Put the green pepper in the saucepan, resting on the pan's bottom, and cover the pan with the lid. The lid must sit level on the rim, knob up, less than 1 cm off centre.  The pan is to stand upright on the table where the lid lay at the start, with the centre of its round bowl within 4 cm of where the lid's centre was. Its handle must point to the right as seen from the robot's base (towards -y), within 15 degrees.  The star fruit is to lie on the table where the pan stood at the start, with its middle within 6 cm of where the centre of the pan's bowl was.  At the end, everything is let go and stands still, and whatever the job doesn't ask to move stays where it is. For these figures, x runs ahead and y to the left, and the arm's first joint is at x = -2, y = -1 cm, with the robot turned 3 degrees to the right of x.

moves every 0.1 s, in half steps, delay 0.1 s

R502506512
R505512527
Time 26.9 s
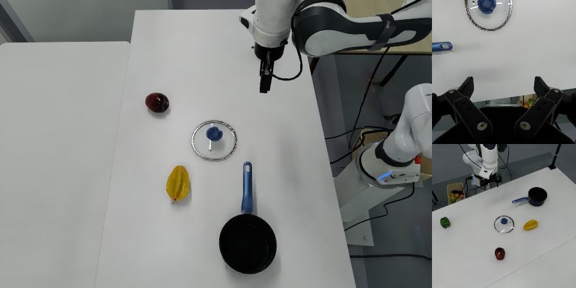C562 R538680394505600502513497599090e652623378

R512526562
R518538595
R523554630500496504500
R528562650500496504500
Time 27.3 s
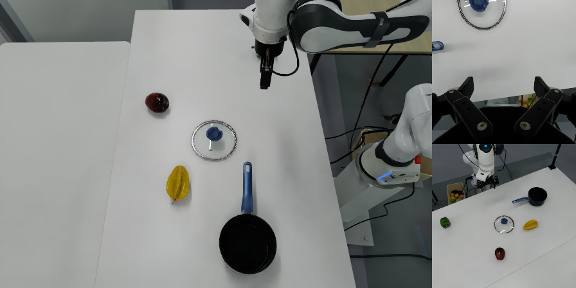C562 R540684405506600501514498599090e653623380

R533568659500496504500
R535568658500494504500
R531568655500494504500
R528568654500494504500
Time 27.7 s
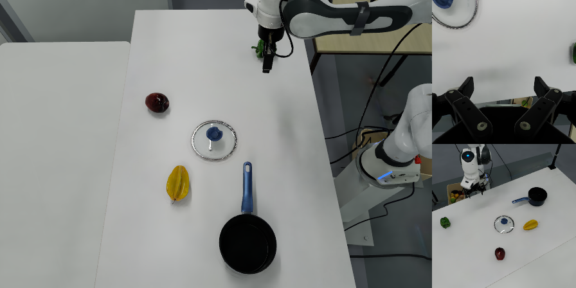C562 R546695429505600501513499599090e652623383

R524570654500494504500
R521570654500494504500
R518570653498494505500
R517570654497494506500
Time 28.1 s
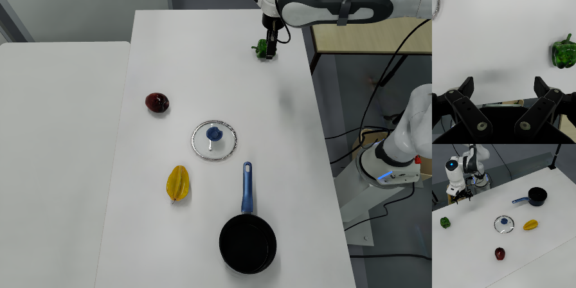C562 R551705453504600501512498599090e649625388

R516570656497494508500
R513568660499496507500
R510572659500496504500
R507578656500496504500
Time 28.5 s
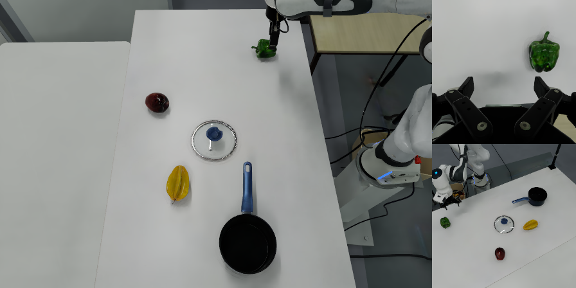C562 R557717475502600500510500599090e642628394

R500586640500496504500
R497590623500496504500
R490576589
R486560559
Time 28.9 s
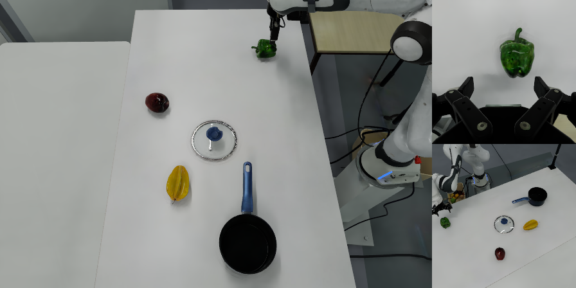C562 R561731492502600499510501600090e634634402

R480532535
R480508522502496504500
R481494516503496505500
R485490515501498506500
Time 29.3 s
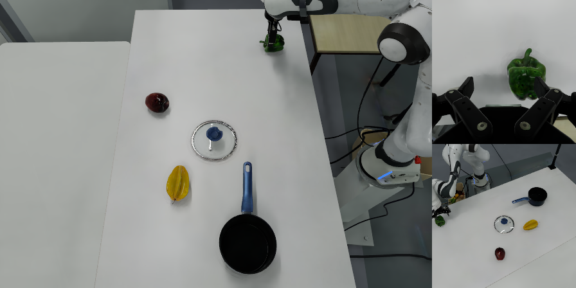C562 R560736495503600499509500600090e630637405

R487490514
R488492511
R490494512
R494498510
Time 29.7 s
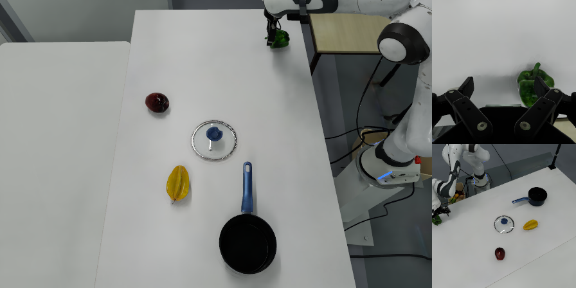C562 R558734496501600500508500600090e630637405

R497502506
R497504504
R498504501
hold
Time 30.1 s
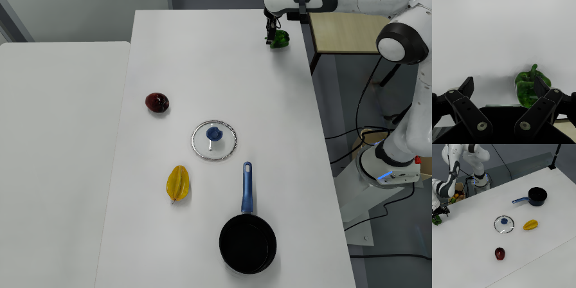C562 R558735497500600500508500600090e630638405

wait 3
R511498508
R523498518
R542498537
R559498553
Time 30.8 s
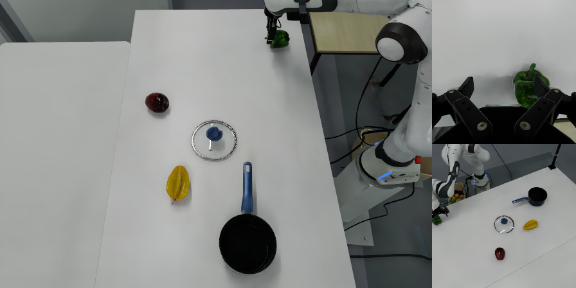C562 R560735499500600500508500600090e631638406

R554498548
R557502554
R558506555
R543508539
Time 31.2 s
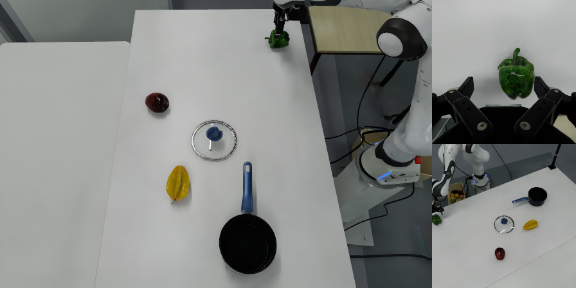C562 R569735507499600500508500600090e632638409

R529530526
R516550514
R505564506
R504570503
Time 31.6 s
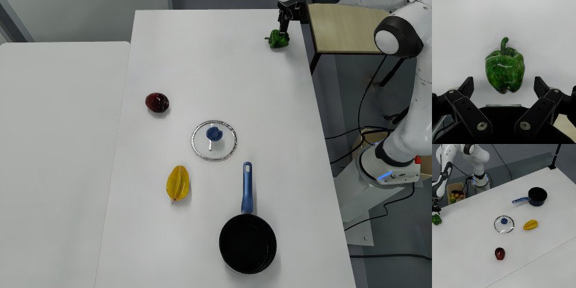C562 R573739511499600499508501600090e632640412

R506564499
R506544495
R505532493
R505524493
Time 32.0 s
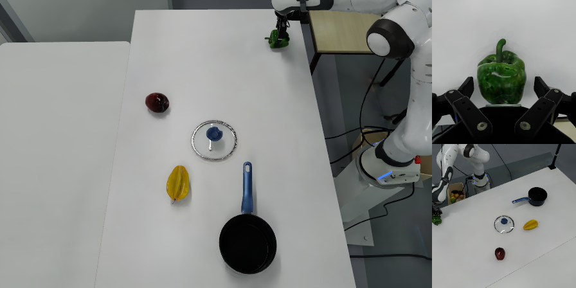C562 R573748512500600500508500600090e629643413

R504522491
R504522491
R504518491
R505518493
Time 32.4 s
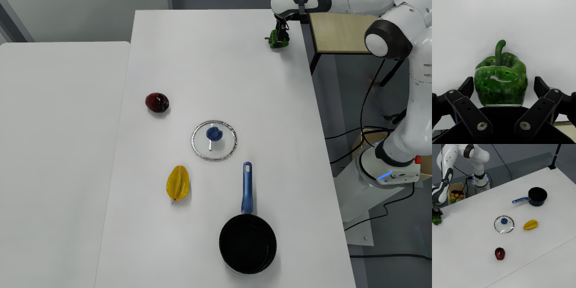C562 R572751512500600500508500600090e628644414

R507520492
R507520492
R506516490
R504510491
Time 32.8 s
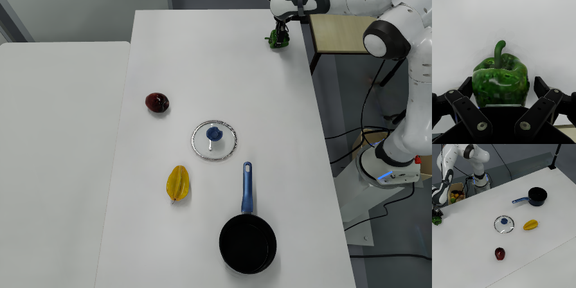C562 R573753512500600500508500600090e628644414

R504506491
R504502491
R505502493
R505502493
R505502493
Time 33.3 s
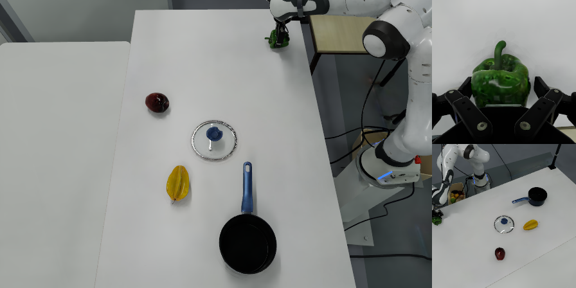C562 R573754512500600500508500600090e628645414

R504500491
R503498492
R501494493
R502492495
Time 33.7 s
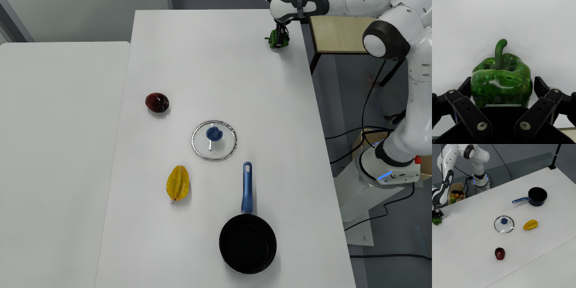C562 R573755512500600500508500600090e628644414

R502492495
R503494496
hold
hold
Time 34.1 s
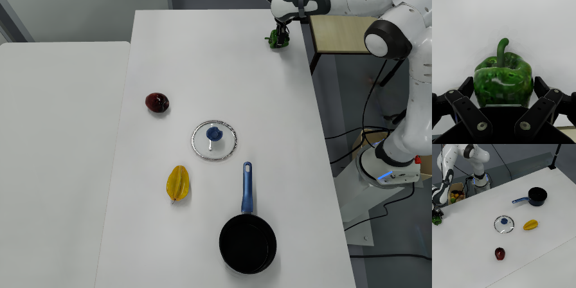C562 R573753511500600500508500600090e628644414

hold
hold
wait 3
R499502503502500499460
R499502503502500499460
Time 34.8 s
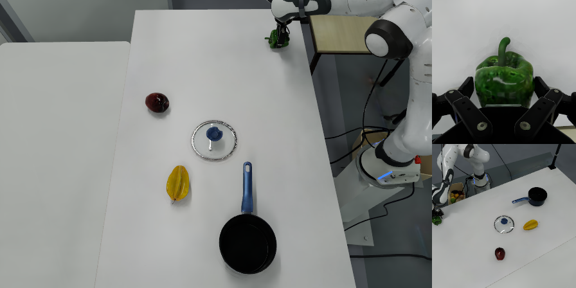C562 R573754511500600499508501600089e629643414

R499502503502500499460
R500504500501500497460
R500504500501500497460
R500504500501500497460
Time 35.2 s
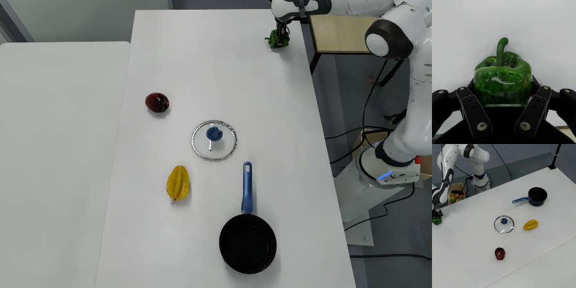C562 R573753511499600500508500600073e629643414

hold
R501504502
R503504501
R504504503
R504488503
R504472503
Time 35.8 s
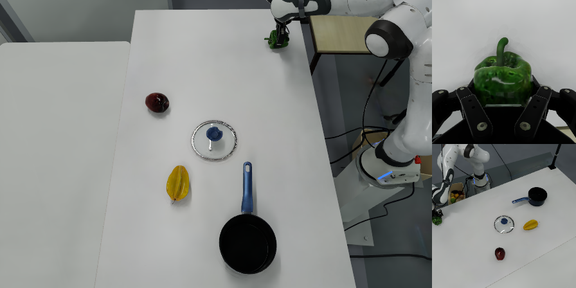C562 R573753511500600500507500600073e629643413

R502432495500498500490
R499394485500496500490
R490360446498494501490
R486342408496492500490
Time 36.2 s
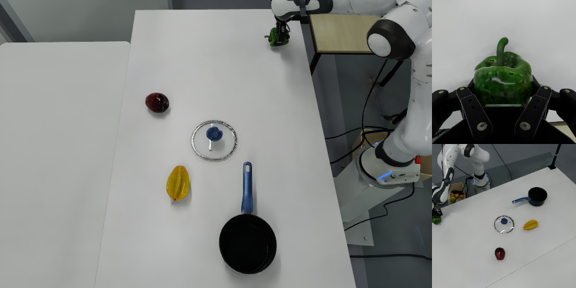C562 R572746510500600502505498600073e631640410

R479360364496490500490
R480388335496490500490
R482428313496488500490
R485456303496488500490
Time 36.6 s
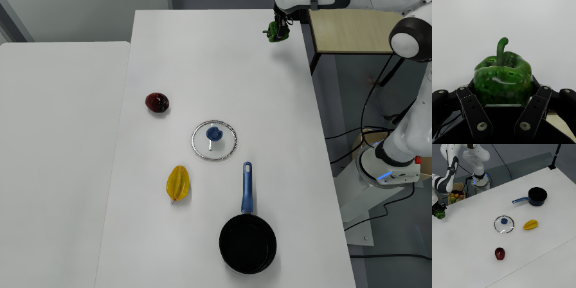C562 R565728492500600502498498600073e638632401

R489472301496486500490
R489476305496486502490
R486476311499486503490
R484474317500486504490
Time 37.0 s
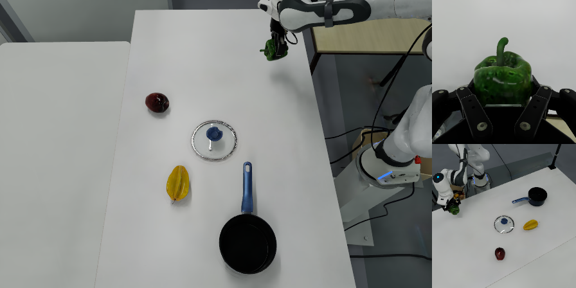C562 R560727463502600499489501599073e648625391

R483474320502484504490
R482474322502484504490
R481476325502484504490
R478476327503484505490
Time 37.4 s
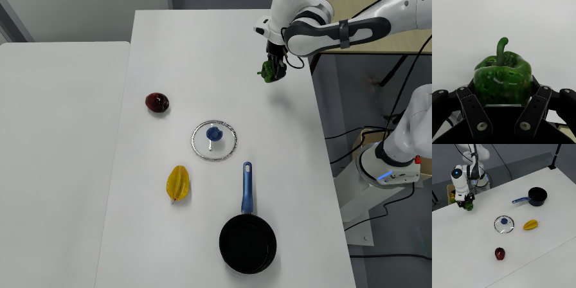C562 R555725435502600499479501598073e656622384

R477476329503484505490
R478476331502484504490
R477476334502484504490
R475478335502484504490
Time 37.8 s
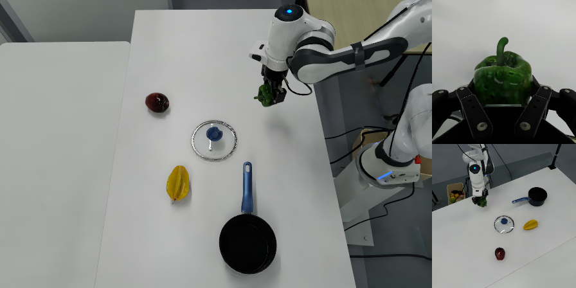C562 R550724407501600500469501595073e660621379

R472478334499484503490
R472478334499486503490
R470476333499486503490
R464476331498486501490
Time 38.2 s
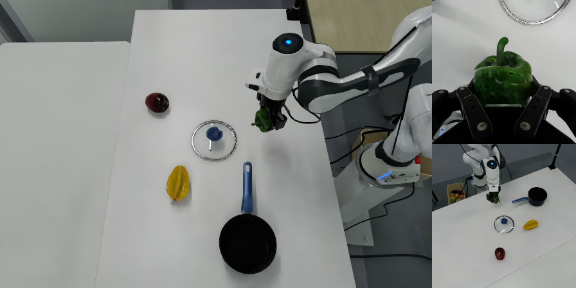C562 R546723381501600501459499591073e660621376

R458474328496486502490
R454476328496486500490
R450480325495486498490
R448482326496488497490
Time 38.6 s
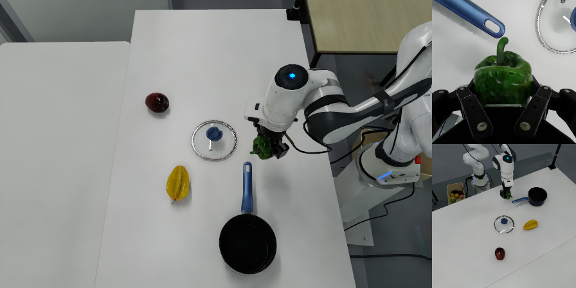C562 R541720355498600502450497586073e656622373

R447482325495488496490
R449482324497488495490
R448482326499488494490
R449482328501490493490
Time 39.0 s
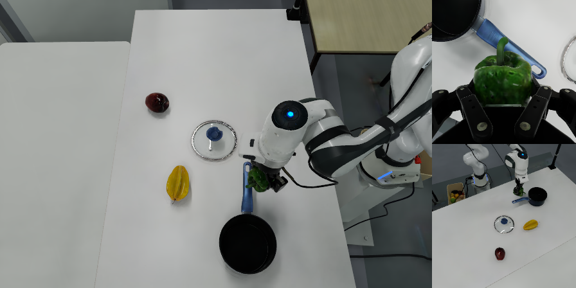C562 R536720327497600500442499582073e647625368

R448488331501490493490
R446496332501490493490
R449518349501492493490
R451536366503494494490
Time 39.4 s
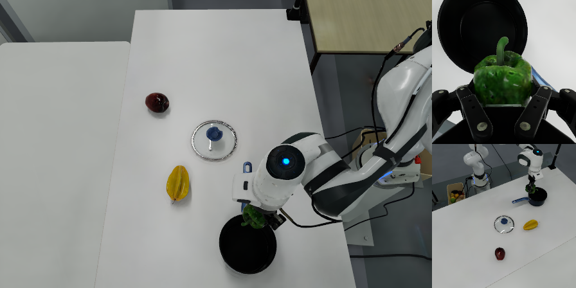C562 R531720301497600499436499577073e634630362

R460542410503498494490
R469542449502500495490
R476520481
R480498497
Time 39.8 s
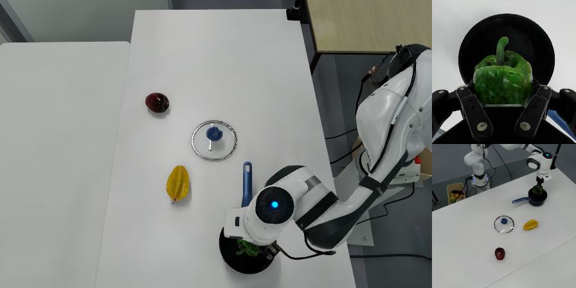C562 R528730289500600500434500575073e625637356

R484482499
R488476502
R490478503
R494484505
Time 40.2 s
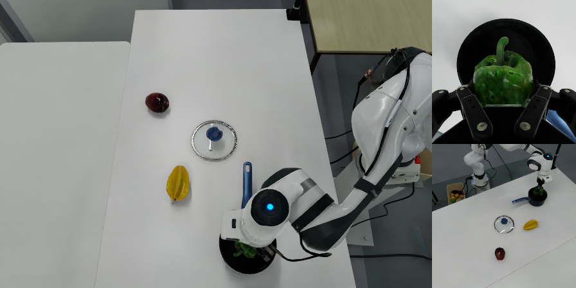C562 R526729289499600499435500576073e624638356

R498492505
R500498504
hold
R502504499
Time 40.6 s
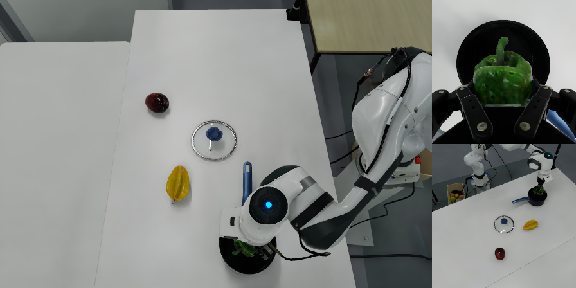C562 R525727290500600500436500576073e623638356

R501502497
hold
hold
hold
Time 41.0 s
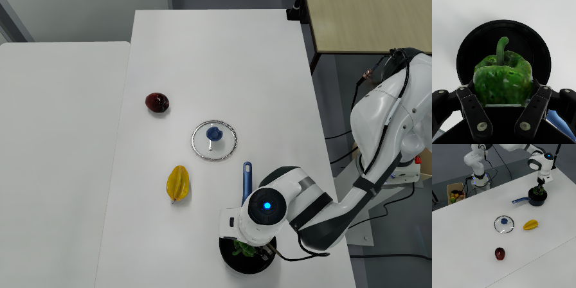C562 R525728289500600500435500576073e623638356

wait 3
R501516502
R500530500
R500558500
R497580499
R496570497
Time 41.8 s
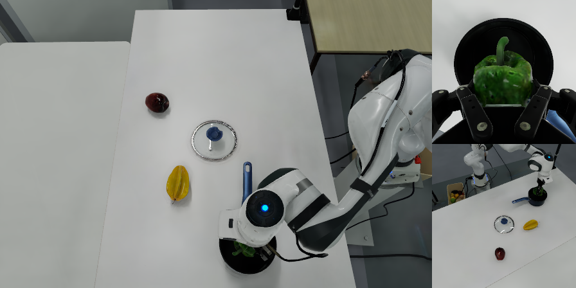C562 R526733290502600501435500576073e621640355

R496570497
R495562498
R495556498
R496548500
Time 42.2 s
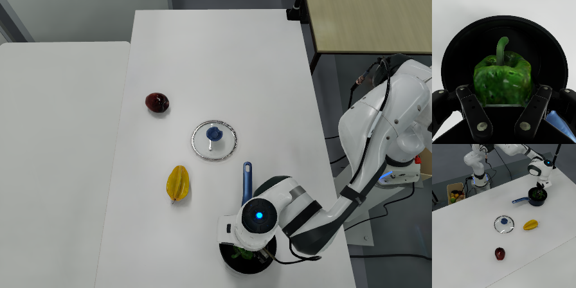C562 R525742289502600501435501576073e619642354

R496542500
R496536502
R496530502
R497528504
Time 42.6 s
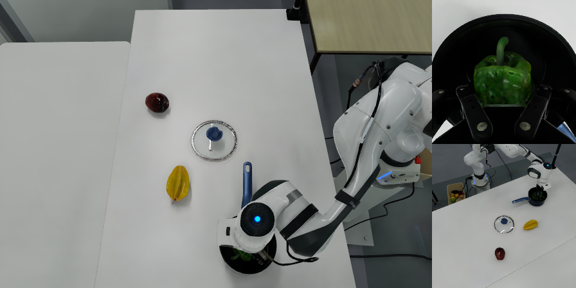C562 R525747289503600501435501576073e617644354

R496522505
R496522505
R496524505
R496524505
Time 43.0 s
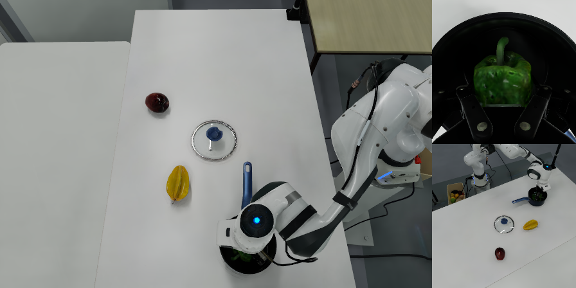C562 R525750289503600501435501576073e616644354

R496520505
R496516505
R496510505
R496508505
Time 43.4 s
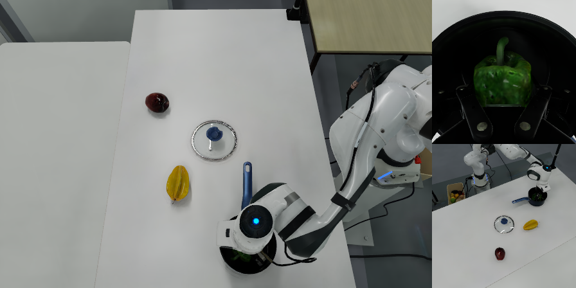C562 R525751289503600501435501576073e616645354

R497508504
R497508504
R500506504
R503504505
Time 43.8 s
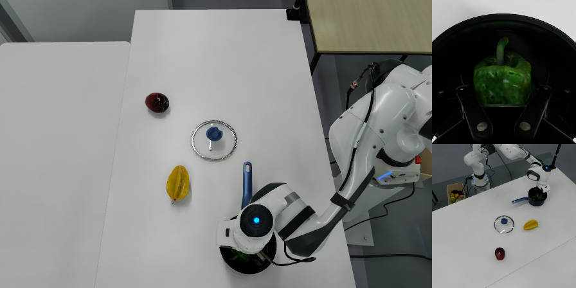C562 R524752288501600499435501576073e616645354

R505502506
R507502505
R507502505
R506502503
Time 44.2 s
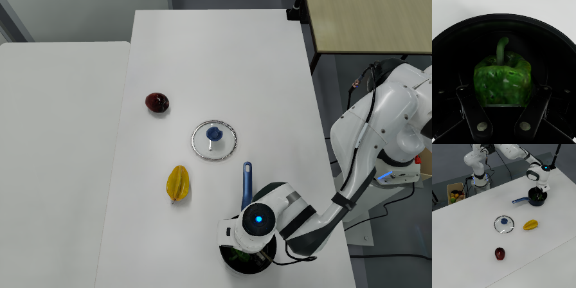C562 R524752289499600499435500576073e617644354

R505502502
R503502501
hold
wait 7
R502502499501500497514
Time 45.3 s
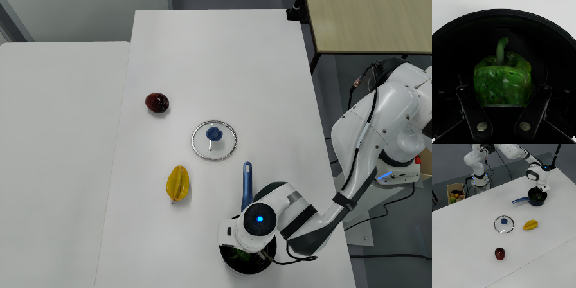C562 R525752289499600500435500576073e617644354

R502502499501500497510
R502502499501500497510
hold
R493494495
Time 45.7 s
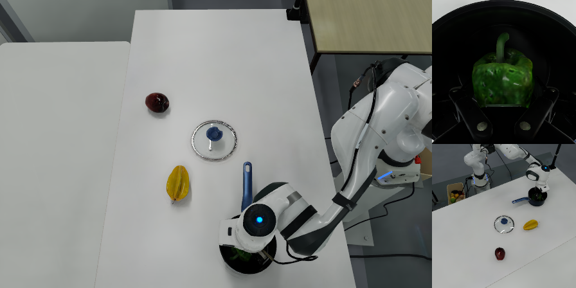C562 R526754290501600501435500576083e617644354

R492488493
R492486493
R492488493
R495492496
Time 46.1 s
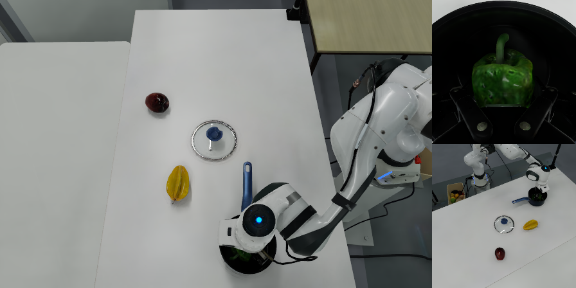C562 R525753289500600500435500576083e617644354

R498496496
hold
hold
R502486499
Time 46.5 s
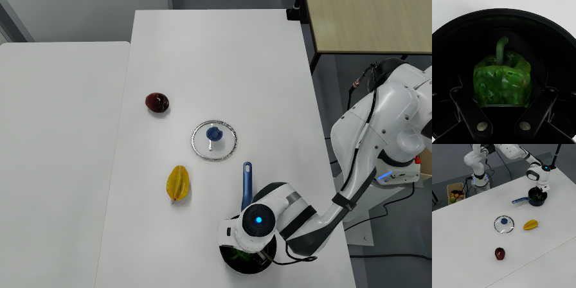C562 R525752289500600500435500576083e617644354

R500472500
R500436500
R502406499
R503386510498498501507
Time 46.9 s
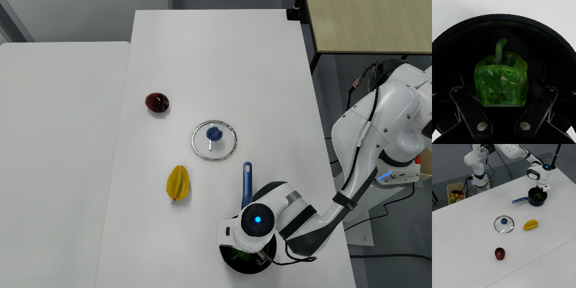C562 R524747289501600501436500577083e618643354

R503378519498496501507
R495392564498492501506
R485412602497488499500
R474442644499486498500
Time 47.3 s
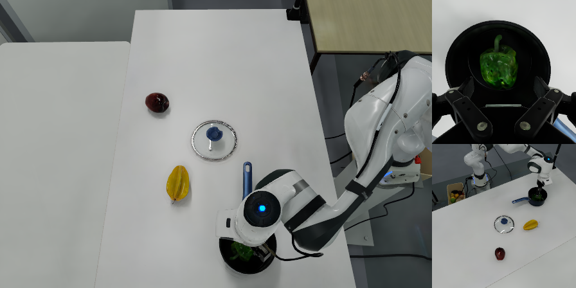C562 R523729294500600501435499576090e622639357

R467464670499484498500
R470486680499484498500
R476498679497482499500
R480504675497480499500
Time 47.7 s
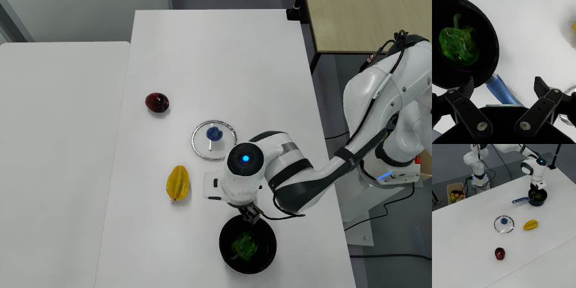C562 R515725320500600501431499573090e624636364

R480504670498480501500
R479502668496480502500
R477502668496480502500
R474504667496480502500
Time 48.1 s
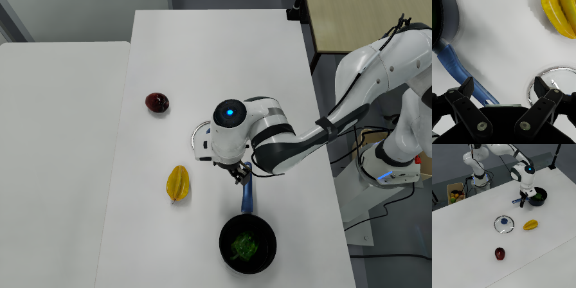C562 R510725346502600501426500567090e624635371

R471506666497482504500
R468516663497482504500
R461528660497482504500
R459552634496484505500
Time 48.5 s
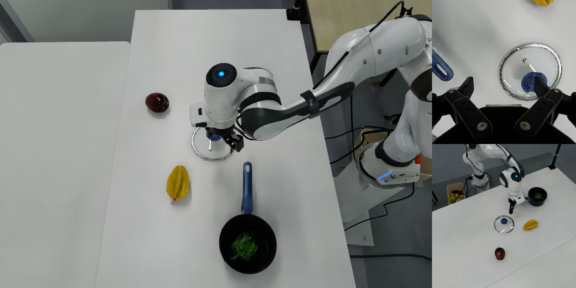C562 R507726373502600502422500562090e623636377

R457576612496486505500
R462580569496488505500
R467574537496490505500
R472548512497492506500
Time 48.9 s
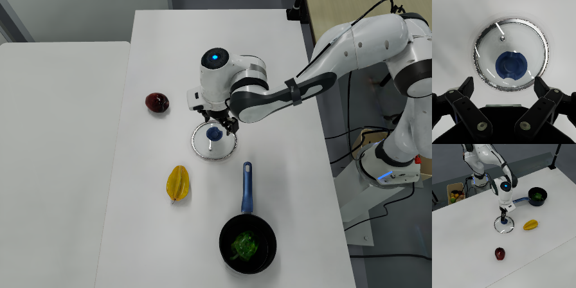C562 R504736387503600501420502559090e619639381

R477522503497492508500
R479506504497494508500
R481500503497494508500
R484500504497494508500
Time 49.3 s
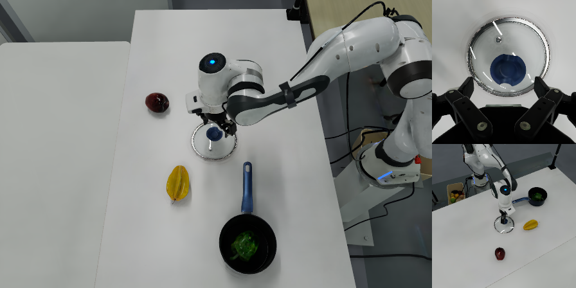C562 R503739387503600501419502559090e617640382

R486502503497494506500
R490504503498496505500
R495506503
R499506503
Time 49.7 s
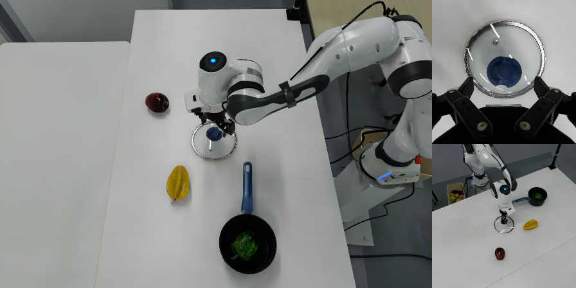C562 R501738387500600501418500557090e617640382

R503506501
R504504498
R504502498
R503500496
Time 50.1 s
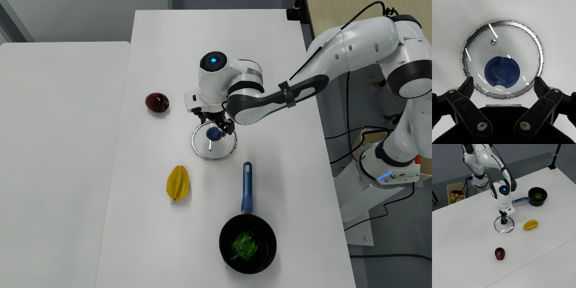C562 R501739388500600500418500557090e617640382

hold
hold
hold
hold
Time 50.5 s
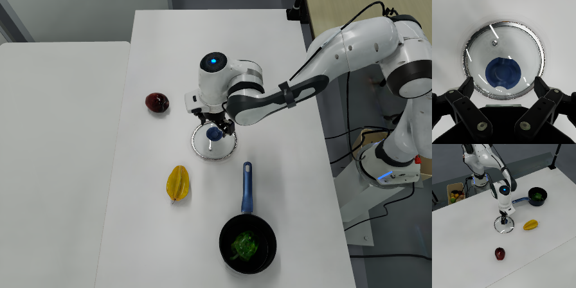C562 R501739387500600500418500557090e617640382

hold
R503516501
R503530501
R503530501
R501534502499500498493
R496534502499500498493
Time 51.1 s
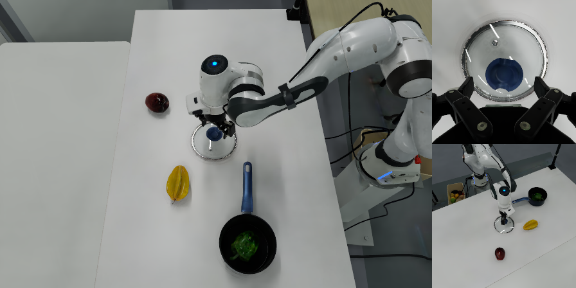C562 R502743387500600500418500557089e617641382

R495534503500500500493
R494532501
R496528500
R496524500
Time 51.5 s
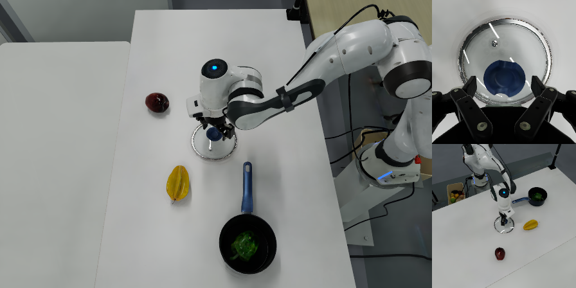C562 R502747387500600500418500557083e616642383

R496522502
R496522502
R496518502
R495514503
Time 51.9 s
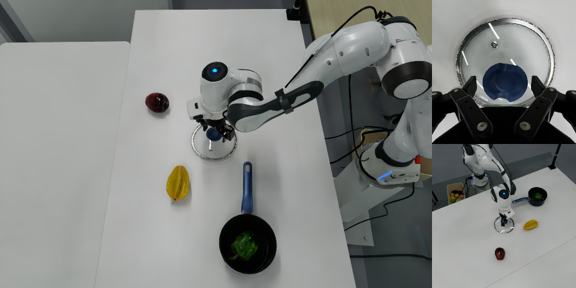C562 R502750387500600499418500557083e615642383

R495508503
R495506503
R495504503
R495504503
R495504503
R495504503
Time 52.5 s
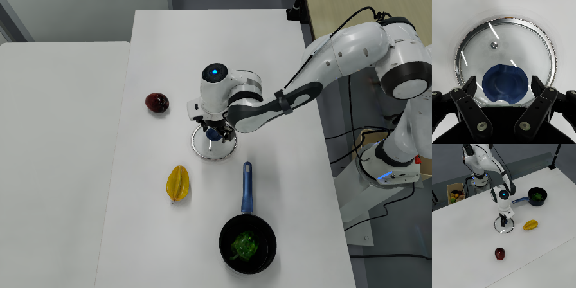C562 R502751387500600499418500557083e615643383

R495502503
R495500503
R495498503
R496498502
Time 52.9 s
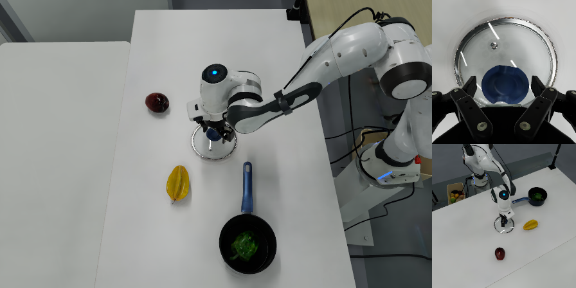C562 R502751387500600499418500557083e614643383

R497498504
hold
hold
hold
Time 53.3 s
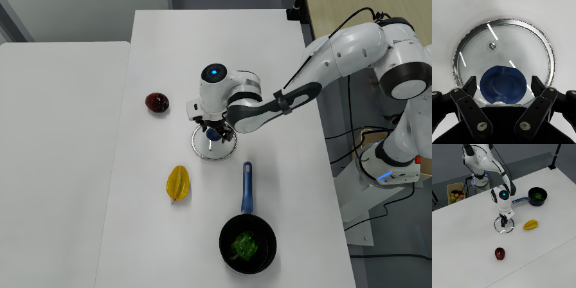C562 R501751387500600499418500557083e614643383

hold
hold
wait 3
R502500499499500498460
R502500499499500498460
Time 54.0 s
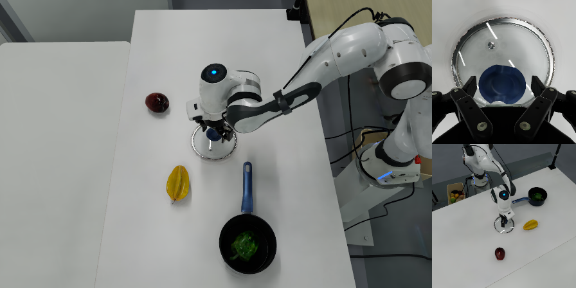C562 R501751388500600500418500557081e614643383

R502500499499500498460
R504500498499500498460
R504500498499500498460
R504500498499500498460
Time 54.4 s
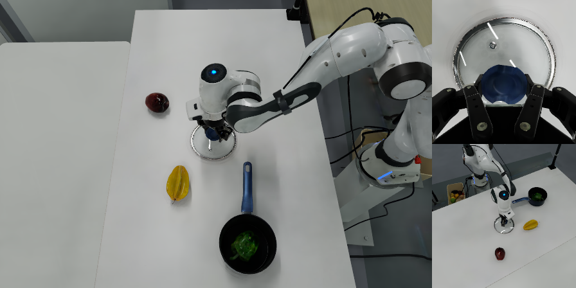C562 R501751388500600500418500557061e614643383

R504500498499500498460
hold
hold
hold
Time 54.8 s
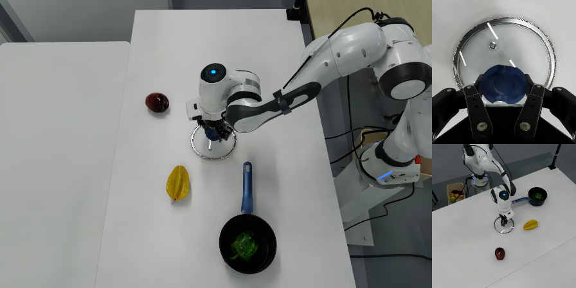C562 R501751388500600500418500557061e614643383

hold
R501486497
R501470497
R501430493
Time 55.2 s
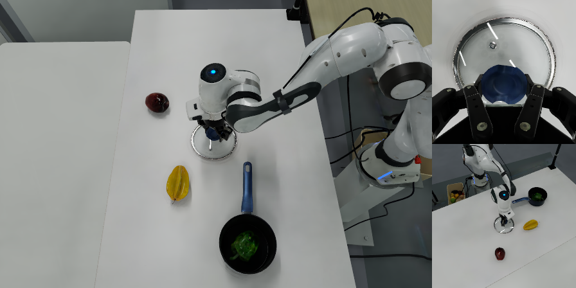C562 R502750388501600500418501557061e614643383

R498390488501496502490
R504350464500494504490
R513324442500492504490
R524334402498490505490
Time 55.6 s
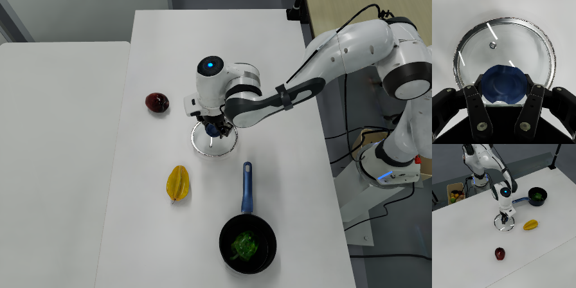C562 R502736385503600501416502555061e617640381

R533354372498488505490
R542396347498490505490
R547432334498490505490
R549462330499492503490
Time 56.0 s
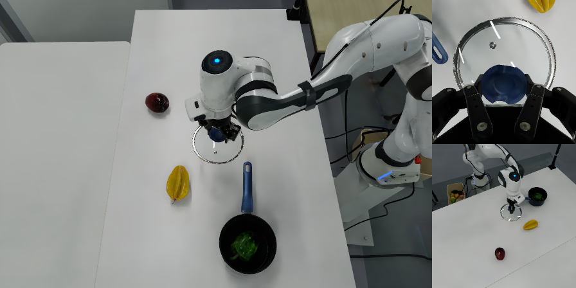C562 R506718363501600500412501548061e623636375

R555480332499492503490
R557486335499492503490
R557484340502492504490
R555482341503494505490
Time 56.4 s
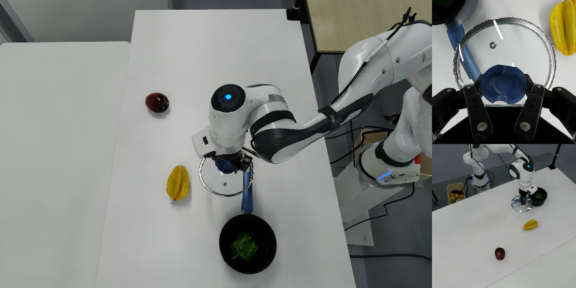C562 R513717335503600499409503541061e625634369

R552480344503494505490
R550484344504494507490
R545488344504494507490
R538502352503494505490
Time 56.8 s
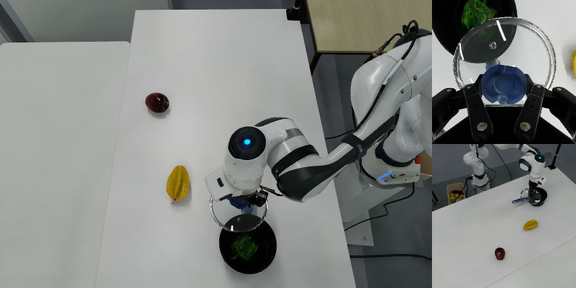C562 R522717309503600499407503536061e626634363

R527514357501496506490
R512528397
R496538432501500506490
R482540466499502507490
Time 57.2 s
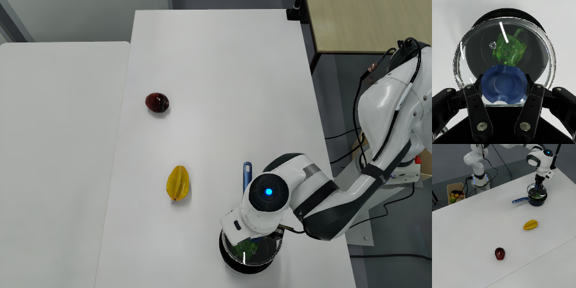C562 R529721291504600501405504532061e625636358

R473536483497504508490
R474530489497504511490
R478526491497504511490
R481512494497504511490
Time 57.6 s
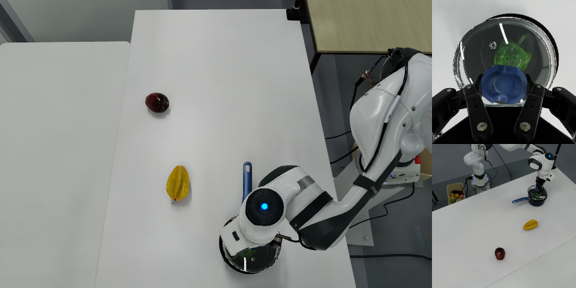C562 R528729290505600501405504532061e622639356

R485502497498504510490
R486496498498504510490
R486496498498504510490
R486496498498504510490
R486496498498504510490
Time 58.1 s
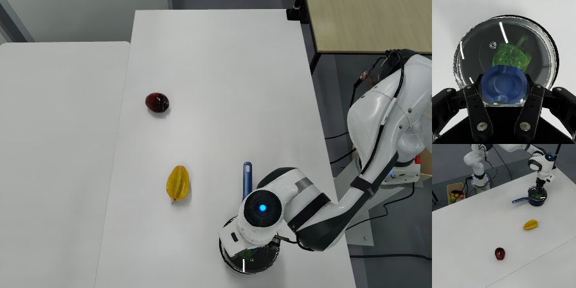C562 R527729290504600501405503532061e622639356

R490496498497504508490
R497496499498502505490
R500496500
R503492501
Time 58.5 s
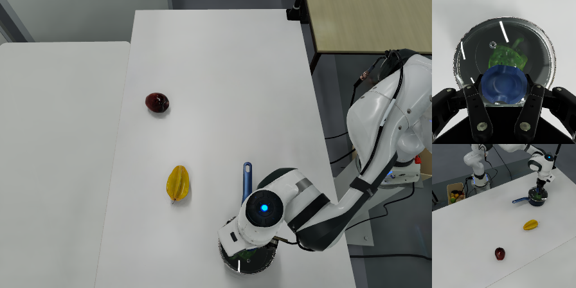C562 R525730289501600500406501534061e622639356

R503490501
R503490501
R504494503
R504498503
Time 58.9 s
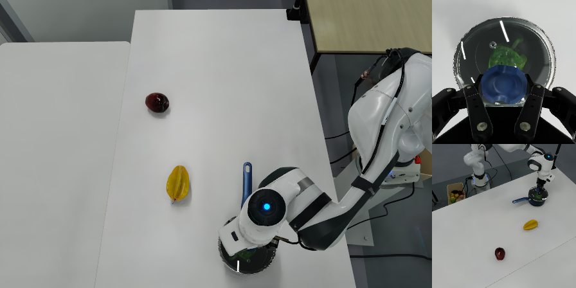C562 R525729289500600500406500534061e622638357

R504502503
R503504501
hold
hold
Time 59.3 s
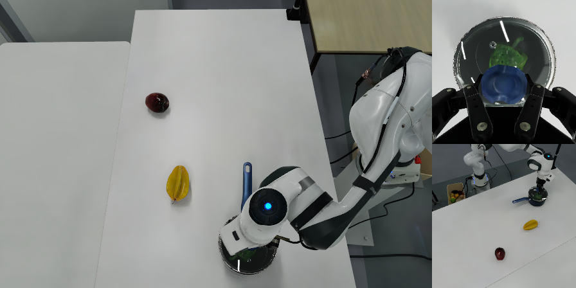C562 R526729290500600500406500534061e623638357

hold
hold
R499500498500500500529
R499500498500500500529
R499500498500500500529
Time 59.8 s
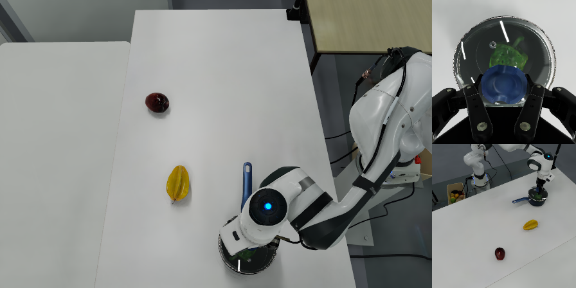C562 R526729290500600500406500534069e623638357

R499500498500500500521
R499504498500500500507
R499506498
R500506500
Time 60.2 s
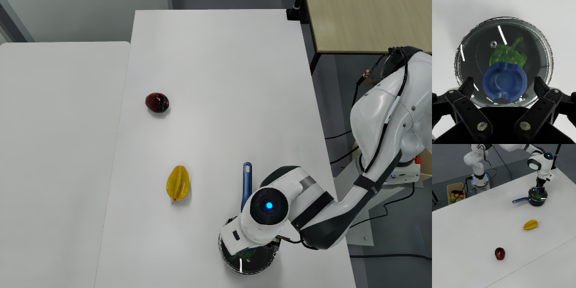C562 R526728289500600500406500534089e623638357

R500506500
R500506500
R500506500
R499506498
R499506498
R497490499
R497472499
R498454514487494500500
R500438531473488500500
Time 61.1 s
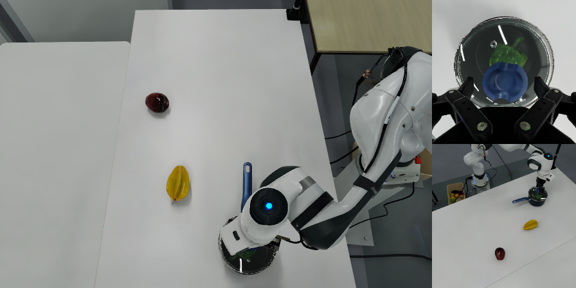C562 R526728289500600499406500534089e624637359

R505442563450478503500
R510454594434472507500
R521474618424468515500
R527490621426468518500
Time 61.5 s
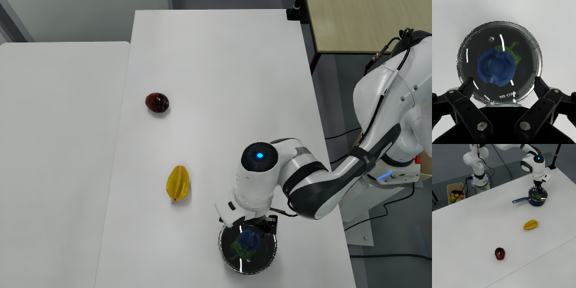C562 R523721298501595468403508522089e629632366

R530496588446476517500
R530514570452480520500
R525526552450480521500
R520548530460482518491
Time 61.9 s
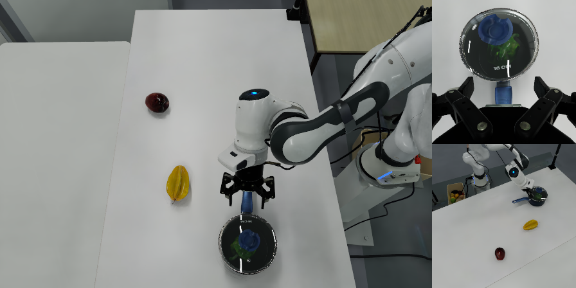C562 R525723312499581442401506510089e635628373

R513564520474488516491
R506572503486492512481
R502576490491494509489
R497566486495496507485
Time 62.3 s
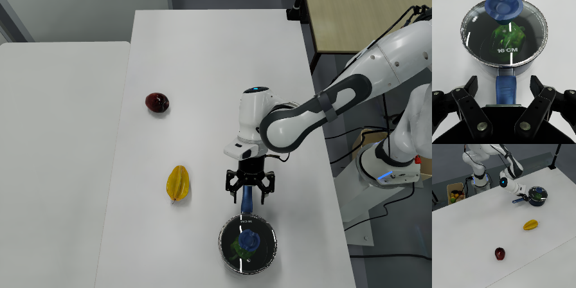C562 R528735317498576435400503506070e634629376

R494558485495496507495
R492542484495496507495
R492530484494496505500
R493512486496498505500
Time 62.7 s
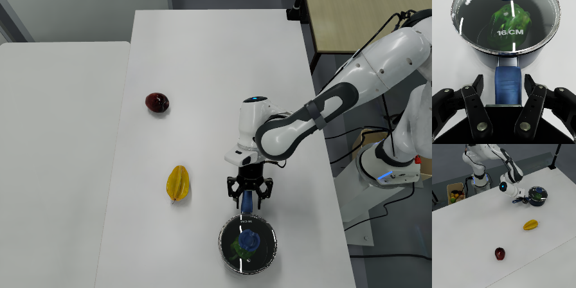C562 R528744317499576435400503505065e630631376

R491502487497498506500
R490494485495498507500
R493494486497498506500
R494494488496498505500
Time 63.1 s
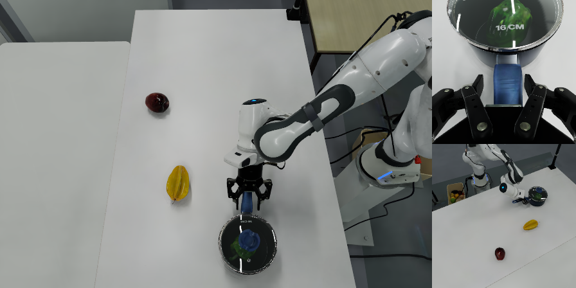C562 R528745316498576435400503505065e629632376

R494494488496498505500
R494494489496498505500
R495496494
R496498497
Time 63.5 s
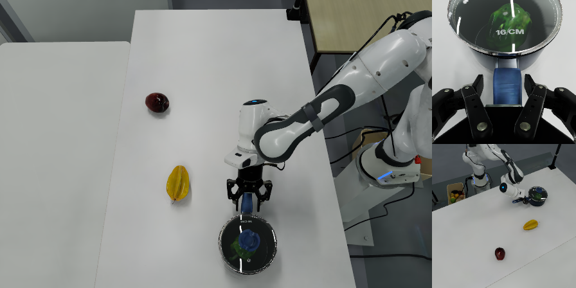C562 R527744315498574433400501505065e629632376

hold
hold
hold
hold
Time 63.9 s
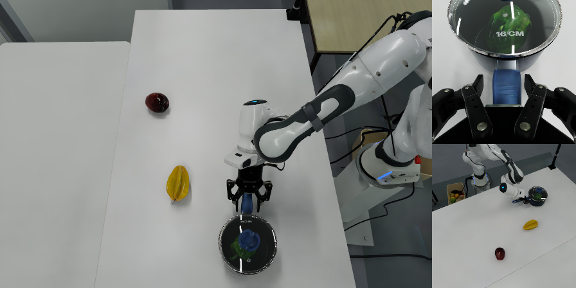C562 R527744315497574433400500505065e629632376

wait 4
R497498499500500500460
R497498499500500500460
R497498499500500500460
R500500500500500500460
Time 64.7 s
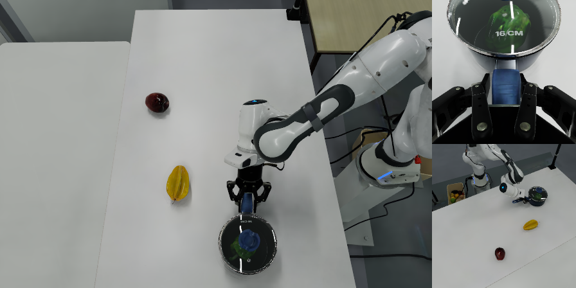C562 R527744315497574433400500505039e629632376

R502502499500500500461
R502502499500500500461
R502502499500500500461
hold
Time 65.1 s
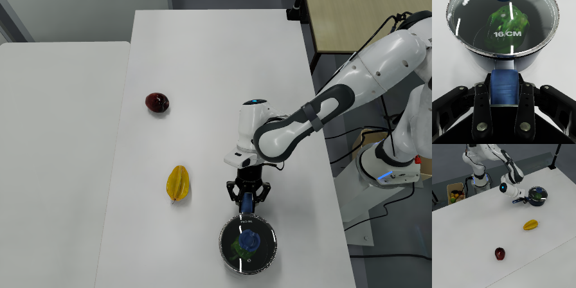C562 R527744315497574433400500505039e629632376

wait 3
R502488499
R502474499
R502452499
R502430499
R504418500
R506410499499500498463
R507414501498500496463
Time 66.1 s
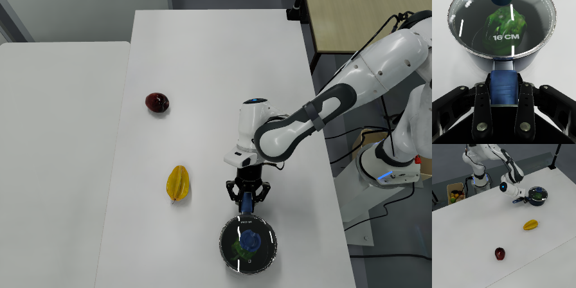C562 R526741315496575433400499504037e630631376

R507424501498500496463
R507434501
R507444501
R507446501
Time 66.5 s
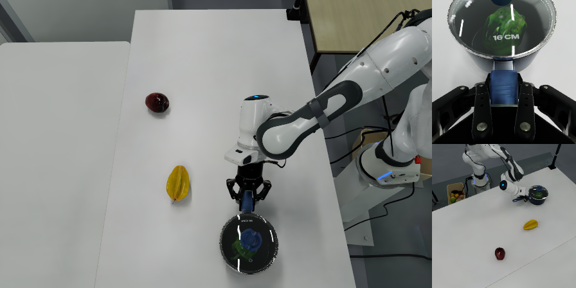C562 R526738315496574433400498504037e632630375

R507446501
R504450500
R504462498
R504480500
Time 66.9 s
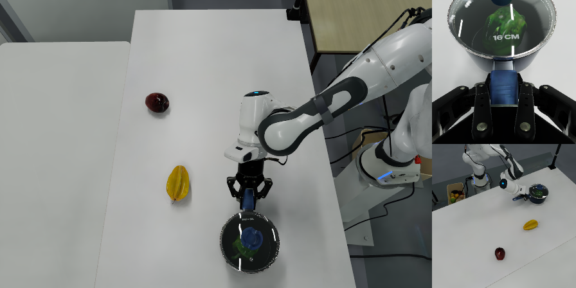C562 R527732315497574433400500505037e634629375

hold
R501510502
R499514503
R498512501
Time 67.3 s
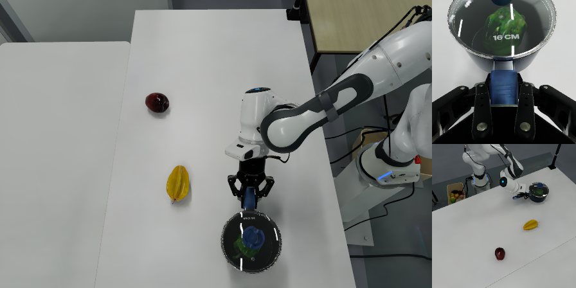C562 R527730315497574433400500505037e635628375

R499512498
R498508496
R498506496
R496502497
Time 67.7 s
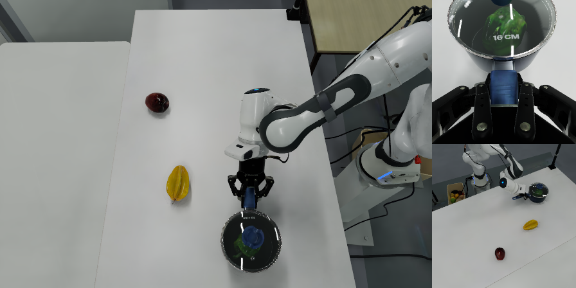C562 R527732315498574433400501505037e635629375

R496498497
R496498497
R495498498
R496498500
R494498501
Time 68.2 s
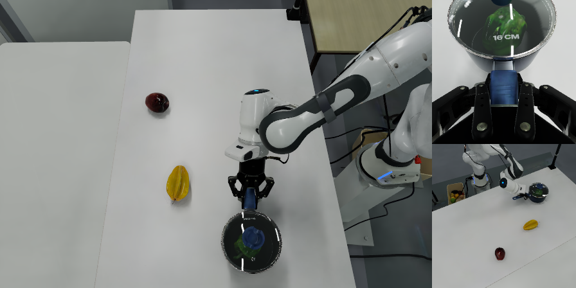C562 R528732315498574433400501504037e635629375

R494498501
R494498501
R496498500
hold
hold
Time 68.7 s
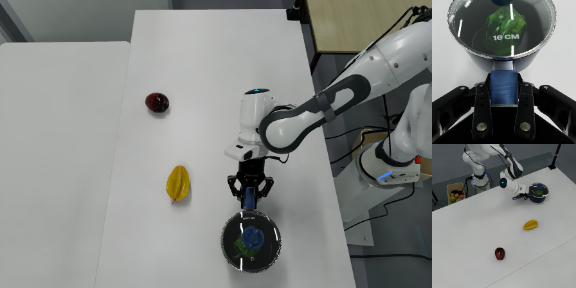C562 R527732315497574433400500504037e635629375

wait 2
R498486505
R498472513
R489456548
R485444584
R483444624
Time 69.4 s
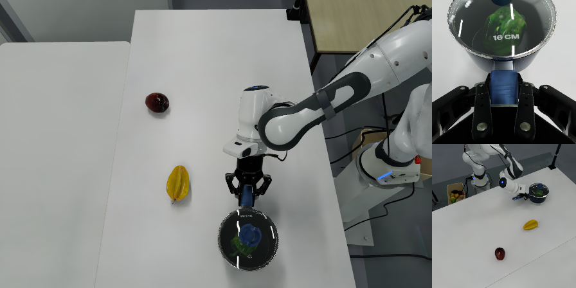C562 R524728319495574433400498505037e635628376

R479450651
R477464660
R476476659500500496490
R475486652
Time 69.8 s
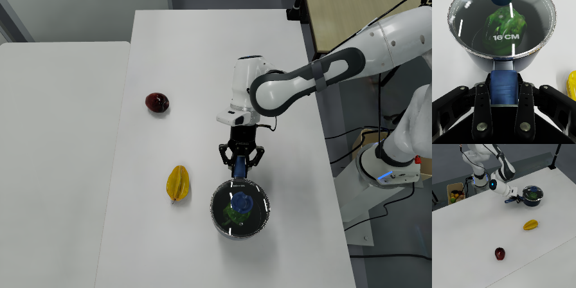C562 R519722343494575434400498507037e635629381

R472492645497498495490
R469496644496496493490
R466496646495496494490
R462498648495496494490
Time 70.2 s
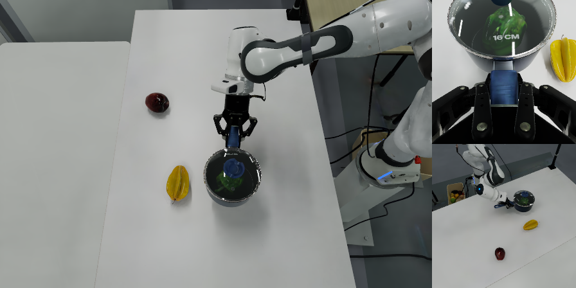C562 R514720367493576435400497508037e631632388

R462498648495498494490
R460504649496498493490
R462510648496496493490
R461532642495496494490
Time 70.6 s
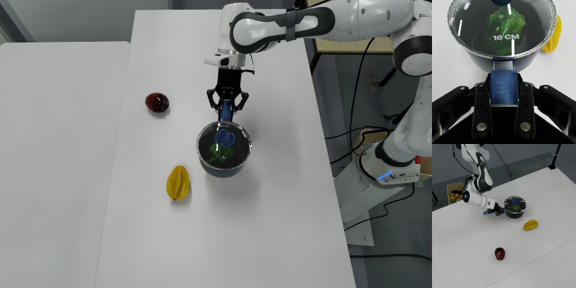C562 R509720392492576435401497510037e624639397

R461552637495496494490
R468584607495496494490
R475606578496496493490
R486600539496494493490
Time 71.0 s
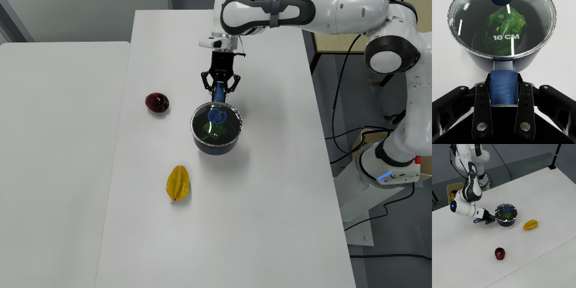C562 R504729412491575435401497511037e616649405

R494584510496494493490
R497558495497494495490
R500538491498496496490
R500526491
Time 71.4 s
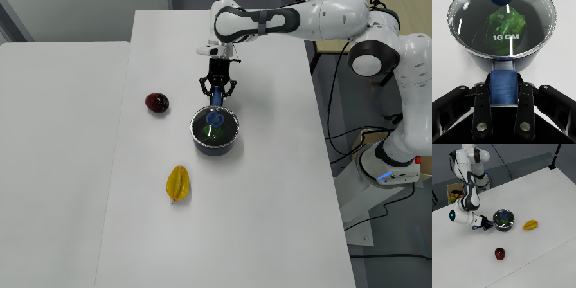C562 R503740414493574433400499509037e612656409

R500522491
R502522490
R502524490
R503522489
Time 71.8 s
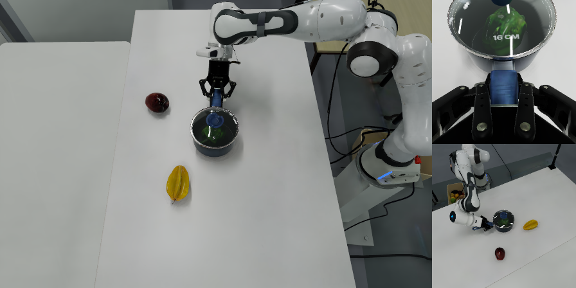C562 R503742414493574433400498509037e611657409

R503518489
R503514489
R502510487
R502510487
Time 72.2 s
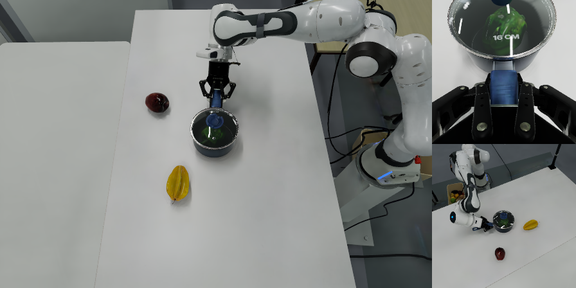C562 R503743414493574433400498509037e611657409

R502510487
R503508489
R503508494
R505508497
R505508502
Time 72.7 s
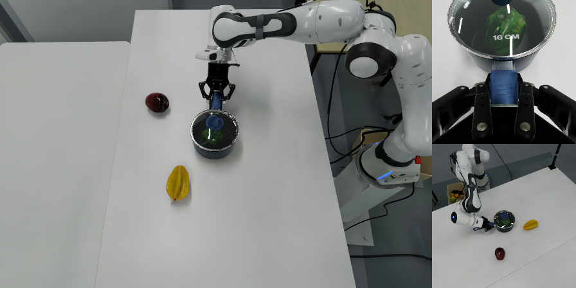C562 R502743413494574433400499508037e611657409

R505508502
R505508502
R505506502
R505506502
R505506502
R505506502
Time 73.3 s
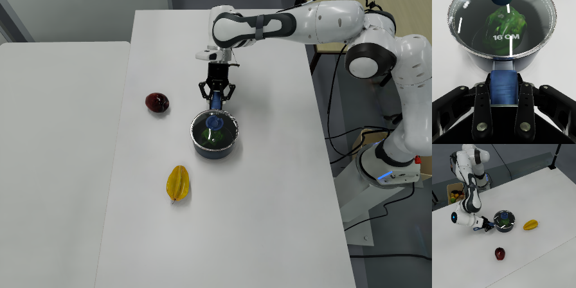C562 R502743413494574433400499508037e611658409

R505506502
R505506502
R505506502
R505506502
R503506501
R503506501
R503506501
R503506501501500497533
R503506501501500497533
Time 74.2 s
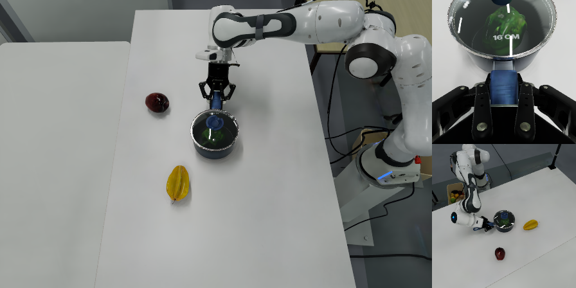C562 R503743413494574433400499508037e610658409

R503506501501500497533
R498504501500500500524
R494496501502500504510
R493494499
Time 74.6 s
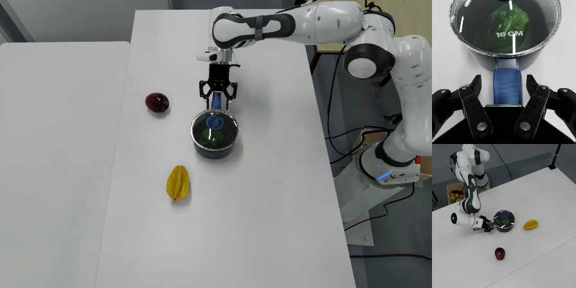C562 R504745413496574432400502508070e610658409

R494496501
R494496501
R494496501
R494496501
R494496501
R496496500
R498480501
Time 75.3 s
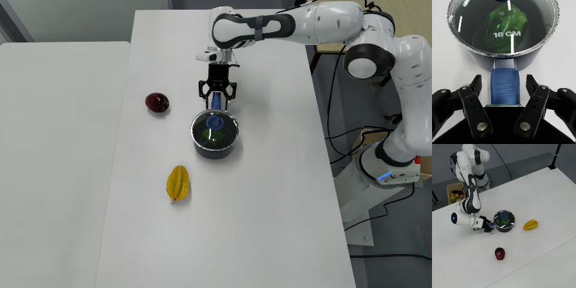C562 R503745413495574433400501508070e610658409

R500466500
R501426497503500501500
R503394494506500499500
R496370462514500497500
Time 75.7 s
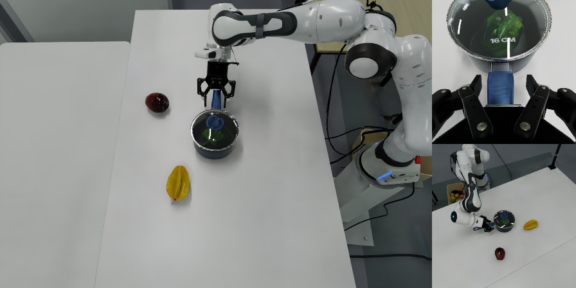C562 R501738413493575435400498508070e611655407

R489360431521500498500
R477384386528500497506
R467412357533502499506
R456452342538504500509
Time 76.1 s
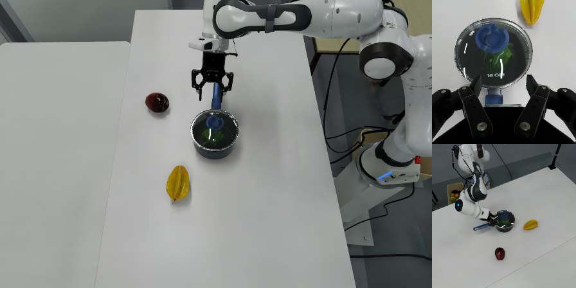C562 R496718400492583445400495507075e614648399

R455484339541504501500
R456502341543504500514
R456508345543506500511
R451516350541506501510
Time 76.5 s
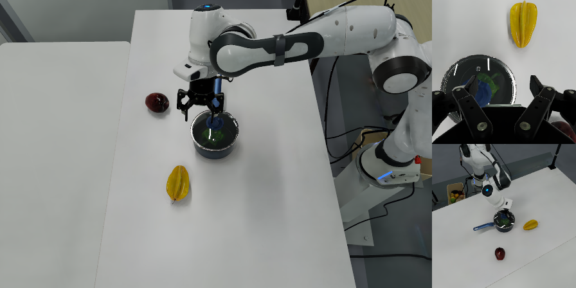C562 R487714373490593465400492505090e613645385

R444518353542508503500
R434542363540508504500
R423568373538508503500
R423602405531508504500
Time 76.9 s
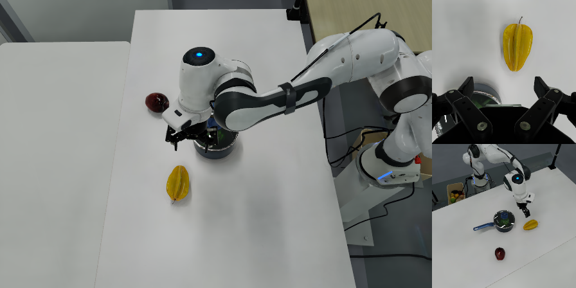C562 R481716348488598487401488503089e608649372

R427624434529506503500
R441614474519506502500
R455592496514506502500
R467552510508506503500
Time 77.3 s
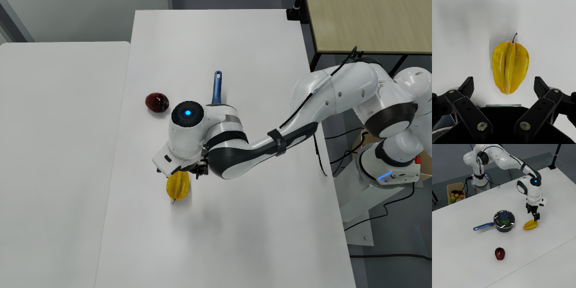C562 R474733338487599498401487502089e601659364

R478522514505506502500
R485504510503506501500
R490502507503506501500
R494506505
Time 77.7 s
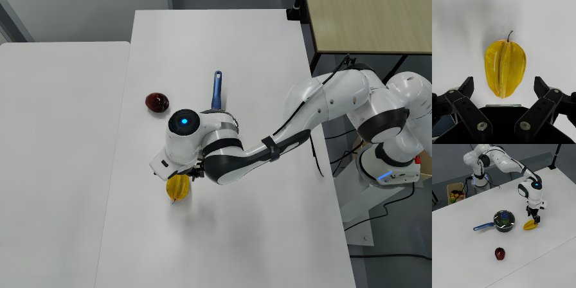C562 R471734339486599499401486502089e599663363

R498512505502506499500
R500512504
R499510503
R498504501
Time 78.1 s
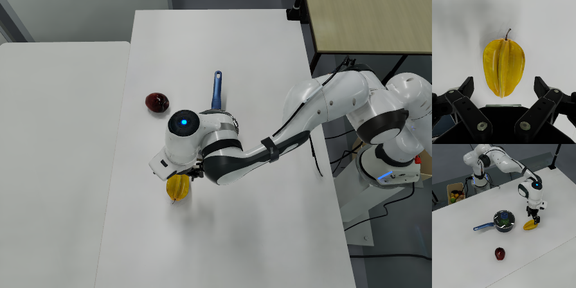C562 R471736340486599501401486504089e599663363

hold
hold
hold
R504498500
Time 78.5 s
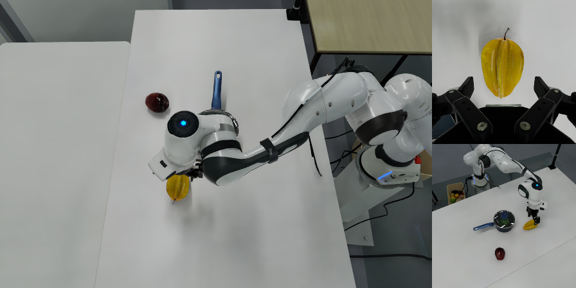C562 R471736340485599501401485505089e599664363

R504500500
R504500500
R504500500
R504500500
R504500500
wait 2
R502516499
R499534498
R495558498
R490570498
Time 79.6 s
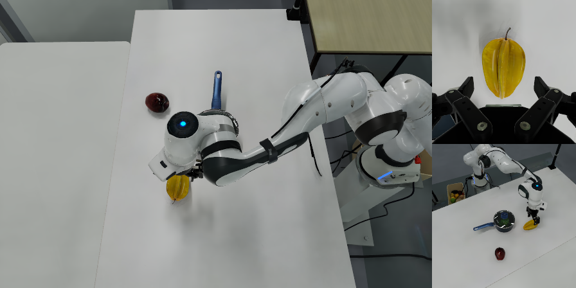C562 R471739340487599501401487505089e598665363

R486572498
R484552499
R484540499
R484532499
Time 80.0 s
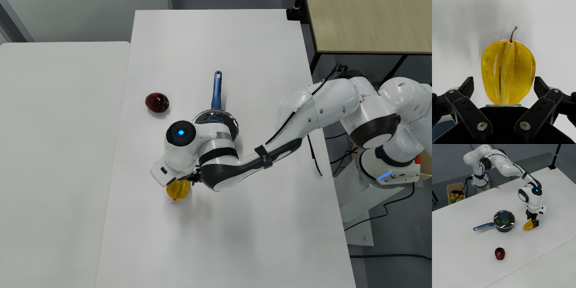C562 R471748340489599501401488505089e596668363

R484528499
R486528498
R486526498
R486526498
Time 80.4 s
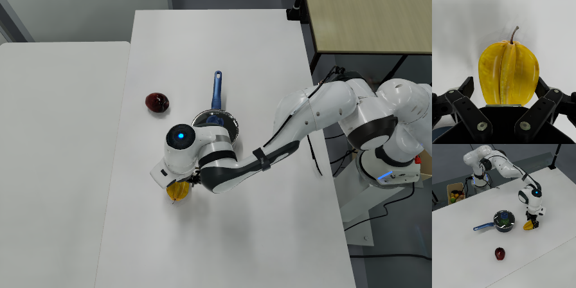C562 R471751340488599501401488505089e596670362

R485526501
R485526501
R485520501
R487514500
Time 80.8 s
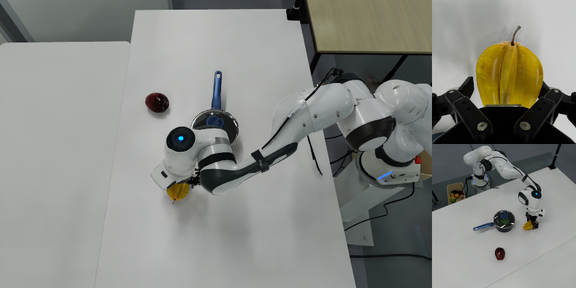C562 R470754340489599501401489505089e595671362

R487508500
R487504500
R487504500
R487504500
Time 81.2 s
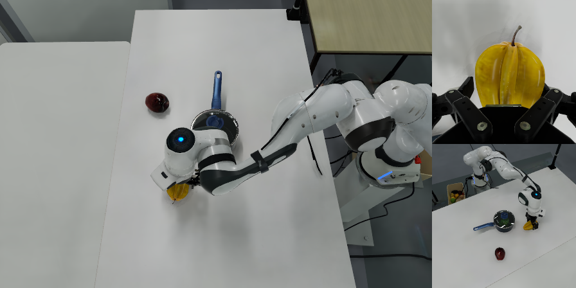C562 R470755340488599501401488505089e595672362

R491504500
R496506500
R500504500
hold
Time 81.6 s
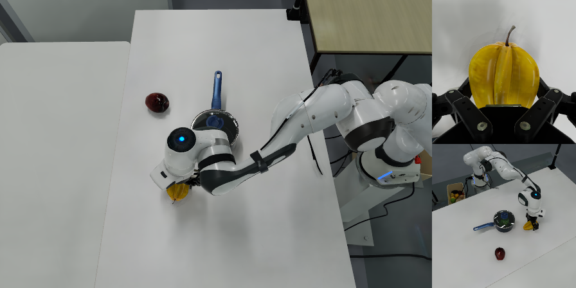C562 R468755340486599501401486505089e595672362

hold
hold
hold
R502498499
R502498499
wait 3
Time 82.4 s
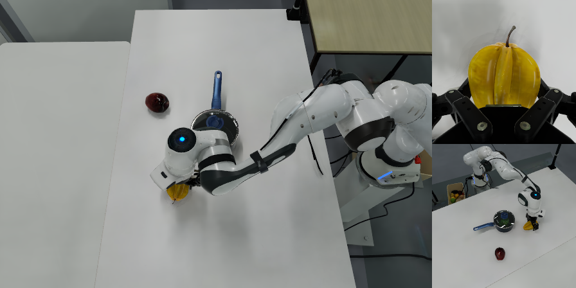C562 R468756340486599500401486505089e595672363

hold
R503498501501498497460
R503498501501498497460
R503498501501498497460
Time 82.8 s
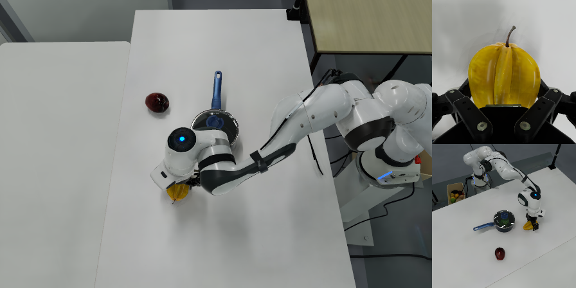C562 R468755340486599500401486505072e595672363

R503498501501498497460
R504500503501500497460
R501500502501500497460
R501500502502498499460
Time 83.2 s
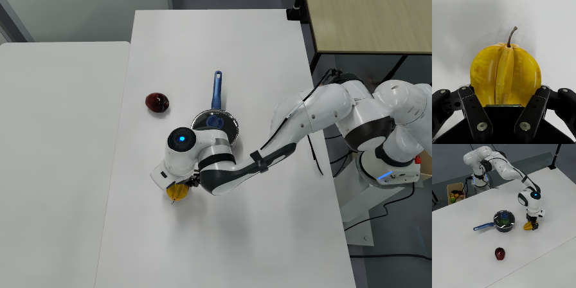C562 R469755340486599500401486505070e595672363

hold
hold
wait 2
R497484499
R499470498
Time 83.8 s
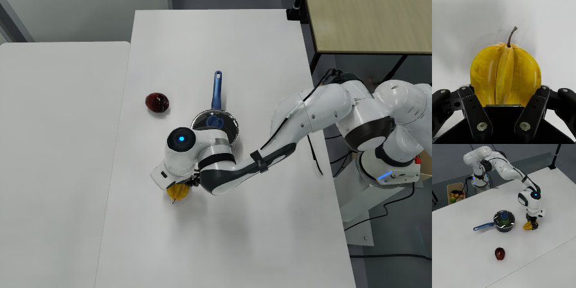C562 R469755340487599501401487504070e595671363

R519444484
R540426468
R580424436
R616432411
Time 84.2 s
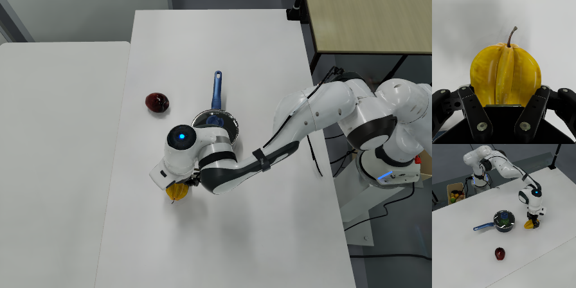C562 R470747336485599499401485503070e598667361

R645454393
R658472387502506499490
R660488392503506501490
R659498397501508502490
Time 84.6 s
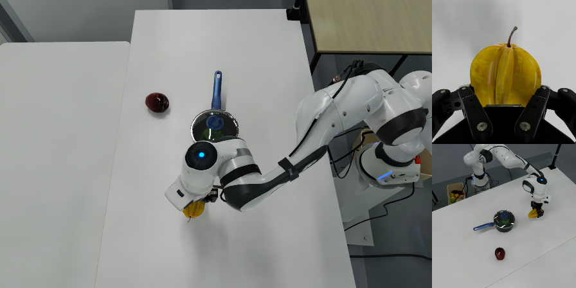C562 R488741316488599500401488501070e607653357

R657504403500508504490
R653508405500508504490
R646518408500506504490
R639528412500506504490
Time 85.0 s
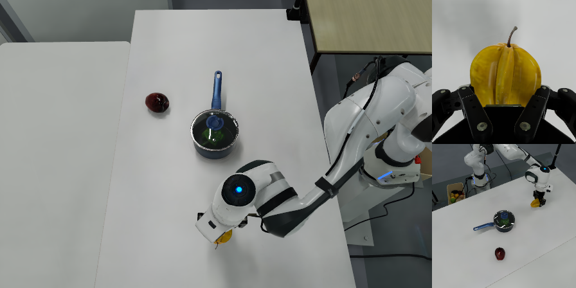C562 R509742298489599501401489501070e617644353

R607544438499508507490
R577554462499508507490
R545554490498508505490
R522548509498508505490
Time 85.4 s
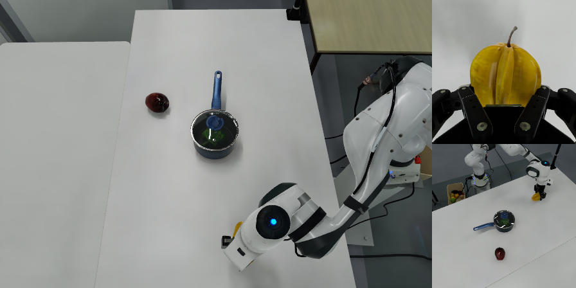C562 R523749287489599502401489501070e622641351

R508540512497508506490
R501536511497508506490
R498528510497506506490
R496520509497506506490
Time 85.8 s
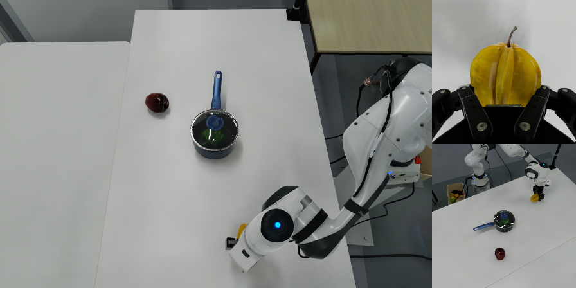C562 R524753288489599502401489501070e622641350

R495512507497506506490
R495508507497508506490
R497508506498508505490
R497508508498506505490
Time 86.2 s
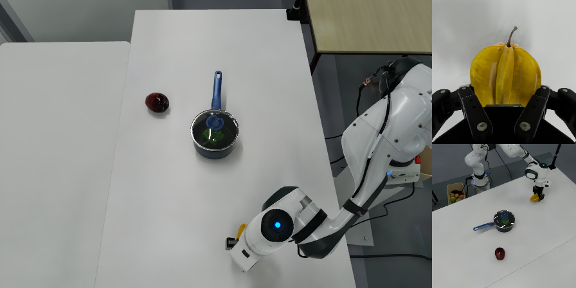C562 R524754288488599501401488502070e621641350

R499508507497506504490
R500504504
hold
R504496500
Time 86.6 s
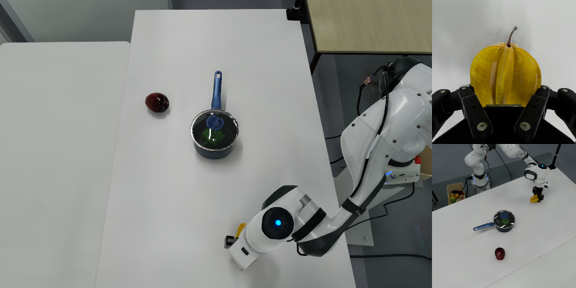C562 R523755289486599501401486505070e621641351

R505496502
R505496502
R505498502
R504498500
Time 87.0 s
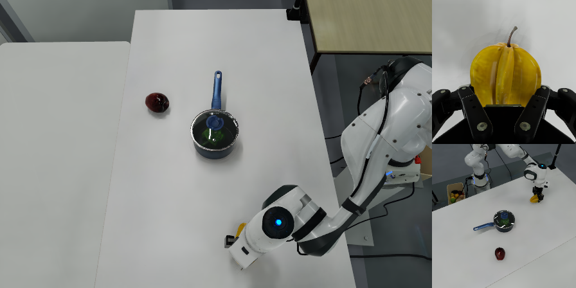C562 R523755289486599501401486505070e622641351

R504498498
hold
hold
hold
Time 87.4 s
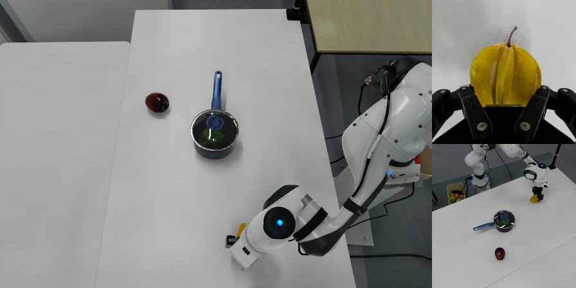C562 R524755289486599501401486505070e622641351

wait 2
R499500498500500500519
R499500498500500500519
R499500498500500500519
R499500498500500500513
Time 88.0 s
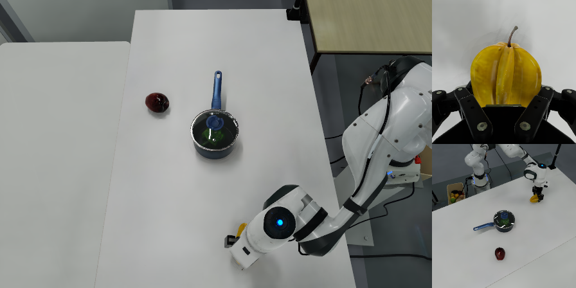C562 R524755289486599501401486505090e622641351

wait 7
R503488501
R505476502
R513450502
R521426505
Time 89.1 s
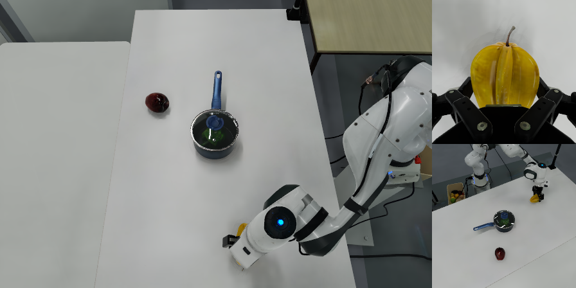C562 R523753289485599500401485505089e624639351

R529394508
R536370508
R538366507
R534372505502498495500
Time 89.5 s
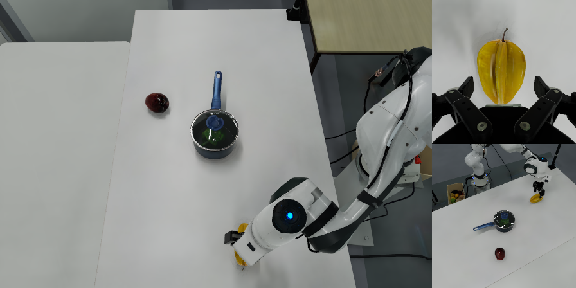C562 R525736289484599500401484506089e629635354

R529404503502496495500
R522434502502496495500
R514468502501494493500
R509490500503494492500
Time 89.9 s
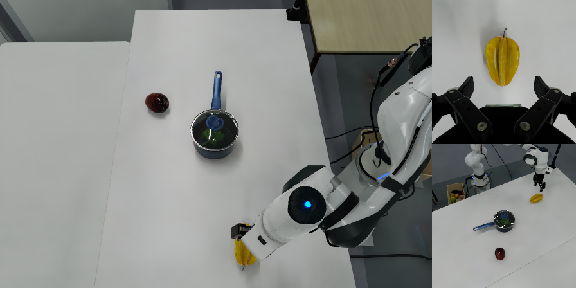C562 R528723289483599500402483507089e635631356

R506500499503494492500
R506502499502494495500
R504502498502494495500
R504502498502494495500
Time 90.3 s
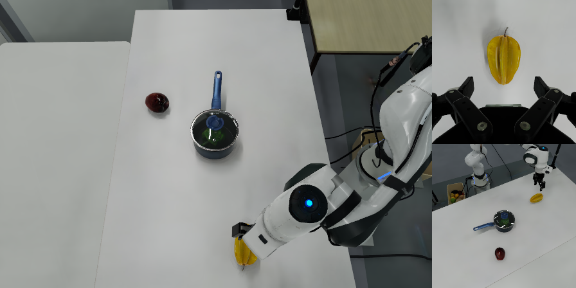C562 R529723290484599500401484507089e635630357

R503502496502496495500
hold
R495502498
R493504499
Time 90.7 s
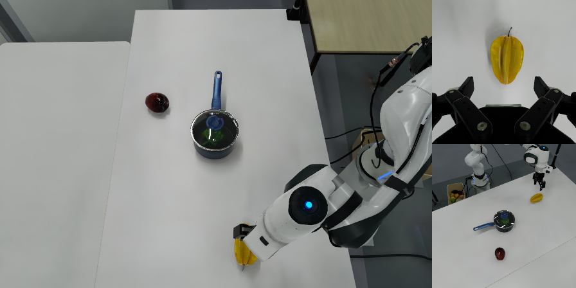C562 R530722289486599501401486505089e635631356

R494504501
hold
hold
hold
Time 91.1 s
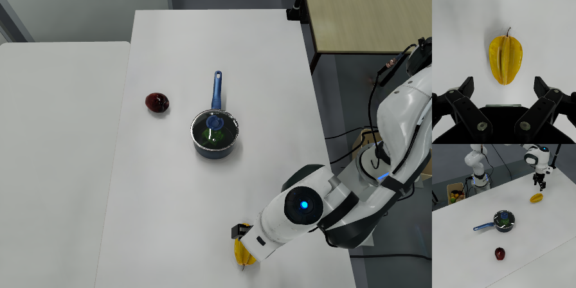C562 R529723289487599501401487505089e634631356

R503498501
hold
hold
hold
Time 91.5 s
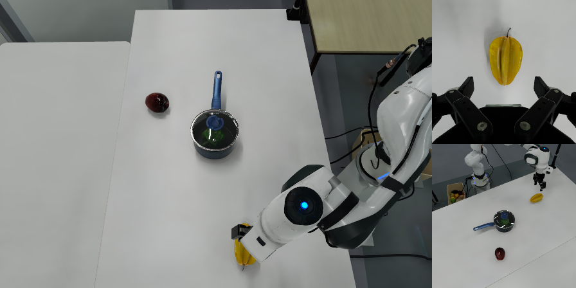C562 R529723289487599501401487505089e634631356

hold
hold
hold
hold
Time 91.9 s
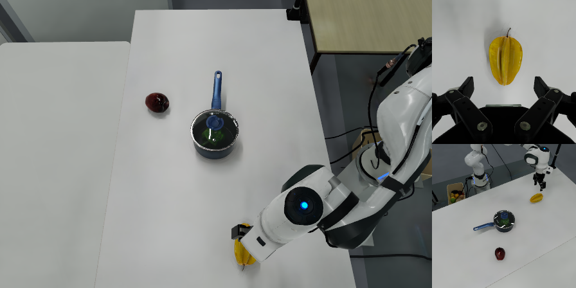C562 R529723289487599501401487505089e634631356

hold
hold
hold
hold
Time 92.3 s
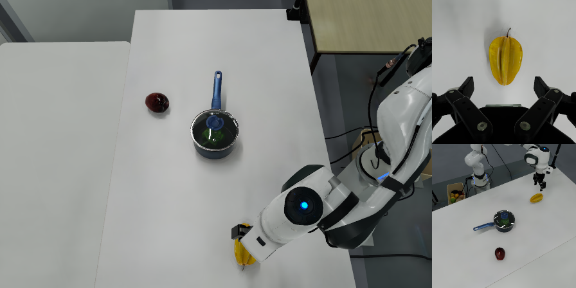C562 R529723289487599501401487505089e634631356

done
